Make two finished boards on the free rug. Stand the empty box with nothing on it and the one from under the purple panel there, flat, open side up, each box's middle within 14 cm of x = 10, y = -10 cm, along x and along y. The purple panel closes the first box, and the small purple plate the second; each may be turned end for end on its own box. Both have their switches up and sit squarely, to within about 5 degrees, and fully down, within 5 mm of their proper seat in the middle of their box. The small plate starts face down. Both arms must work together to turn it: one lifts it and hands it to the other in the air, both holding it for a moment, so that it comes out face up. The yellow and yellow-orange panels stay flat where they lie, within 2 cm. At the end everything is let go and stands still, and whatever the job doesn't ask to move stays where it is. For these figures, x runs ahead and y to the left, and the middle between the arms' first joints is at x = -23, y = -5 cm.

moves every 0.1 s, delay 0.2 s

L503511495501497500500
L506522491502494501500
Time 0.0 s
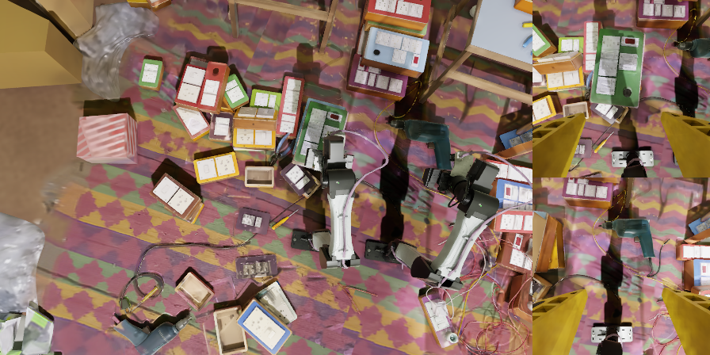C579 R651779309509586549599497487094 L556780324508587549599499485095

L511541481505485502500
L514548477510476503500
L512554477515466504500
L507553484519458504500
L501552490522451504500
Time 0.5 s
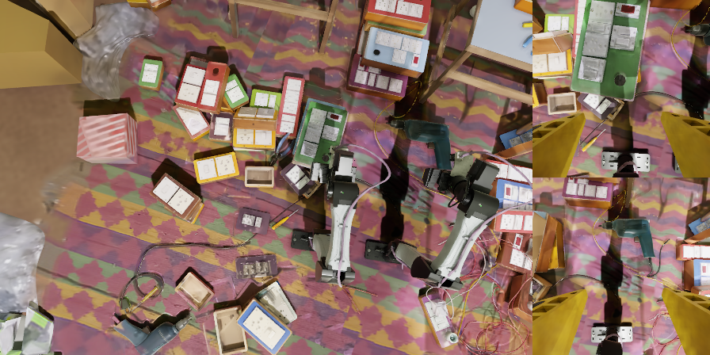C579 R651779309509586549599497487094 L562798315501588548600502493095

L496552492524448504500
L486553491526446504500
L479555489527447504500
L472548489526454503500
L469539490524462502500
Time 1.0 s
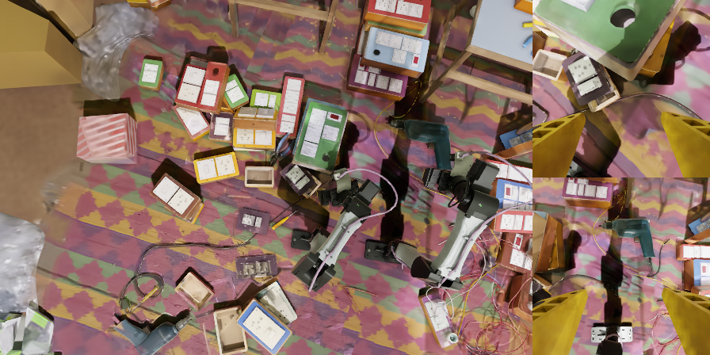C579 R651779309509586549599497487094 L567827305469579552592511537095

L474523495521473500500
L479514498517481500500
L487504501512489501500
L491498501508494502500
L493495501505497504500
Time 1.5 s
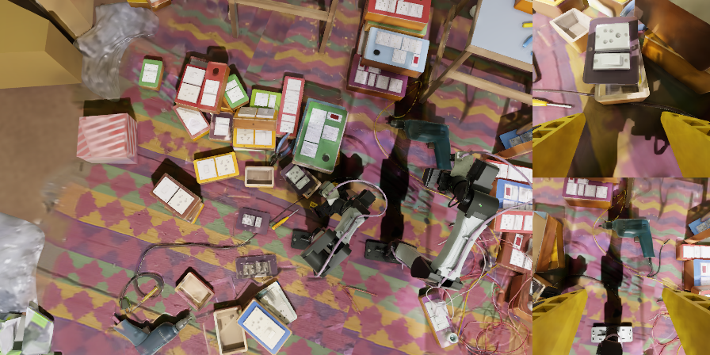C579 R651779309509586549599497487094 L559843300448569550571503571095

L492495499502498505500
L491495498501499506500
L491495498500500506500
L492496497500500506500
L493497497499500505500
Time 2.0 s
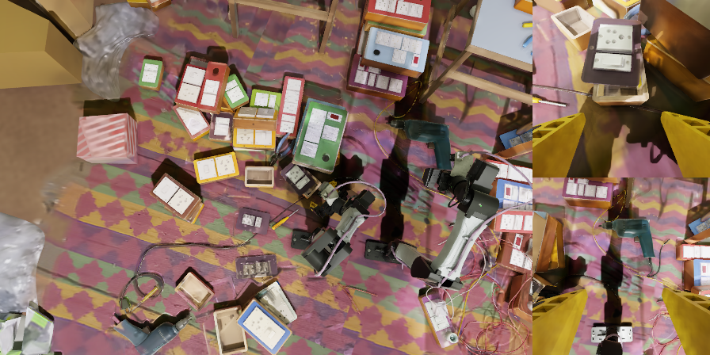C579 R651779309509586549599497487094 L559843301447567552568497574095

L495499497499500503500
L497500498
L499501499
L500500499
hold
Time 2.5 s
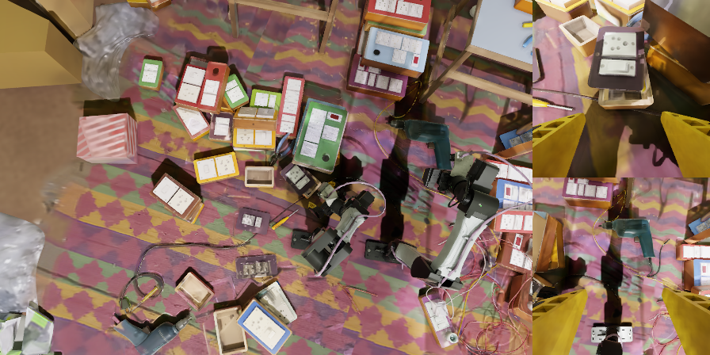C579 R651779309509586549599497487094 L557842301444565552568500574095

hold
hold
hold
L499505506
L496509512
L493514516
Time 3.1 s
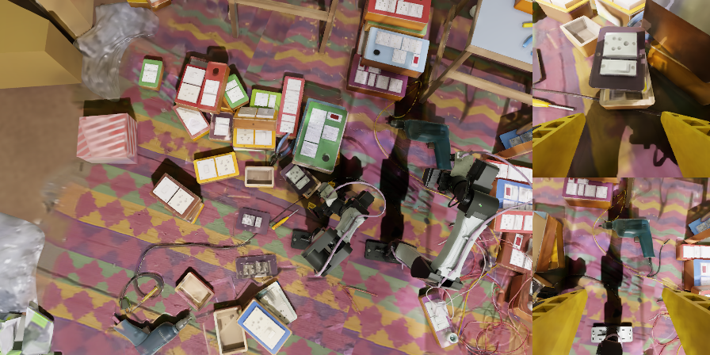C579 R651779309509586549599497487094 L557843300444565551568501574095

L492517519
L493517520501503499500
L494517521501504499500
L498513520501504498500
L502510519502504497500
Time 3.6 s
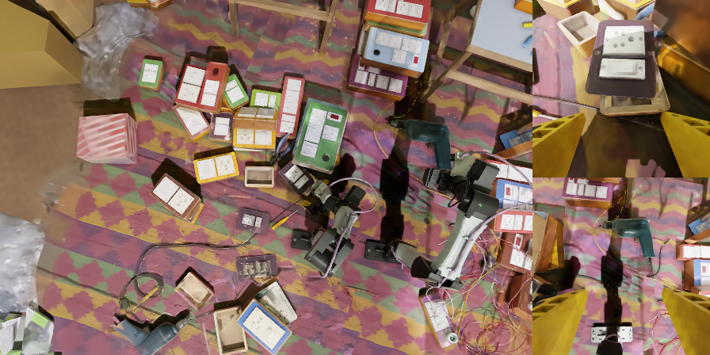C579 R651779309509586549599497487094 L551848303441564549566503575095

L506506515502504496500
L506504511502503496500
L506503508502502497500
L505503506501501497500
L505503505501501497500
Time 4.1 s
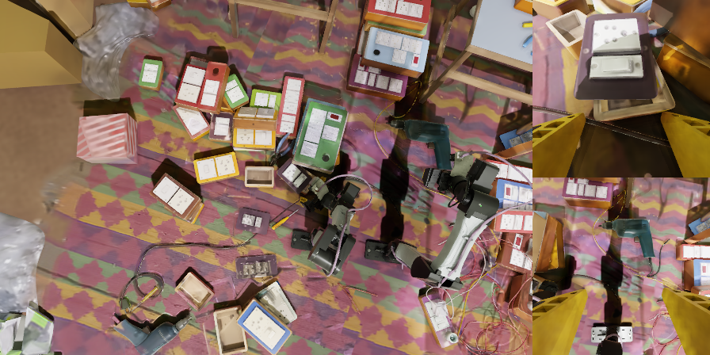C579 R651779309509586549599497487094 L549851307442564551568503574095

L504502504501501497500
L504502504501501497500
L502502502
L502501501
hold
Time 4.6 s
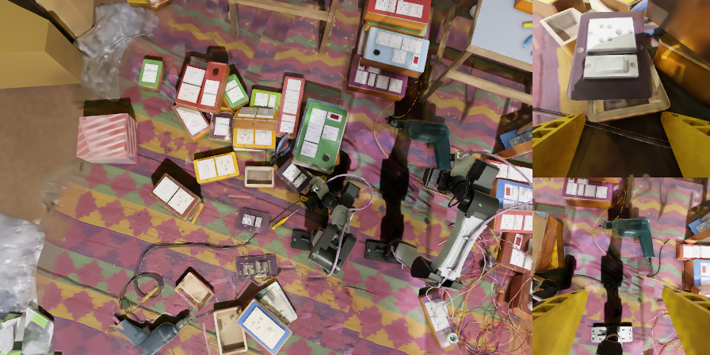C579 R651779309509586549599497487094 L550851308444564552568501573095

hold
hold
L502500500501496502500
L504500500502493504500
L507498502505490506500
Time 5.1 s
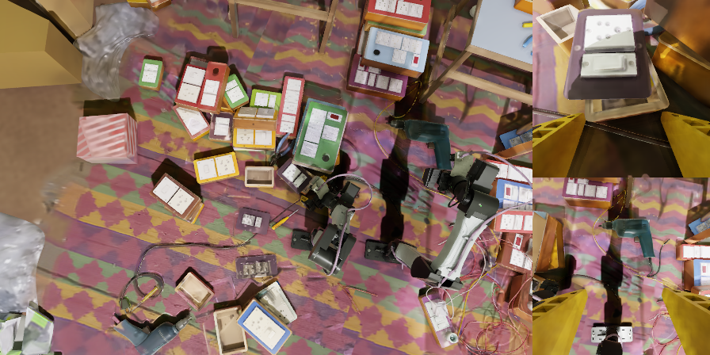C579 R651779309509586549599497487094 L550852308444565552568501573095

L508492504509487507500
L504492502509488506500
L500492500508489505500
L496492498506492504500
L497491500505495504500
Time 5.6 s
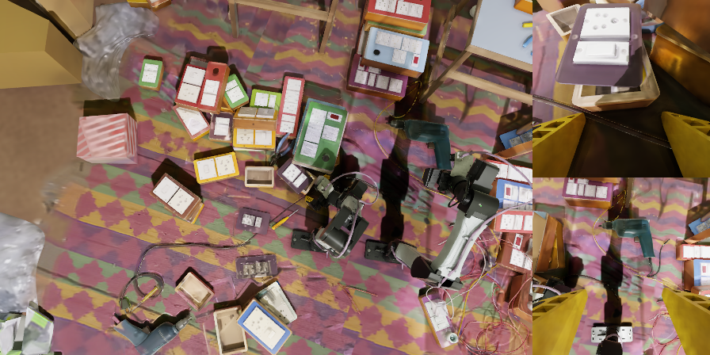C579 R651779309509586549599497487094 L554854309436561547561502579095

L497491501504498504500
L498492501503499504500
L499492502502500504500
L499492501502500504500
L499494502501500503500
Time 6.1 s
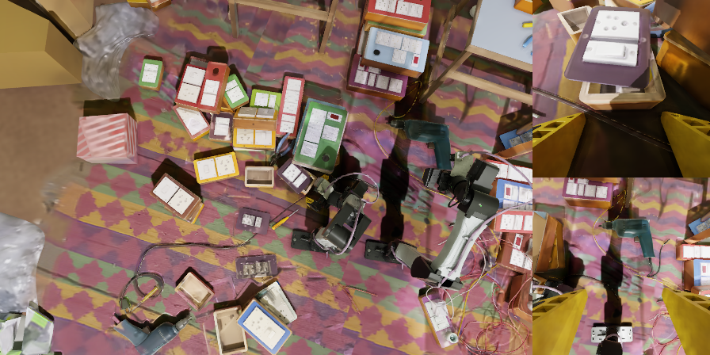C579 R651779309509586549599497487094 L553853308433559545556500583095

L499496501
L499498500
hold
hold
hold
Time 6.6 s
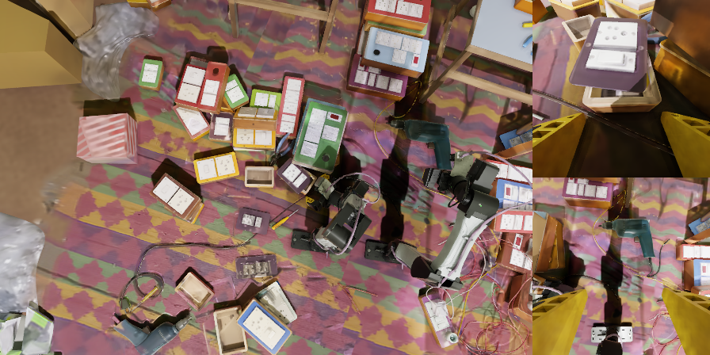C579 R651779309509586549599497487094 L553851308432557546556501583095

hold
L497501503
L494501505
L492501507
L490500508
L490500507
L490500508
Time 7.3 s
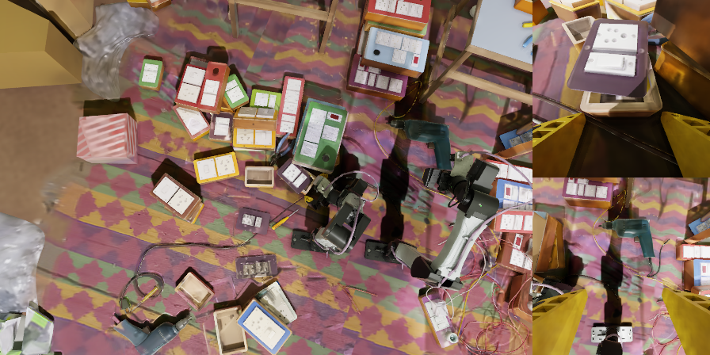C579 R651779309509586549599497487094 L551851310431557545556501583095

L491500508
L491500508
L495499506
L499499505502502499500
L501500503502502498500
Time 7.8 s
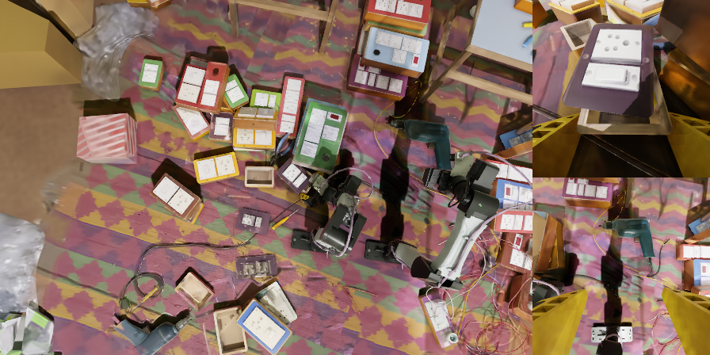C579 R651779309509586549599497487094 L547851312430556544555503583095

hold
hold
hold
hold
hold
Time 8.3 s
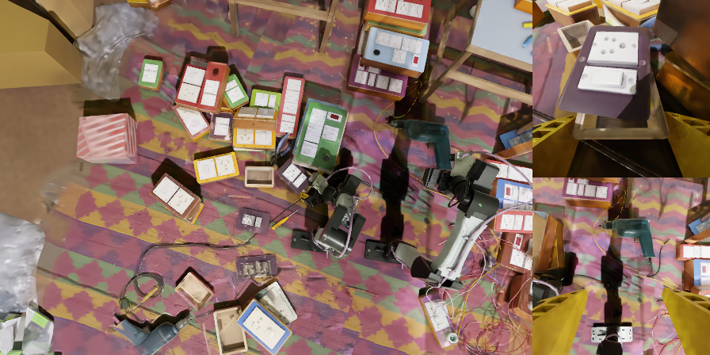C579 R651779309509586549599497487094 L547851313431556546557502582095

hold
hold
hold
hold
L500501498
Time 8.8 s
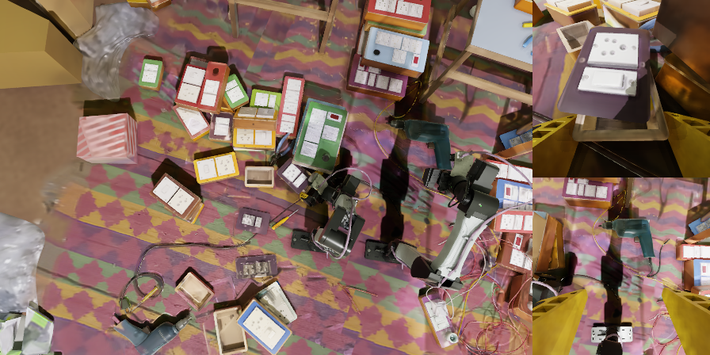C579 R651779309509586549599497487094 L547851313432556547557500582095

L499501497
L499500498500500500478
L499500499500500500478
L499500500500500500488
L499500500500500500491
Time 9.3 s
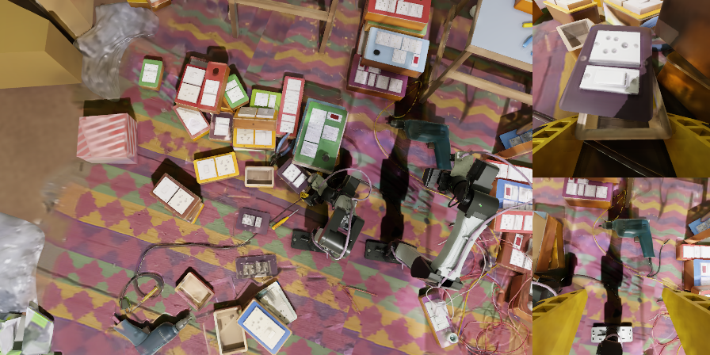C579 R651779309509586549599497487094 L547851312432557547557500582084

L500500500500500500491
L500500500500500501491
L501495498
L502490496
L507488490
L512487486
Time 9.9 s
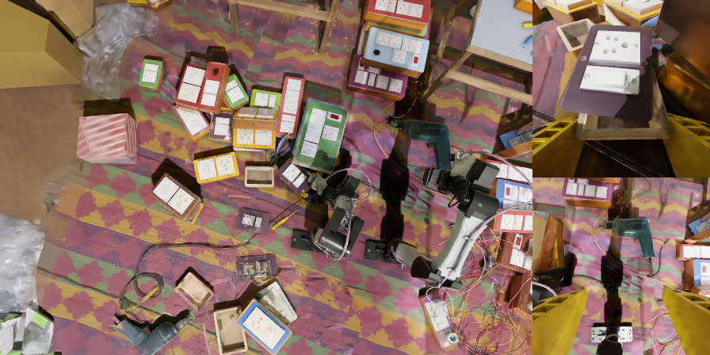C579 R651779309509586549599497487094 L547851312432557547557500582083

L515487486
L512487487502497501490
L505489492502496501490
L500491495502497502490
L498493498501498503490
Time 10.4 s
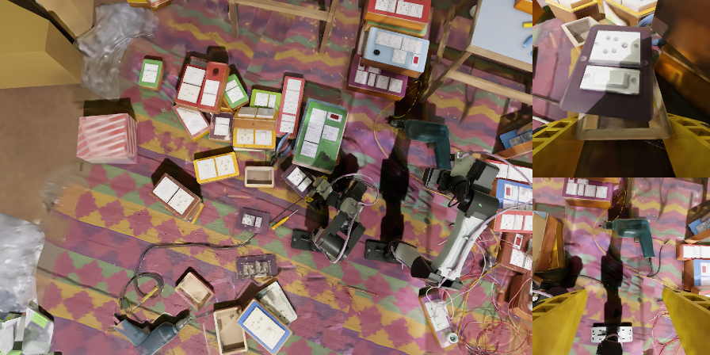C579 R651779309509586549599497487094 L552849307434559547558500581083

L500493500501499503490
L501493502501500503490
L501493503501500503490
L500494503502500503490
L499496502501500503490
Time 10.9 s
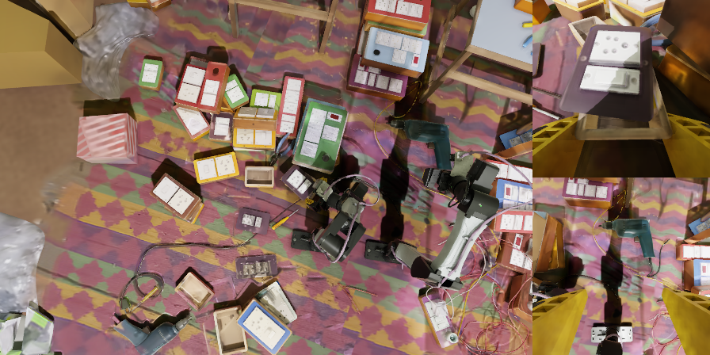C579 R651779309509586549599497487094 L552848306433559545556500583083

L498497501501500503490
L498497501501500503490
L499497502
L499498502
hold
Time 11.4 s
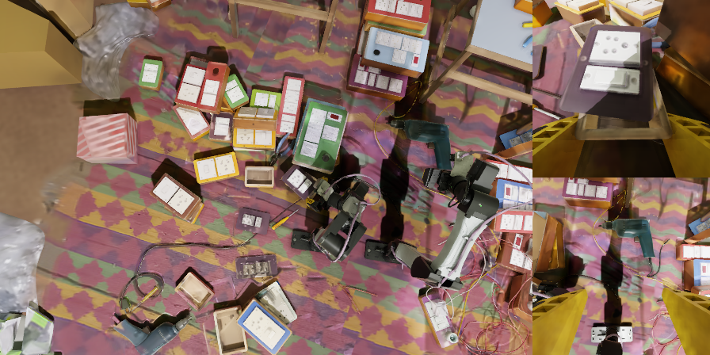C579 R651779309509586549599497487094 L552848306432558545556501583083

hold
hold
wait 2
L506500493500504499490
L512499487500508499490
L525498480500514500490
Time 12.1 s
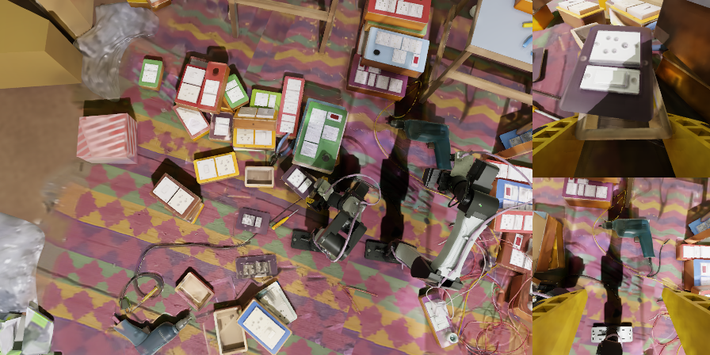C579 R651779309509586549599497487094 L552847306432556546556501583083

L531498475499517500490
L537500474499519500490
L538500475498519500490
L539501478498519500490
L540501480497520500490
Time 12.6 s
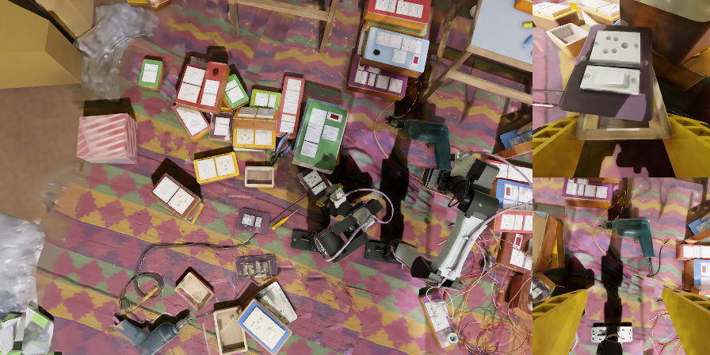C579 R651779309509586549599497487094 L567846301447555564576499565083

L537502484497521501490
L535502487496522502490
L533502495497524502490
L535501502497526502490
L534499516498526501490
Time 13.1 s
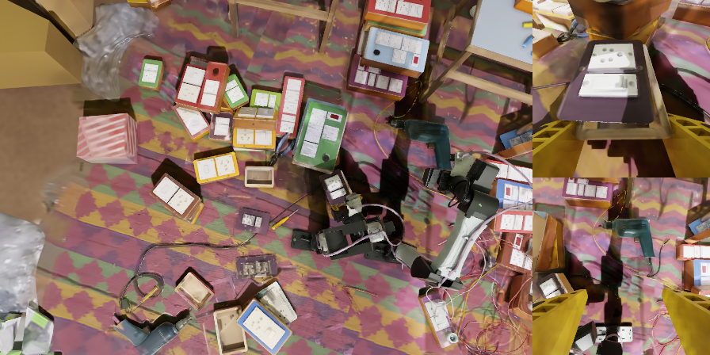C579 R651779309509586549599497487094 L584845295469555577593499538083

L533499527499527501490
L531499540500524501490
L534498546500523500490
L539497549499522498490
L542496550500521496490
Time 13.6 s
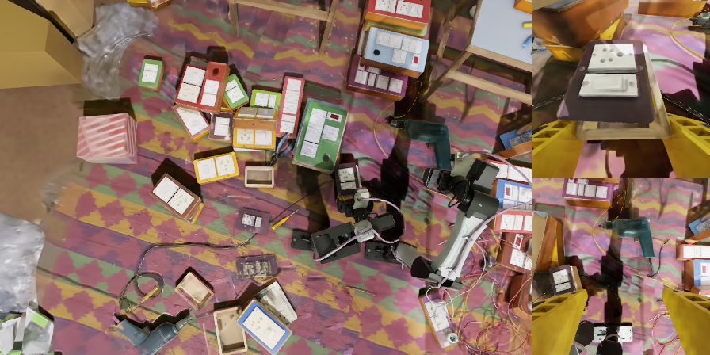C579 R651779309509586549599497487094 L591846304487556582599503514083

L500500500500500500490
L500500500500500500490
L494494491503498499490
L497493496503497496490
L500494498502498495490
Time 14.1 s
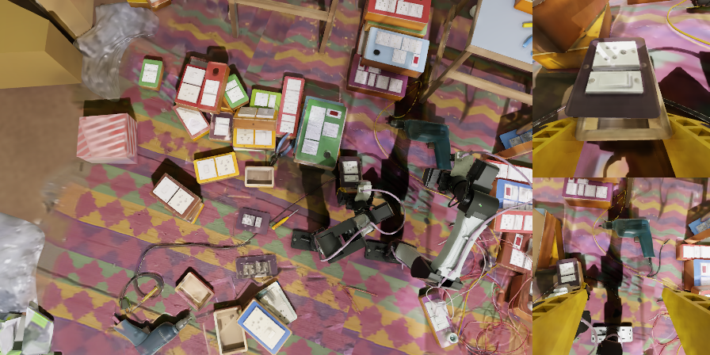C579 R651779309509586549599497487094 L592849308487559580599513506083

L501497499502499495490
L503497500502499494490
L504496501502500494490
L505496501502500494490
L504497500501500495490
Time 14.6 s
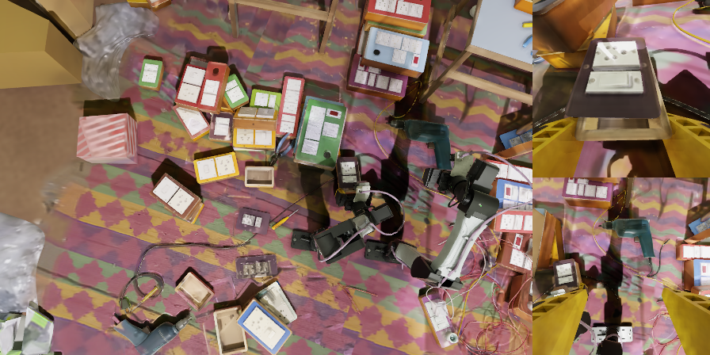C579 R651779309509586549599497487094 L591848308485558580599513509083

L503499500501500496490
L502501500
hold
hold
hold
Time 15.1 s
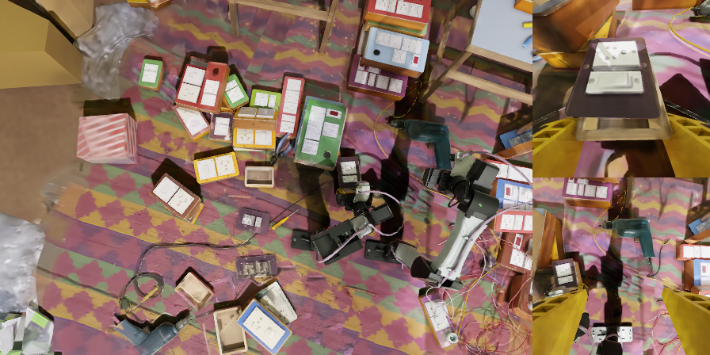C579 R651779309509586549599497487094 L591847308487557581599509509083

hold
hold
hold
L506500496499503498490
L512499494499506496490
L517499493499509495490
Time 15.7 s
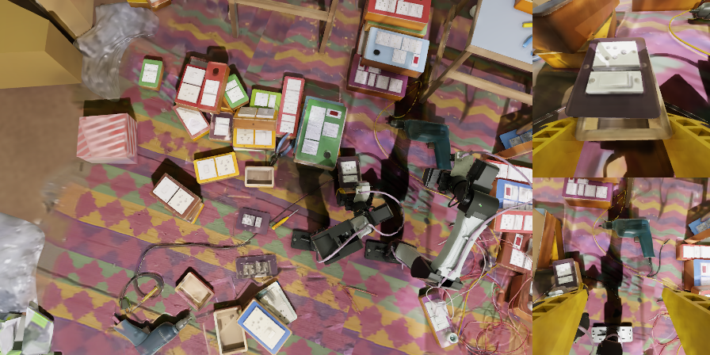C579 R651779309509586549599497487094 L592847308488557581599508509083

L520499494499511494490
L523500505499512496490
L526500515499513497490
L526499526499512497490
L524501532499511499490
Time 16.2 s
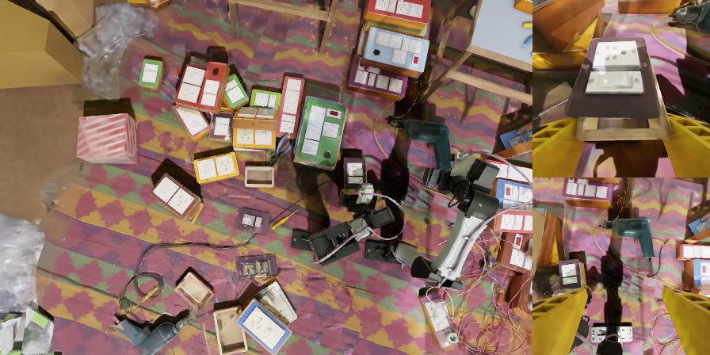C579 R651779309509586549599497487094 L597846307499557582600502500083

L523500537499510499490
L526497540500509498490
L527492544501508496490
L527491545502507495490
L524492539502507495490
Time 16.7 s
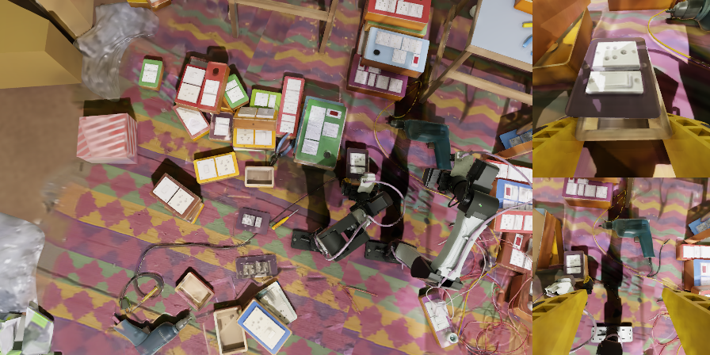C579 R651779309509586549599497487094 L600849319502560580600505494083

L522493532502506496490
L519494521502506496490
L516494514502505496490
L514494510502505496490
L512494509501504496490
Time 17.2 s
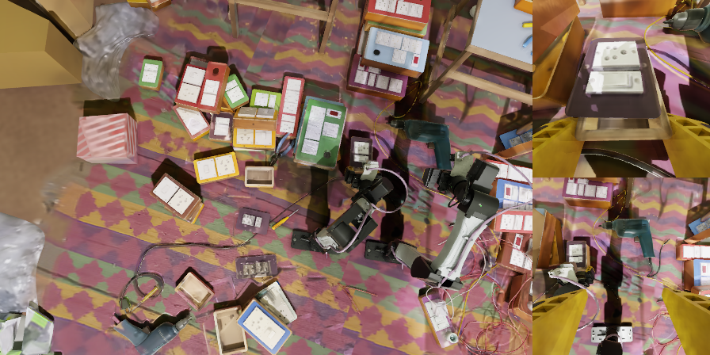C579 R651779309509586549599497487094 L603848329504559580600504492083

L512494509501503496490
L511494508501503496490
L511495507502503496490
L507497504501502497490
L504499502
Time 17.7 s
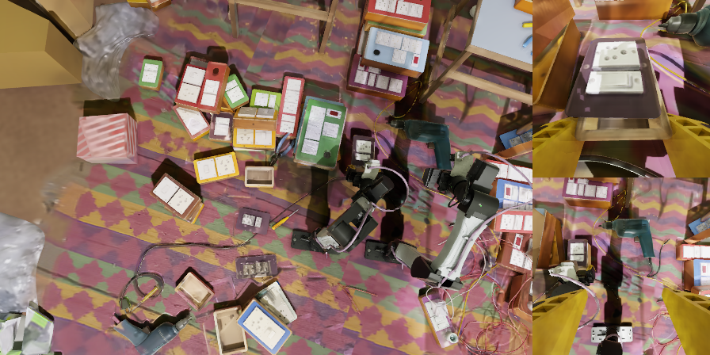C579 R651779309509586549599497487094 L605847331507559580599502490083

L502499501
L501499501
hold
hold
hold
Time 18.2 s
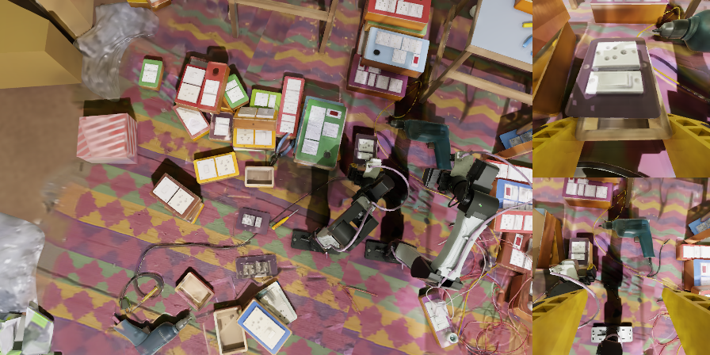C579 R651779309509586549599497487094 L607847331510558581599500488083

L499505500
L499511500
L499513500
L498512499
L497506498
L497504498
L496504497
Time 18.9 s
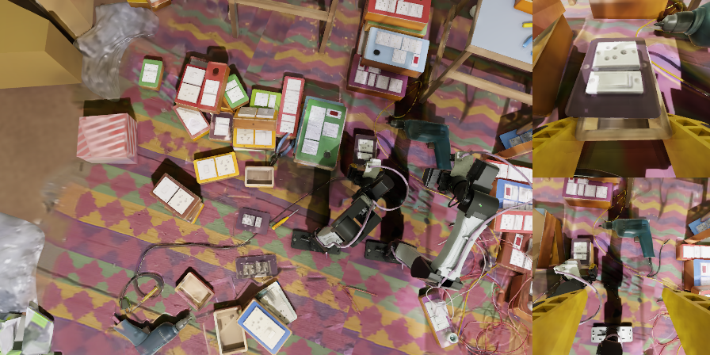C579 R651779309509586549599497487094 L607850332510558581599500488083

L495505496
L495506496499500502514
L494506495499500502513
L494506495499500502510
L493508494498500503500
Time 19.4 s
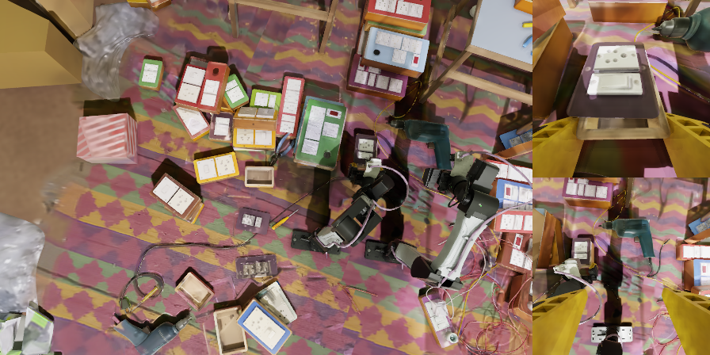C579 R651779309509586549599497487094 L608849333511557582599498488089

L494507496498500503500
L496505497498500502500
L497504498
L498503498
L498503498
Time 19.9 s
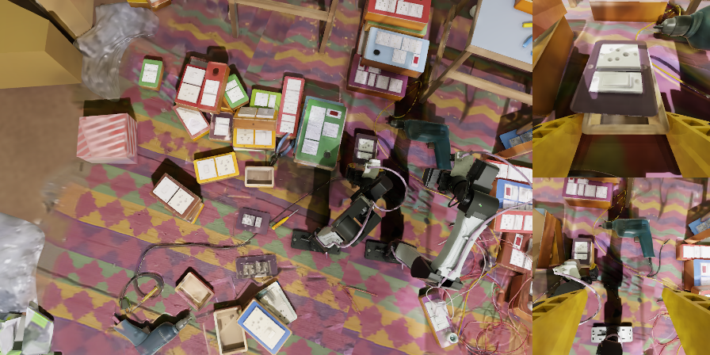C579 R651779309509586549599497487094 L607850332510557582599499488094

L498503498
L499502498
hold
hold
hold
hold
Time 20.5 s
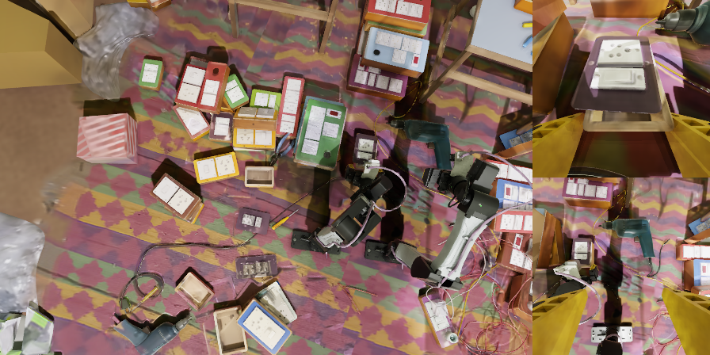C579 R651779309509586549599497487094 L606851331510558581599500488094

hold
L502498497
L503498494
L502497489
L502495484
L500491481
L499487480502498498500
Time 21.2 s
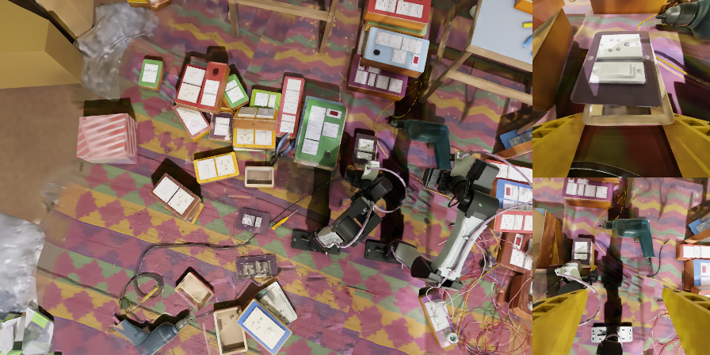C579 R651779309509587549599497487094 L606852329509559580599502487094

L495483477501496498500
L492481474500495498500
L482477472495491497500
L472477470490488497500
L461478469484486496500
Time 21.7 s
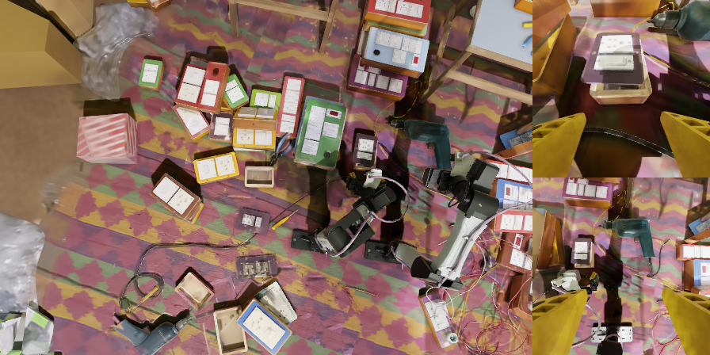C579 R651779309509587549599497487094 L607846320511559580599499488094

L457478469481485496500
L453479469475484495500
L450482469470483494500
L445485468465481491493
L444488465462482488493
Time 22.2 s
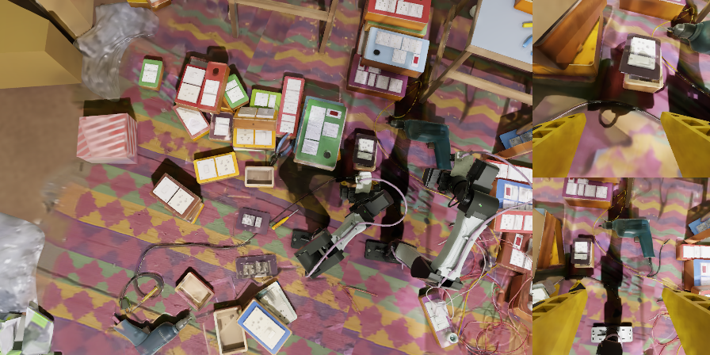C579 R651779309509587549599497487094 L593835312504570571599489506094

L444490465462482485479
L449491465464483482483
L455492467468485481474
L460491471472487479482
L459492477477485479490
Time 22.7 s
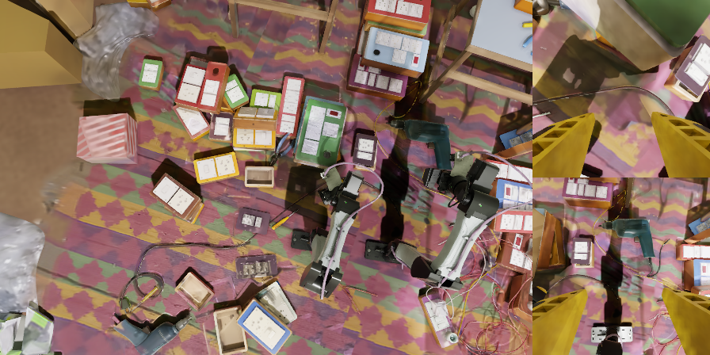C579 R651779309509587549599497487094 L567828305498592540587482547067

L455493483481482479500
L449496491487478483487
L444498498490475487487
L439504507493472494493
L434508513495470500500
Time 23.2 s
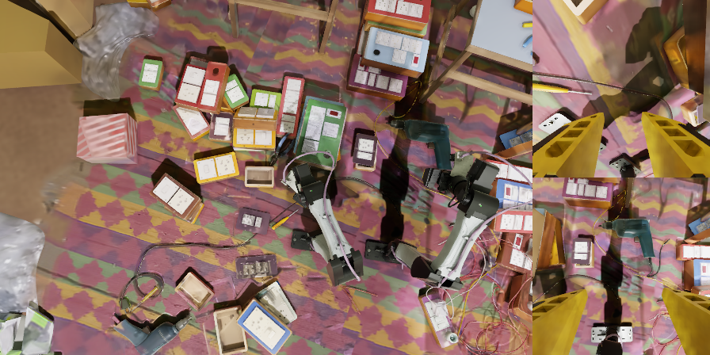C579 R651779309509587549599497487094 L541828300508599515557483580044

L431514519494469505500
L426518524493468508500
L430517525493472508500
L436516523494476506500
L452509517495482504500
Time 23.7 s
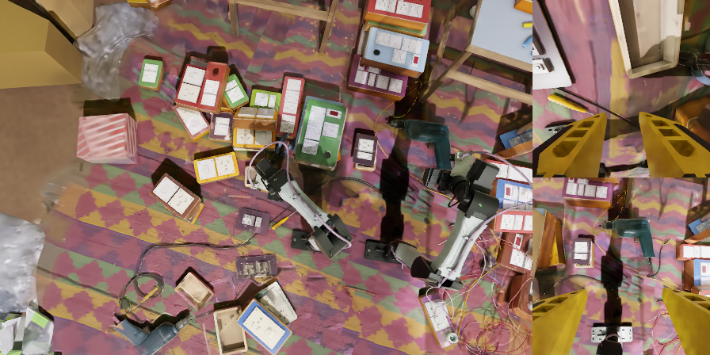C579 R651779309509587549599497487094 L515835304505600506521494597040

L465505512496487502500
L482500506498492500500
L492498502498495500500
L498497499499497499500
L499498499
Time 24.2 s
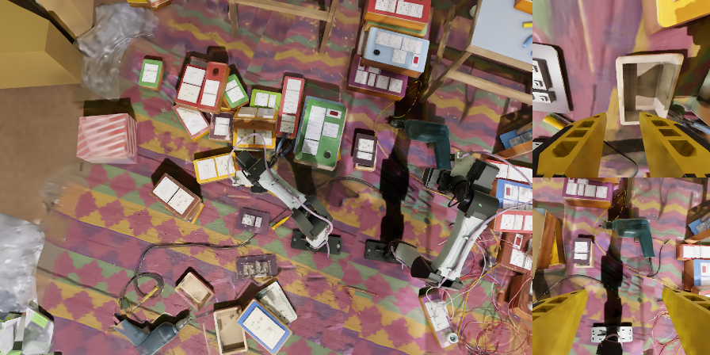C579 R651779309509587549599497487094 L498840310500600501503499600040

L499498499
L499498500
L500498500
hold
L502500498
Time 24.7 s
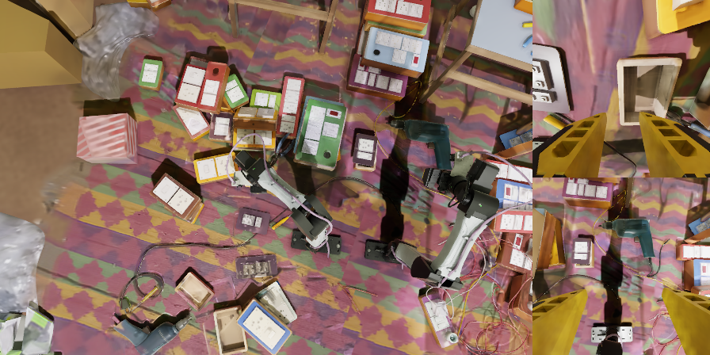C579 R651779309509587549599497487094 L498839310500600501502499600040

L502500499
hold
hold
hold
hold
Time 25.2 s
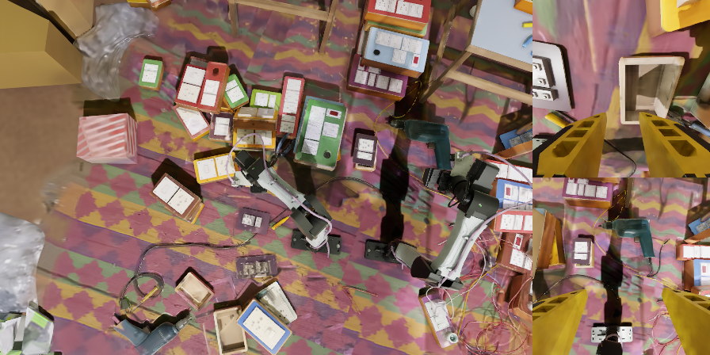C579 R651779309509587549599497487094 L498839310501600500501500600040

L498510500
L496520500
L496530500
L499536499
L500530500
L499522501
L498512502
L499508501
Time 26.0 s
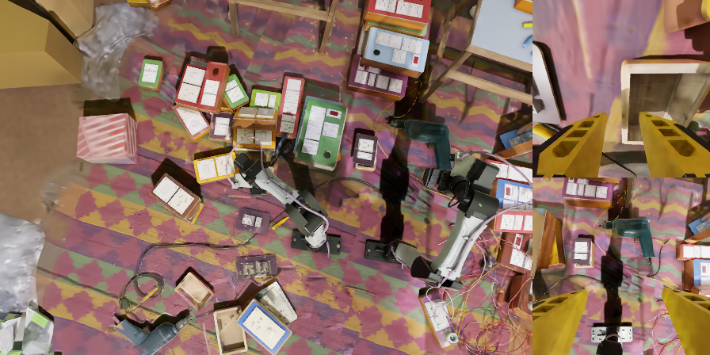C579 R651779309509587549599497487094 L497849309502600499500501600040

L501506500500501501460
L502506498500501500460
L502506498499501500483
L503506498499501500493
L503506498499501500493
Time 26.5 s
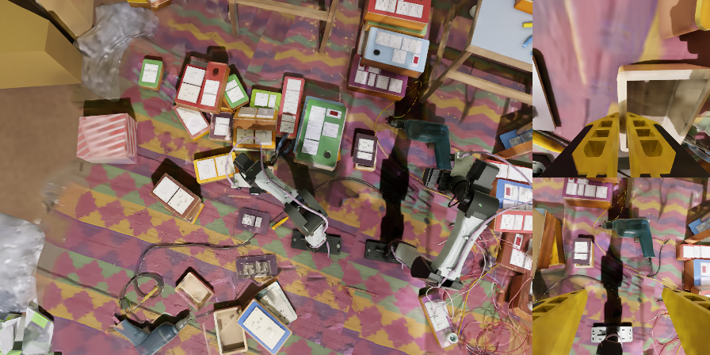C579 R651779309509587549599497487094 L496849310500600500500500600008

L503506497499501500493
L503494497
L503483497
L512467492499507500493
L521452487499513501493
L540442479501523504493
L555439474503531507493
L569451468502538507493
L571464466501541506493
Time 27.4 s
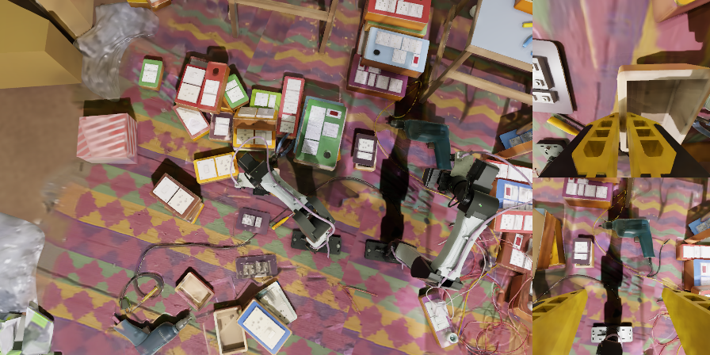C579 R651779309509587549599497487094 L503839307499600500513500599008

L568476468500543506493
L565481471501543505493
L564484475501543504493
L563486477501542503493
L564490480499541502493
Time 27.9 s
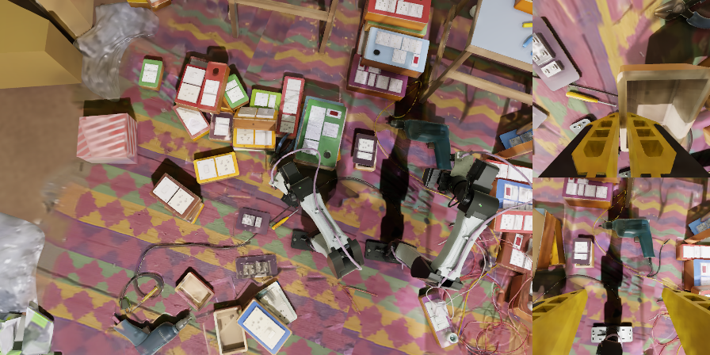C579 R651779309509587549599497487094 L532827296493599507562499579008

L564493481498540500492
L565496486496538499493
L565499491495535499493
L565506504495533499493
L564511516495531499493
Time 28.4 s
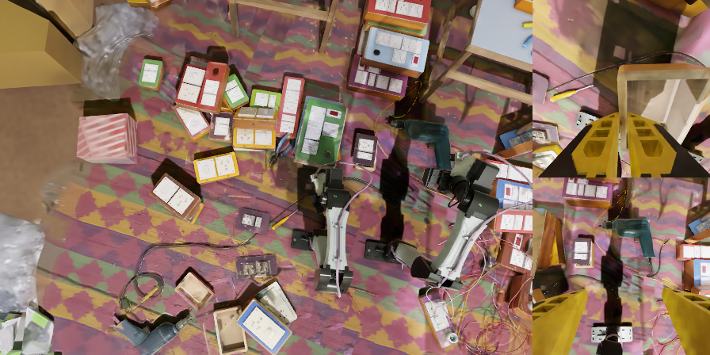C579 R651779309509587549599497487094 L560825291497600508596501527008

L554520533497527497492
L546528543500526495493
L531534539503523494492
L522536533504521493493
L514529522505516493493
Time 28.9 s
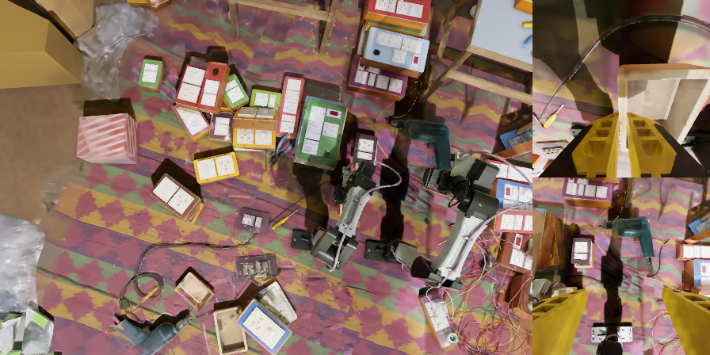C579 R651779309509587549599497487094 L579837296494600494599505487008

L510525513504511495493
L508517509504507495493
L508513509504504495493
L506509506503503496492
L504506504502502498492
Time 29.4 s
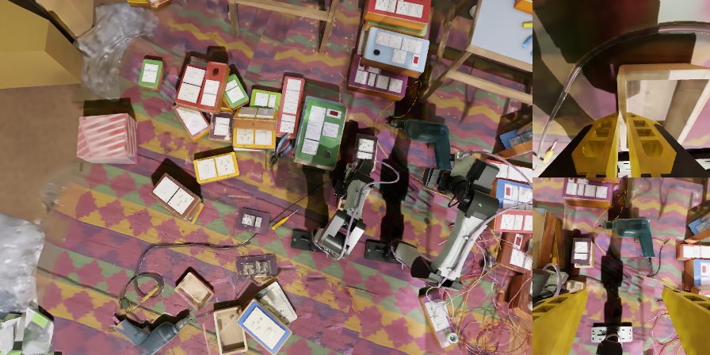C579 R651779309509587549599497487094 L583849301497600497596502471008

L503505502
L503505501
L502505501500501499533
L502505502500501499533
L502503501500501499523
L503498502
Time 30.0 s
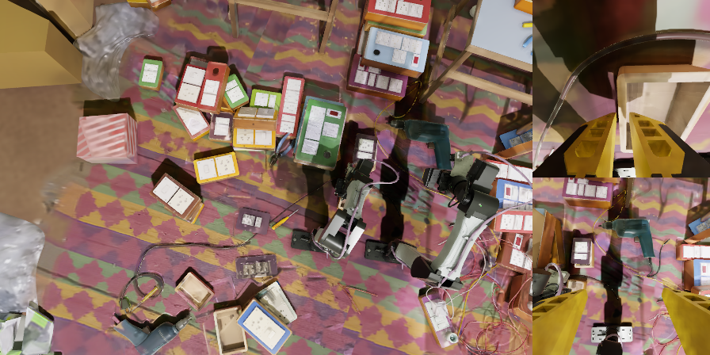C579 R651779309509587549599497487094 L583851302498600498595501470039

L502497501
L501497500
L501497500
L501497500
L501497500
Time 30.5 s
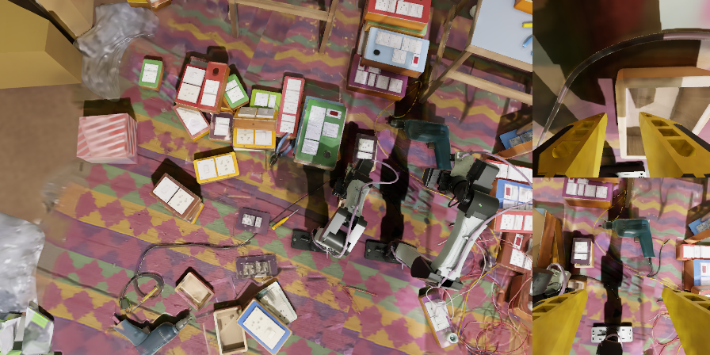C579 R651779309509587549599497487094 L584852302498600499595501469040

L501497500
L500497500
L500497500
L500498500
hold
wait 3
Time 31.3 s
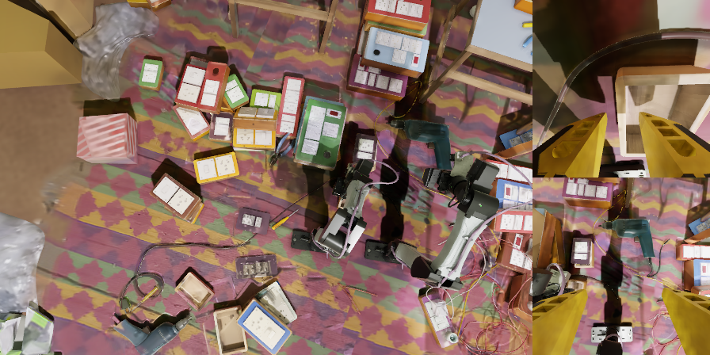C579 R651779309509587549599497487094 L584851302499600499595501469040

hold
L501489502
L501479502
L504469500
L506465496501499500500
L514464498501498500500
L523463502501496500500
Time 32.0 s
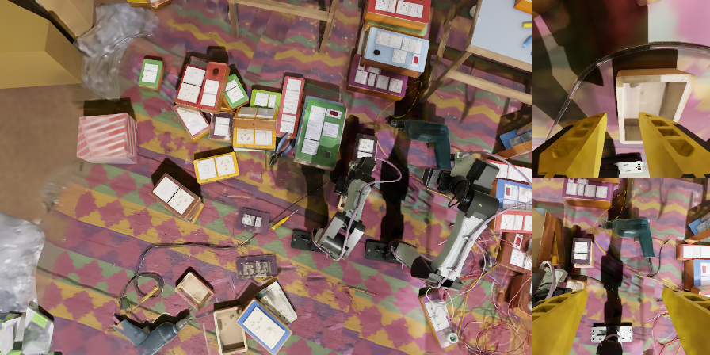C579 R651779309509587549599497487094 L585844304500600501595500469040

L529468522503494500522
L531476539503492501522
L527492555500490502528
L523503563498490503517
L517510567495491504509
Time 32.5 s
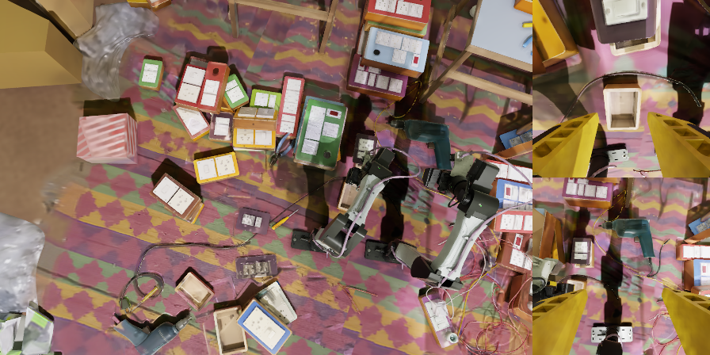C579 R651779309509587549599497487094 L597828313505600507596498472065

L513515568493491505500
L509518558492493505500
L506521545491495504500
L502520527492496504500
L500518517493498503500
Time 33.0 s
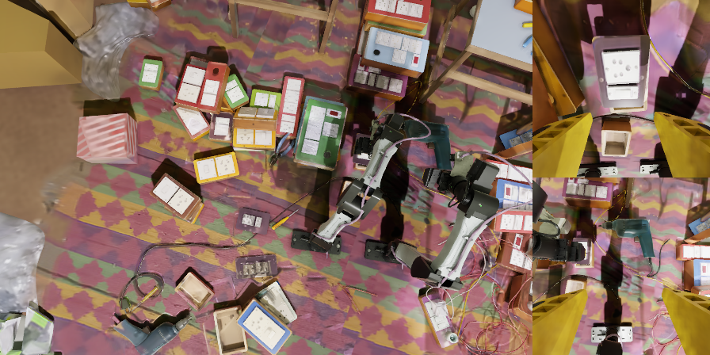C579 R651779309509587549599497487094 L606830342502600505598499482077

L498515506494499503500
L497513501495499503500
L497512498496499503500
L497512499496499502500
L498513500497499502500
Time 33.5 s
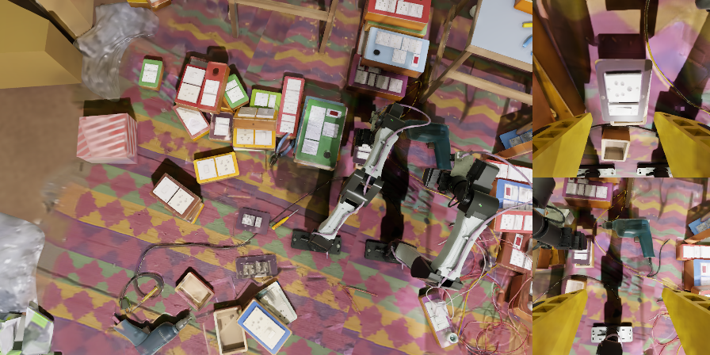C579 R651779309509587549599497487094 L607832348501600502599500484077

L498513501497499502500
L498512501
L498508501
L499502501
hold
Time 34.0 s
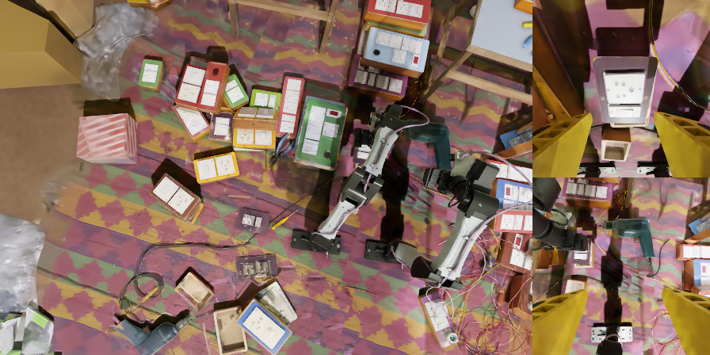C579 R651779309509587549599497487094 L607835348499600498599501484077

hold
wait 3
L504507501501500499500
L508515502502499499500
L508524502
L505530500
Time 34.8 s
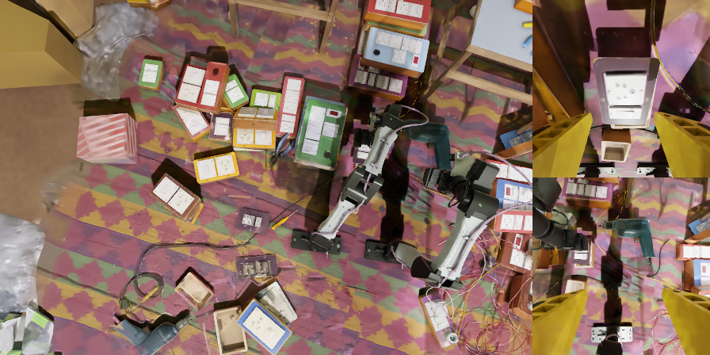C579 R651779309509587549599497487094 L607835349499600499599501485077

L505526500
L505520501
L506513502
L505510500
L503510498
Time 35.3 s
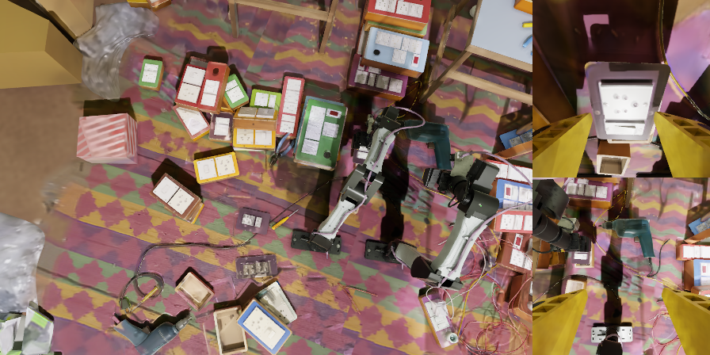C579 R651779309509587549599497487094 L607842349500600500599500487077

L503510496
L502509496
L502509496
L502507496
L502505498
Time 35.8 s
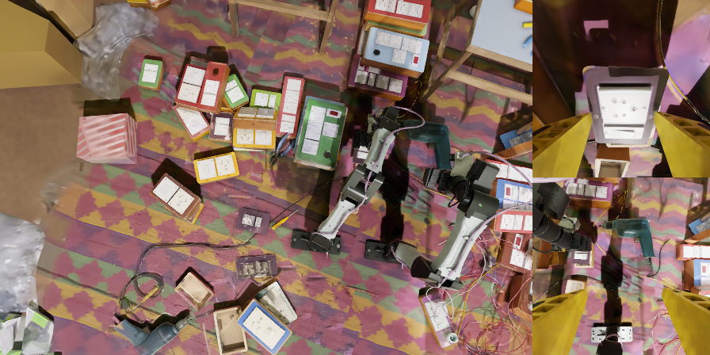C579 R651779309509587549599497487094 L608843350500600501599500487077

L501503499
hold
hold
hold
L500500500500500500469
L500500500500500500469
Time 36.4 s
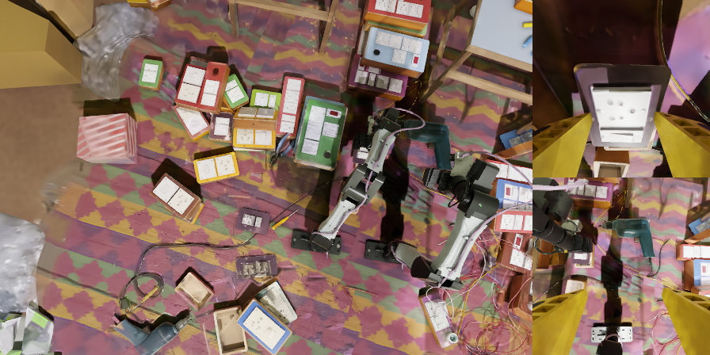C579 R651779309509587549599497487094 L608845349500600500599500486077

L499500500500500501484
L499500500500500500491
L499500500500500500491
L499500500499500500491
L500489498
L501479497
L502465492
L504453489
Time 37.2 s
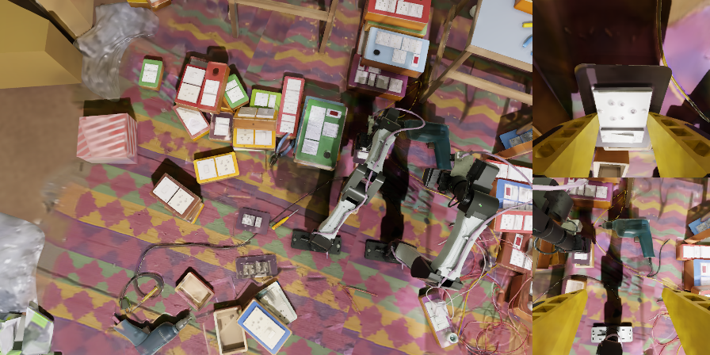C579 R651779309509587549599497487094 L608844349500600500599500486057

L498451472501502500490
L490450456
L478457439502503499490
L472464432503503498490
L469481432504503497490
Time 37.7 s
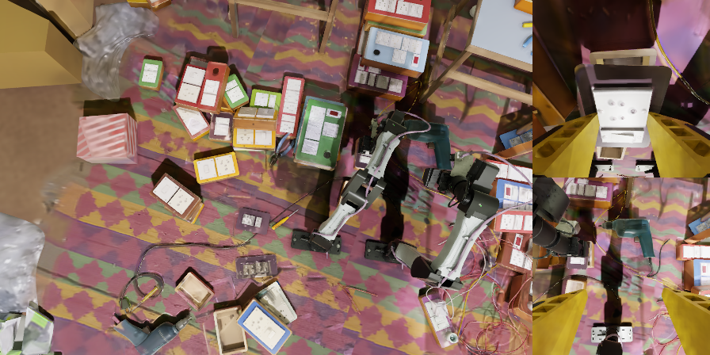C579 R651779309509587549599497487094 L607836339498600496599502484057

L472495438505504496490
L474505443506504496490
L476507447507504495490
L481504456507504494490
L484502464507503494490
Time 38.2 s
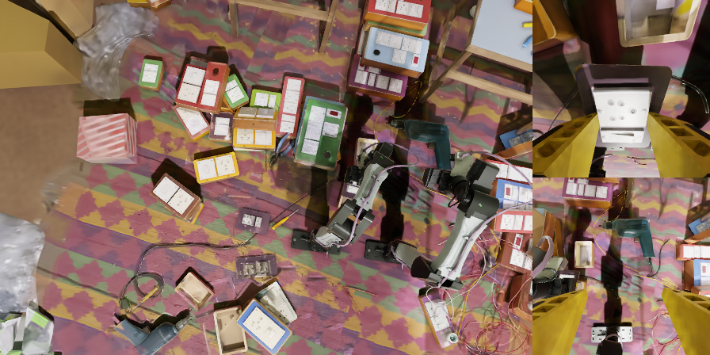C579 R651779309509587549599497487094 L593835308495600493598503479057

L491499477506502495490
L494498484505501496490
L500495494505500496490
L502494499504500496490
L503493502504500497490
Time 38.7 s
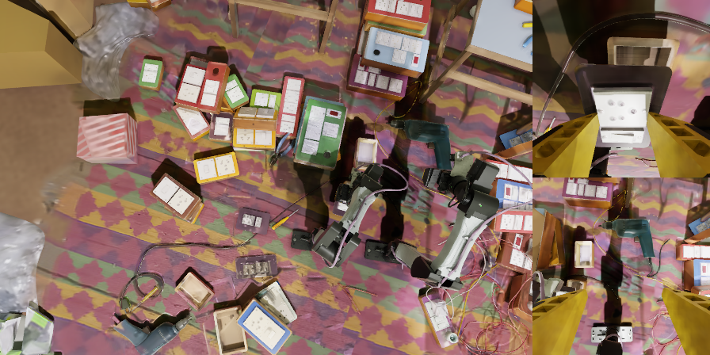C579 R651779309509587549599497487094 L585838294497600496597502476057

L503493502504500497490
L502493502503500497490
L502493501503500497490
L502493501503500498490
L501495501
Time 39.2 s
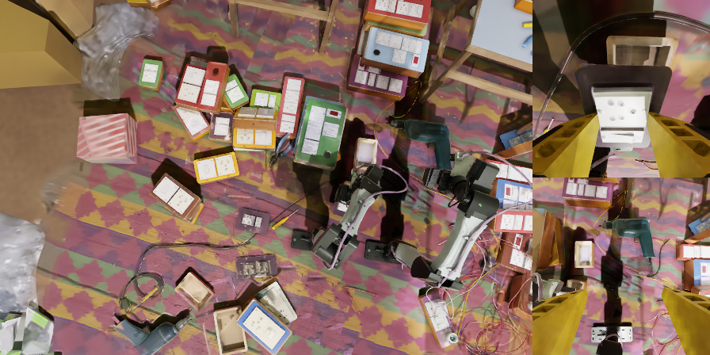C579 R651779309509587549599497487094 L586838294498600498597501476057

L501498501
hold
hold
L508502506
L515504512
L521509517
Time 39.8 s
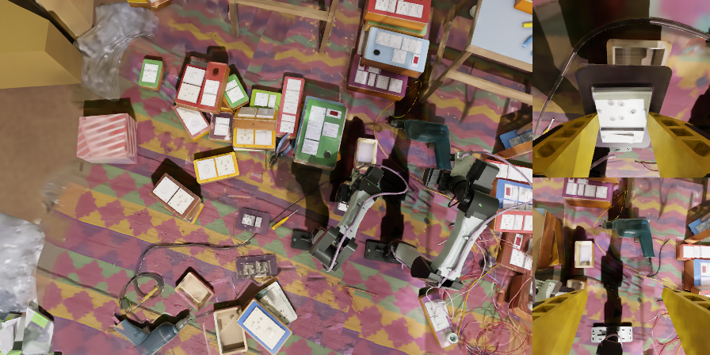C579 R651779309509587549599497487094 L586837294500600500597500476057

L524513522
L518517517
L512519513
L507517508
L503517504
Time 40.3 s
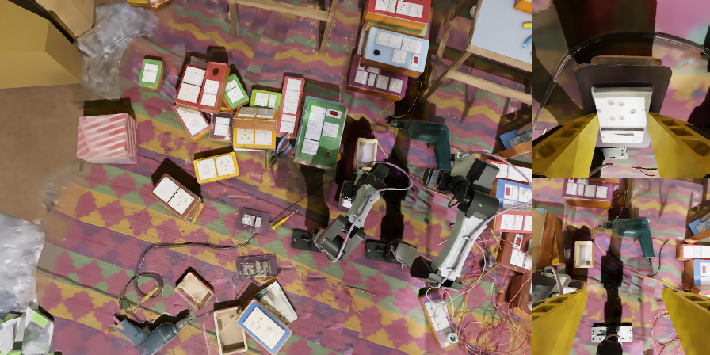C579 R651779309509587549599497487094 L592841298499600499597501475057

L500514501
L500510501
L500507500
L499506499
L499506499
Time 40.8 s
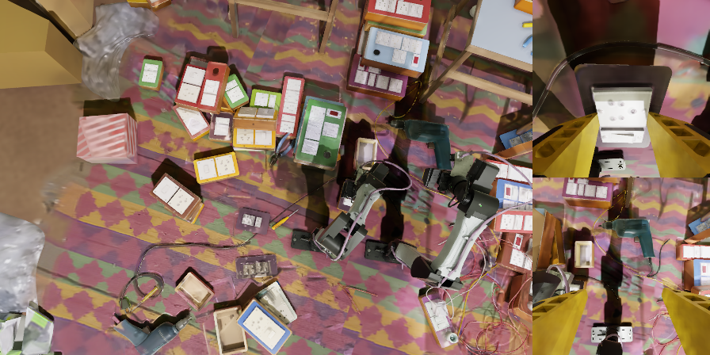C579 R651779309509587549599497487094 L593844300501600501597499476057

L499506498
L499506498
L499504499
hold
hold
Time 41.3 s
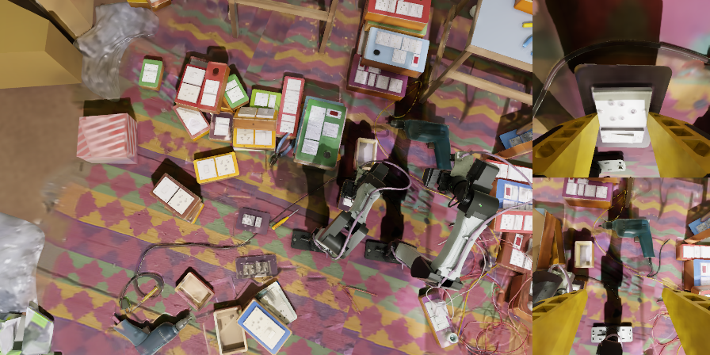C579 R651779309509587549599497487094 L593846299500600500597500476057

hold
hold
L500500500500501500522
L500500500500501500522
L500500500500501500515
hold
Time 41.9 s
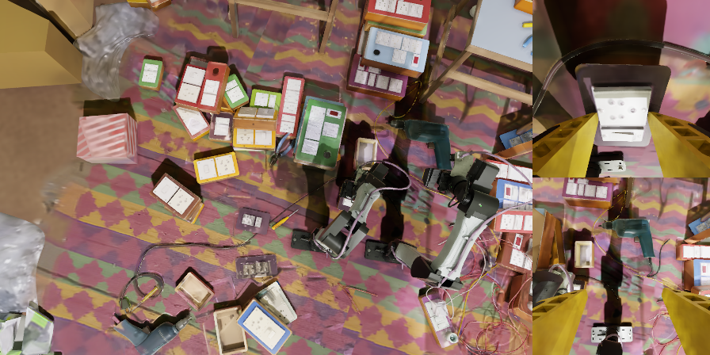C579 R651779309509587549599497487094 L593846299500600500597500476070

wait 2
L500488500
L500476500500500500500
L491458500502495501500
L483444501505490502500
L458445497507482504500
L435453494508475507500
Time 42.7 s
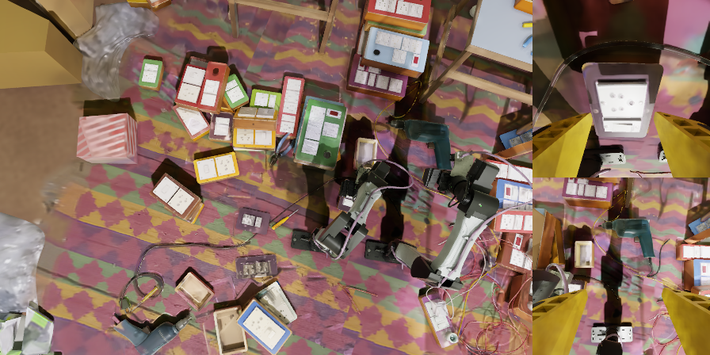C579 R651779309509587549599497487094 L593840300500600500597500476077

L415471488508468510500
L408484484508465512500
L408496480508463512489
L411501480509462512489
L416503481512463512487
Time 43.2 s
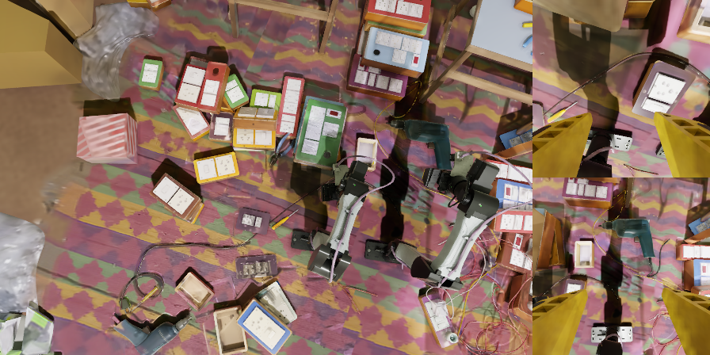C579 R651779309509587549599497487094 L568826298493599511599505514075

L419504482513465513493
L422505483514466514500
L422505485515467514500
L421506483516468515500
L418506482517469516500
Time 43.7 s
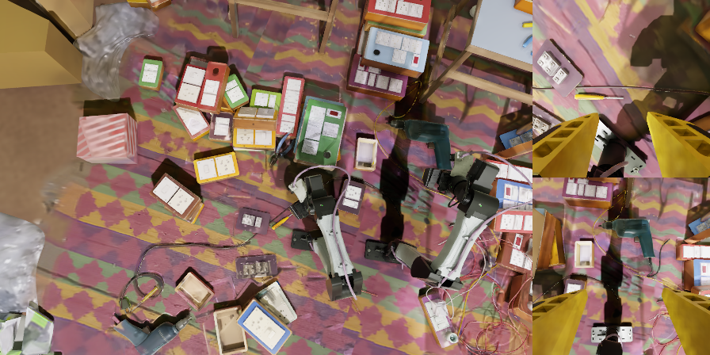C579 R651779309509587549599497487094 L535830288474596514575511566060

L418508482517473516500
L418510483516476516500
L425512490514482516500
L431513496512487515500
L444508502511492514500
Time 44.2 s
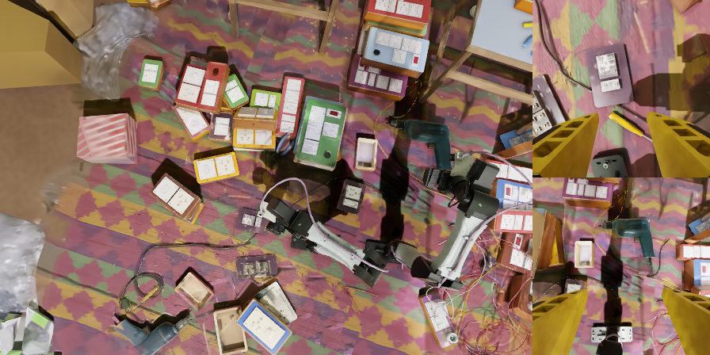C579 R651779309509587549599497487094 L506837274457590509532506594060

L453500505510495514500
L466492506507498513500
L478490506505500510500
L486490505504500508500
L490492503503500506500
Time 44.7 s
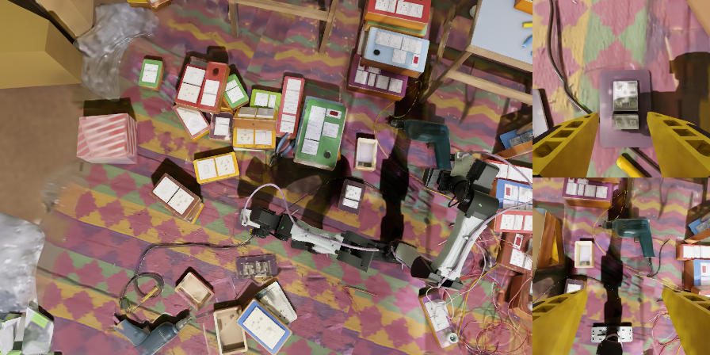C579 R651779309509587549599497487094 L492844272450586510521501598060

L492494501502500505500
L493494501502499504500
L494495501501499504500
L496496501501500503500
L497497500
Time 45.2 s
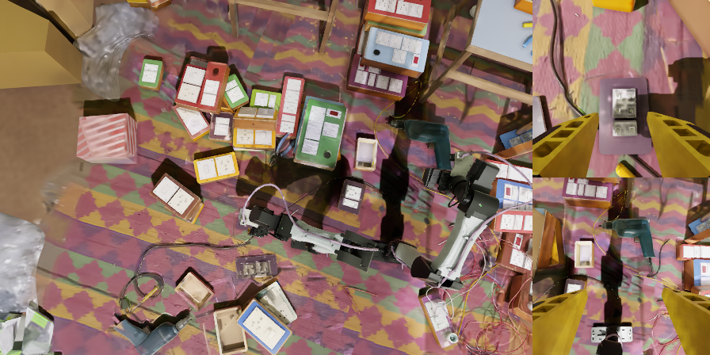C579 R651779309509587549599497487094 L490843273447584512521500598060

L499498500
hold
hold
hold
hold
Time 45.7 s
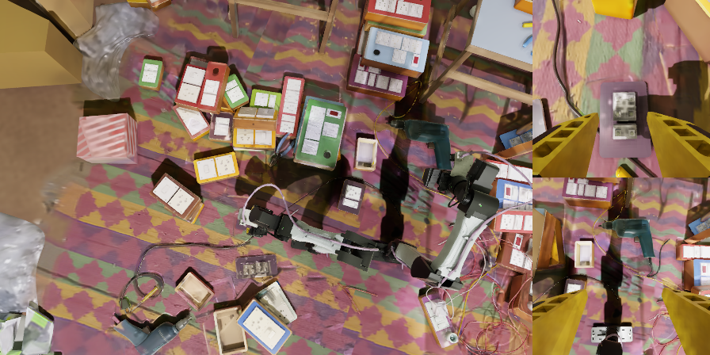C579 R651779309509587549599497487094 L489842273445583512521500598060

hold
L500509501
L500518502
L500526503
L499528504
L496520505
L494511506
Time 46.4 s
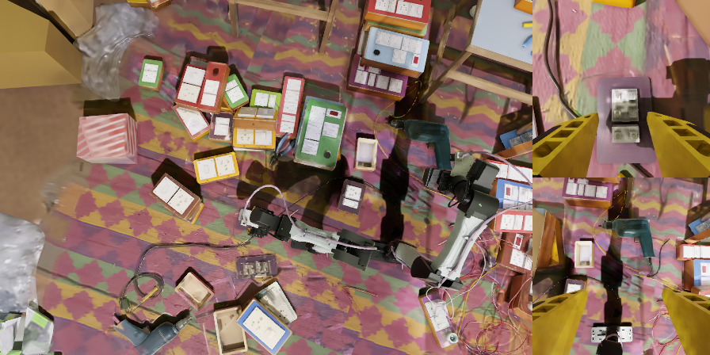C579 R651779309509587549599497487094 L490848273446583512521500598060

L493504505501499503500
L495502503
L498502502
L500503501
L501504500
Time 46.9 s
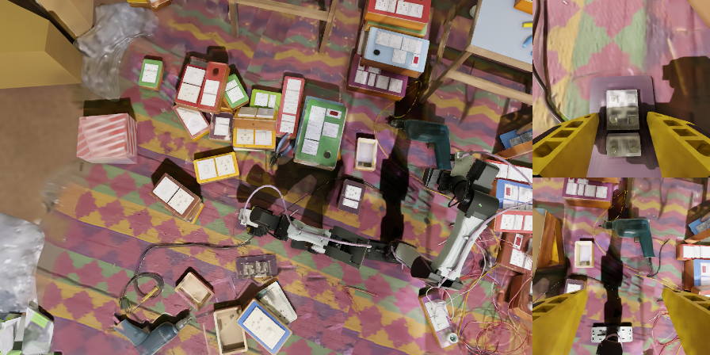C579 R651779309509587549599497487094 L489851274445582513522500597060

L501504500
L501503499
L500502499
hold
hold
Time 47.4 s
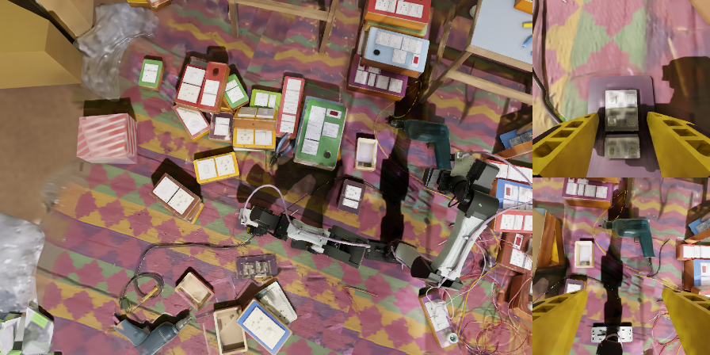C579 R651779309509587549599497487094 L489852274445582512521500598060

hold
hold
hold
L500499501501501500469
L500500500500501500469
L500500501500501500483
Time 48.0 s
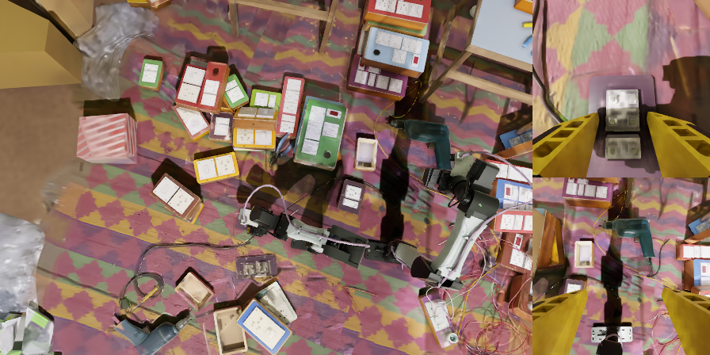C579 R651779309509587549599497487094 L489852274445583512521500598053

L500500501501501500490
L500500501501500500490
L500499501501500500490
L500488501501501499490
L500477501
R494504503500500505500 L508458505503502493490
R487507507500501510500 L512442510505503489490
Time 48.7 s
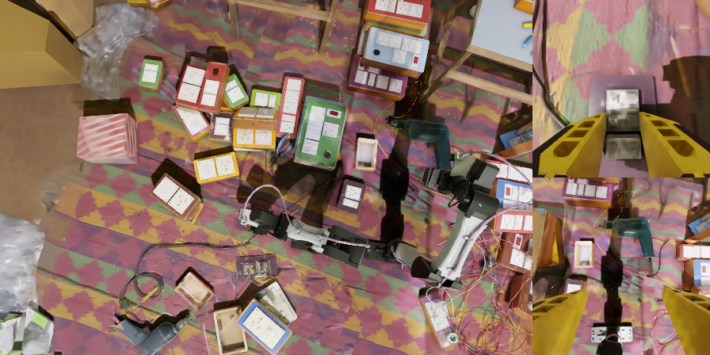C579 R651779309509587549599497487094 L489852274446583512521500598039

R472515513499501521500 L529437517507504481490
R459522518498502530500 L548443520508505473490
R448526520496503538500 L571457523508506463490
R443524520495505542500 L585465524509507457490
R442518517492506544488 L592469524510507454490
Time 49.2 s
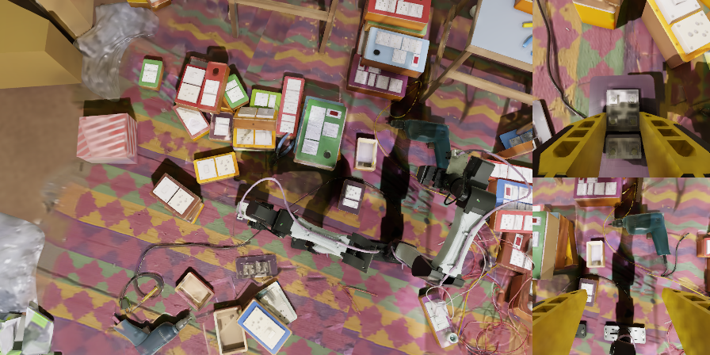C579 R644783311494588548598514486094 L492829281457587522526489596039

R441514514490506544488 L593471522511507452490
R442510510487506544486 L593472521511506452490
R442508506485506544493 L592470521512506452490
R445504503482506543500 L592467521512506452490
R446501501480506543500 L591463521513506452490
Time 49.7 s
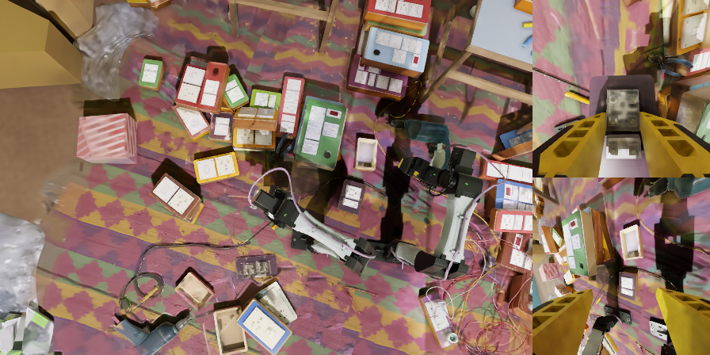C579 R624791316455581539579556475078 L520817292504593537526463589039

R449498498478505542500 L591460521513506453490
R451496496476505541500 L591457522513505453490
R456493495475504539500 L587457521512504457490
R459491494474503537500 L582459518510502459490
R467490494476502532500 L570462517508500464490
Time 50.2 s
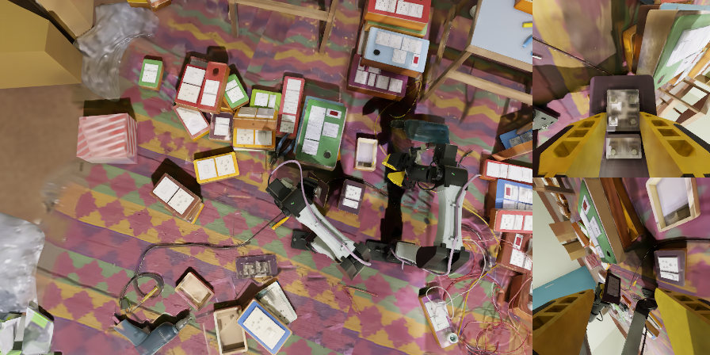C579 R607794316424560525545576453076 L550807302552572546514440579039

R473490494478501528500 L560464519506499468490
R481491495484500521500 L549468519505498473490
R486493496488500516500 L541470520504498476490
R490494496492499511500 L531473518503498481490
R493496497494499508500 L525475517502498484490
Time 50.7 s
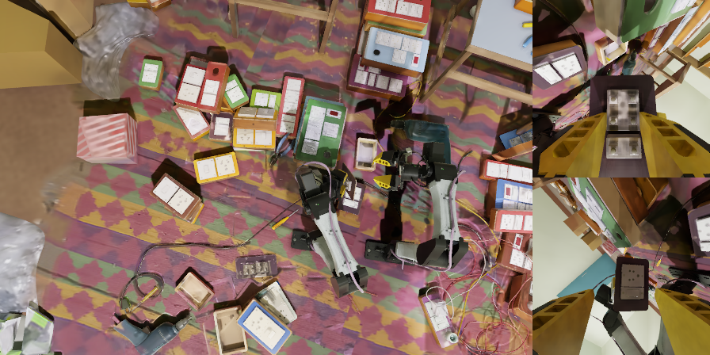C579 R597792315410540516521573435076 L576799308574547548496432573039

R495497497495499506500 L515480512502499489490
R495498497496499505500 L508485506502499492490
R495498497496499505500 L503488503501499495490
R496499497496499504500 L502492499501500496490
R498500497497499503500 L502493498501501497490
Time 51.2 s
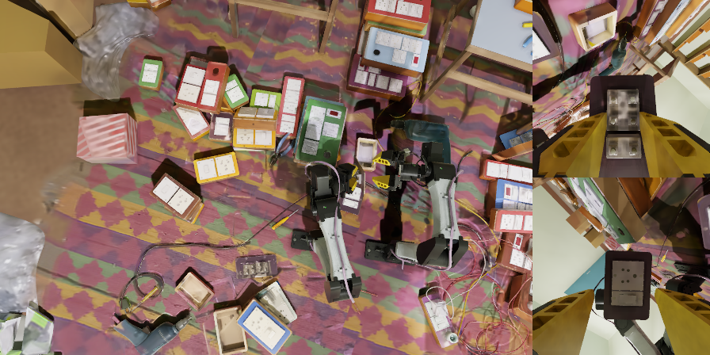C579 R596791315408536515517572432076 L583795313579536550486432572039

R499501498 L503494497
R500501498 L503494496
L502495497
L502497498
hold
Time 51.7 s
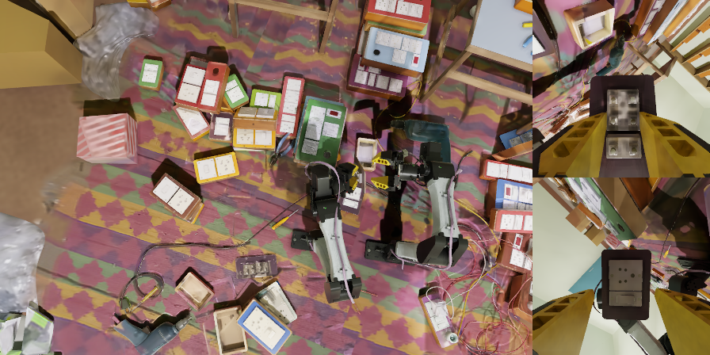C579 R595791314406533513515570430076 L584793313579534550484432571039

hold
hold
hold
R492502499499499499500
R483504498498498499500
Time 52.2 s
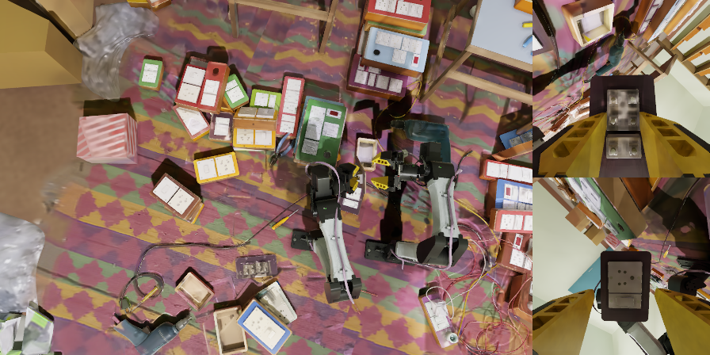C579 R595791314406533513515570430076 L584793313580534550484432571039

R476504497
R476501498
R483496501502502499500
R489493504504503498500
R492494505503502499500
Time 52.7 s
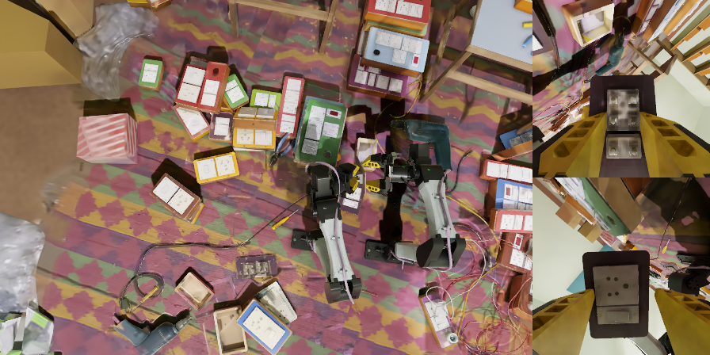C579 R588794311406532507518567427076 L584793313580534550484432571039

R494494503504501499500
R498495503504502498500
R499495502504501498500
R499494501503501498500
R499495501503501498500
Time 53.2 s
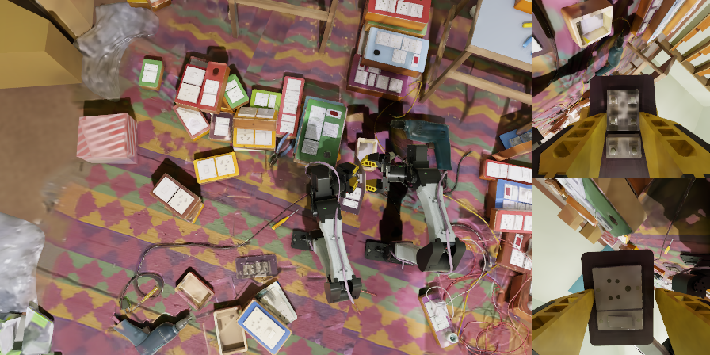C579 R586794312406532508516566427076 L584793313579534551484431571039

R499495501504501498500
R499495501503501499500
R499496500
R499498500
hold
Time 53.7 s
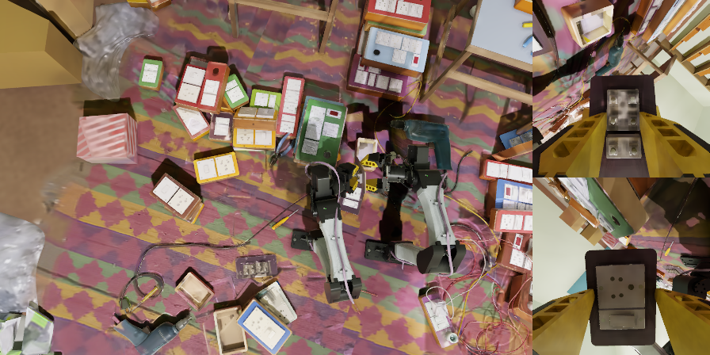C579 R586793312407534511517568428076 L584793313580534550484432571039

hold
hold
R499500500500499501470
R499500499500499501470
R499500499499499501484
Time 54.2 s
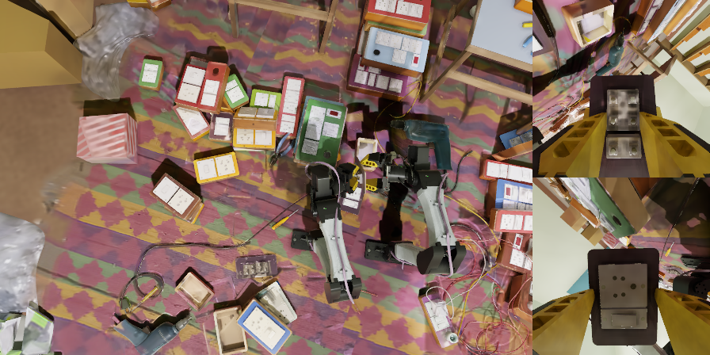C579 R586793313407534511517568429069 L584793313580534550484432571039

R499500499500499501491
R499500499500499501491
R499500499500499501491
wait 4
L500499500501500500521
L500499500501500500521
L500499501501500500515
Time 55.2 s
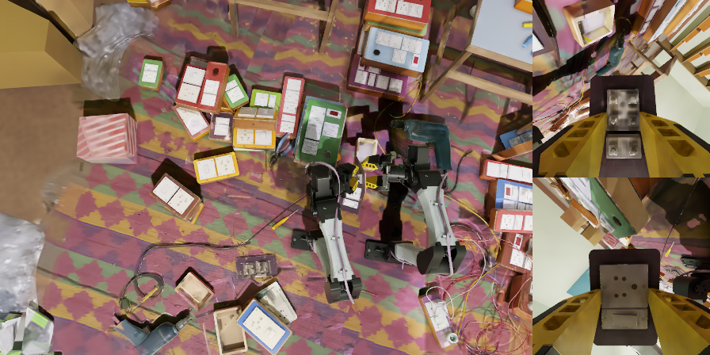C579 R586793313407534511517568429056 L584793312580534550484432572042

L499499501
hold
hold
R511501501499499497490 L492496496
R522501503501498494490 L484493491
R536509510506496483490 L476489485
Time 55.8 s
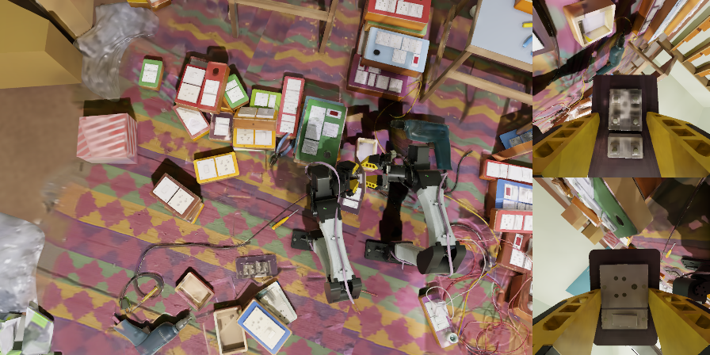C579 R586793313406533510517570430056 L584793312580534550484432572059

R547515517513495474490 L470490482
R547526518517492465490 L476496480495500501500
R543535516517490459490 L485501478494501500500
R540541516517490456490 L495506480493502500500
R539541519518491455490 L501504483494501500500
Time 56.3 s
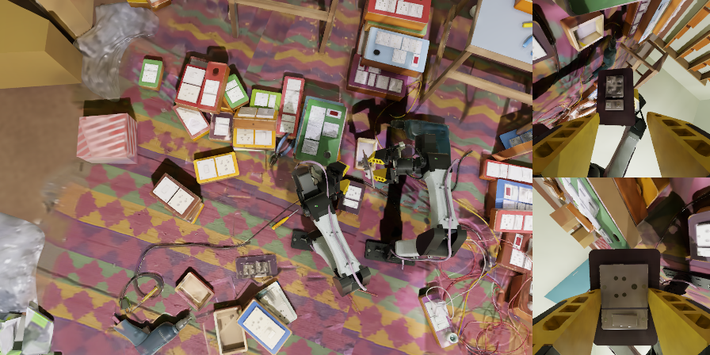C579 R595796318413549507535571439056 L574787310579531553483427567059

R536541522519491454490 L501503488494500500500
R536540528521491453490 L500504492494499500500
R537540533522492453490 L499504494493499500500
R538541536523494453490 L498503495493498500500
R539544538522495453490 L498503496494498500500
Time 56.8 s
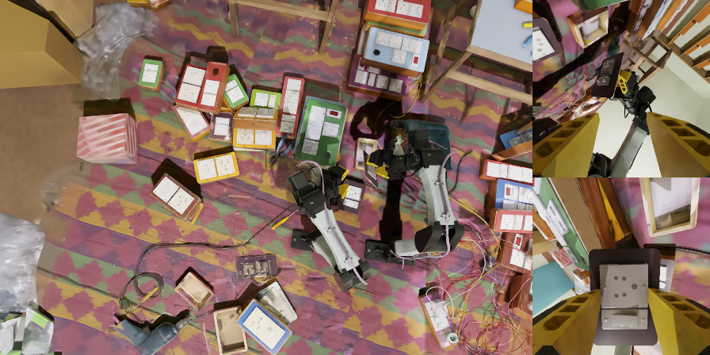C579 R601809322441580508573557463056 L574787307581531550486427567059

R540543540523496453490 L498505498495498500500
R539539543524497457490 L498506499496499501500
R539535545524498461490 L498505500497499501500
R537526543521500468490 L499504500
R534517541519502474490 L499502500
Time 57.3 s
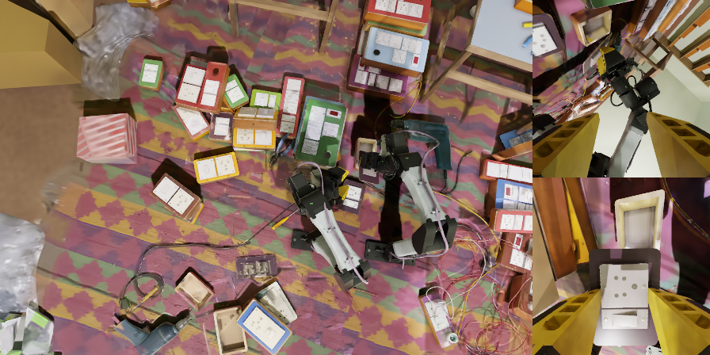C579 R605828327479596518596524486056 L574787306580532550484430570059

R529505535516505481490
R526497528513506486490
R522494522510506490490
R521494518508507491490
R521494516507507492490
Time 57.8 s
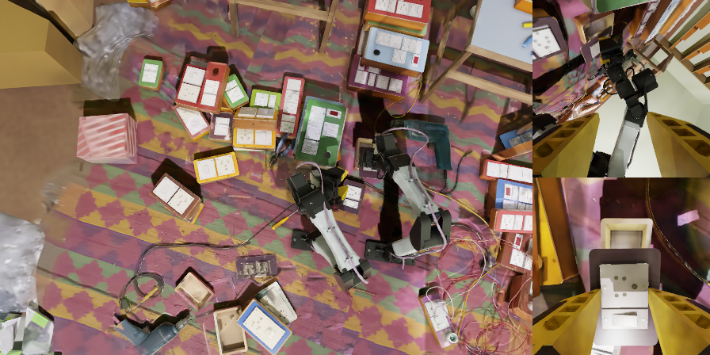C579 R608835334495596529600507493056 L573788306580533550485431570059

R521494515507507492490
R519494514507507493490
R515495511505506494490
R512496507504505496490
R508497504502503497490
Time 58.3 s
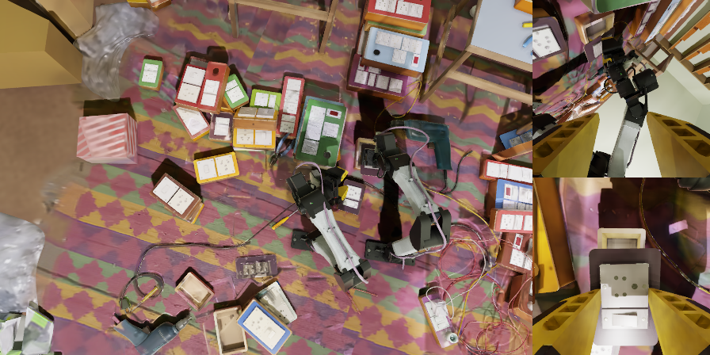C579 R611835337500594533600503492057 L573788306580533550485431571059

R504498502
hold
hold
hold
hold
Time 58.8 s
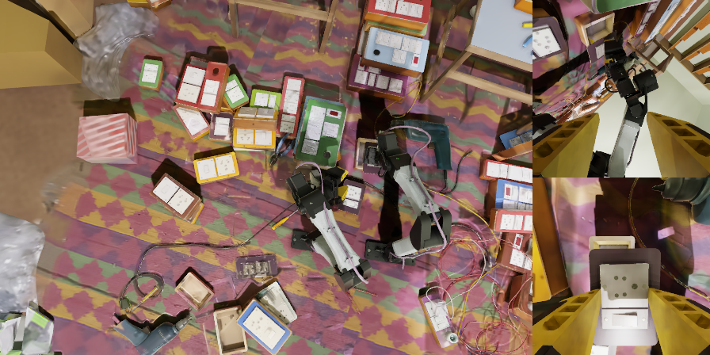C579 R613834338504593535599500489057 L573788306580533550484431571059

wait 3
R494503508
R489507516
R486513522
R485518522
R487521515
R490521509
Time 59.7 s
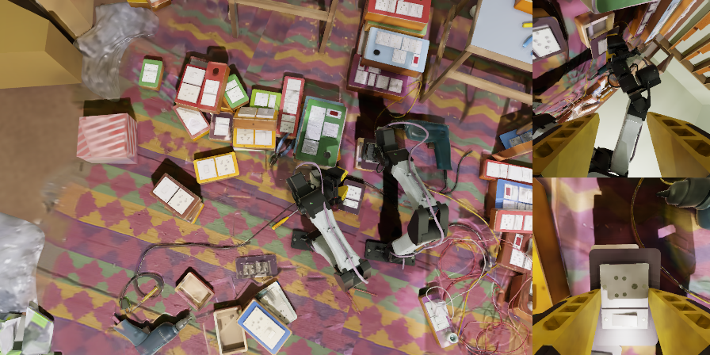C579 R612837343504594535599500488057 L573788306580533550484431571059

R494517504
R496516501
R497514498
R497513496
R497511495
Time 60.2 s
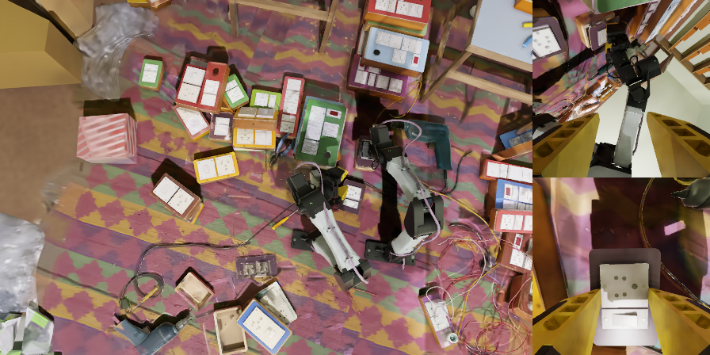C579 R610842347504593537599501487057 L573788306580533550484431571059

R498510495
R498510494
R498510493
R498509494
R499506496
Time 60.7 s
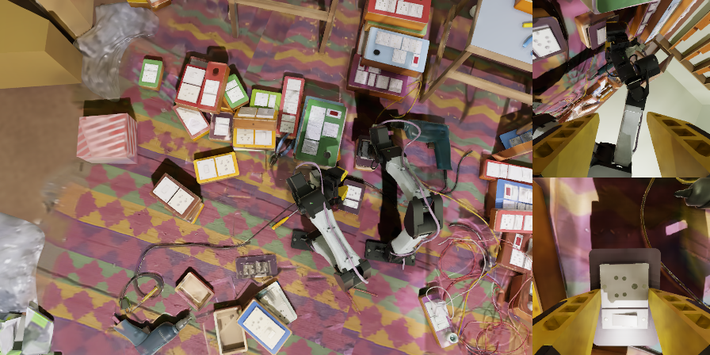C579 R609843347504593537599501488057 L573788306580533550484431571059

R500502499
hold
hold
hold
R500500500500501500520
R500500500500501500520
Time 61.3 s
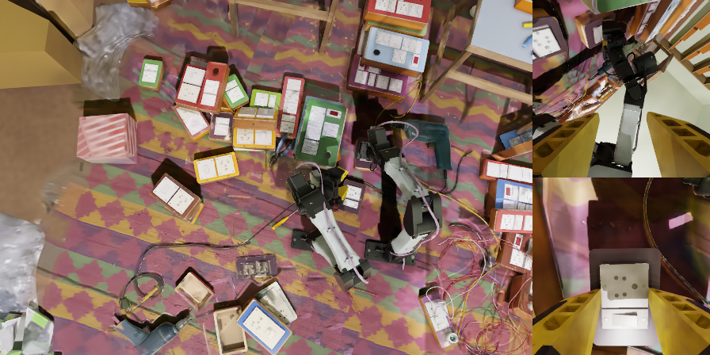C579 R609845346504593535599500488057 L573788306580533550484431571059

R500500500500501500514
hold
hold
hold
R499488499
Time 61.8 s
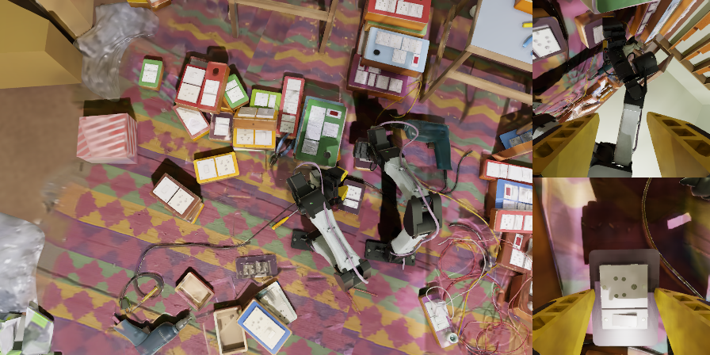C579 R609845346504593536599500487075 L573788306580533550484431571059

R500476498
R501459494
R502445491
R502445489
R502451489
R502469491
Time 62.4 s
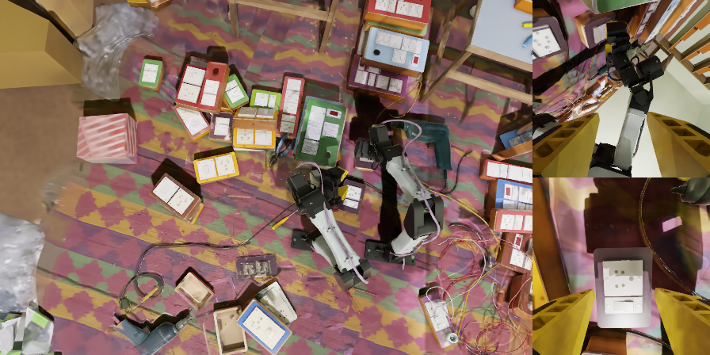C579 R609837345505594534599499487075 L573788306580533550484431571059

R502483493
R501488495
R501487498
R500487500
R500487501
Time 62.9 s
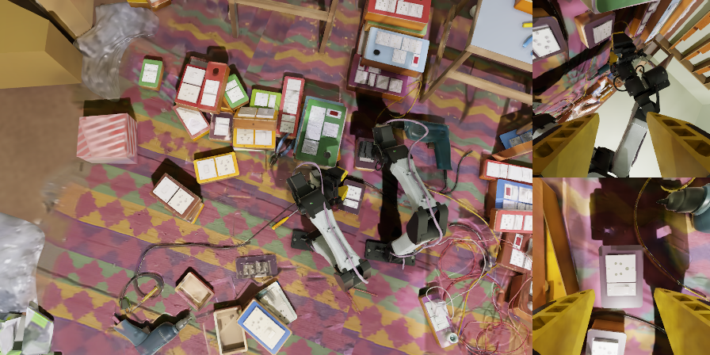C579 R610831342505594533599499487075 L573788306580533550484431571059

R499488502503500501500
R500492502
R500497501
hold
R500502500
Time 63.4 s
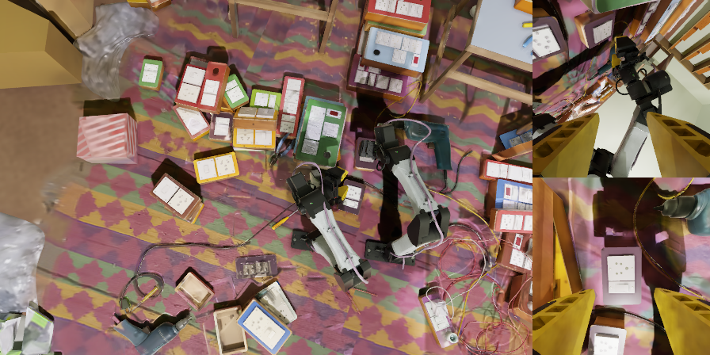C579 R610827343504593536599500487075 L573788306580533550484431571059

hold
hold
hold
hold
hold
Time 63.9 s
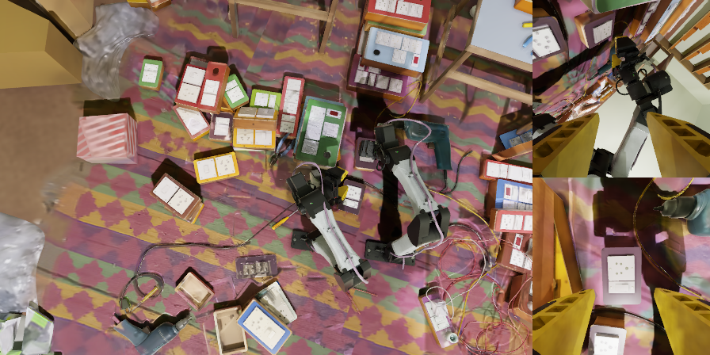C579 R610827343504593536599500487075 L573788306580533550484431571059

hold
hold
hold
hold
hold
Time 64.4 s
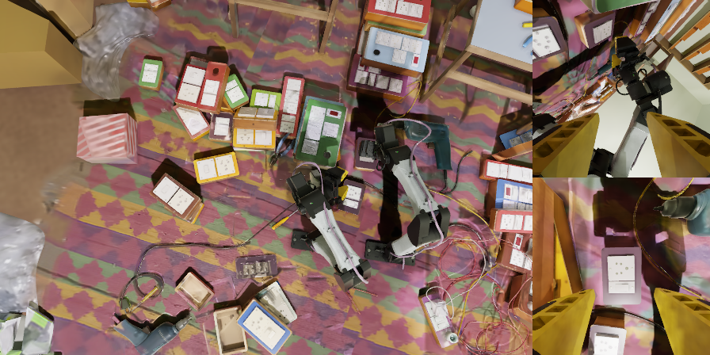C579 R610827343504593536599500487075 L573788306580533550484431571059

hold
hold
hold
hold
hold
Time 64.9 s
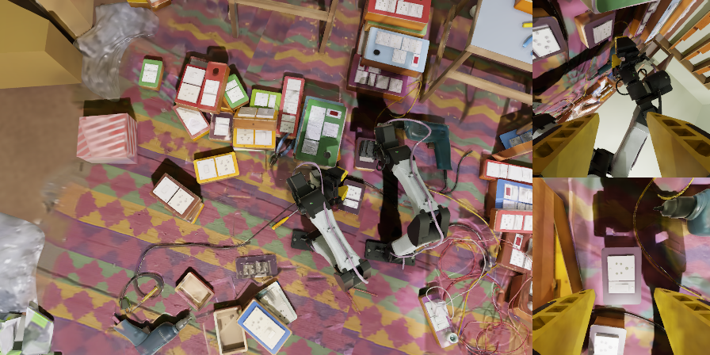C579 R610827343504593536599500487075 L573788306580533550484431571059

done
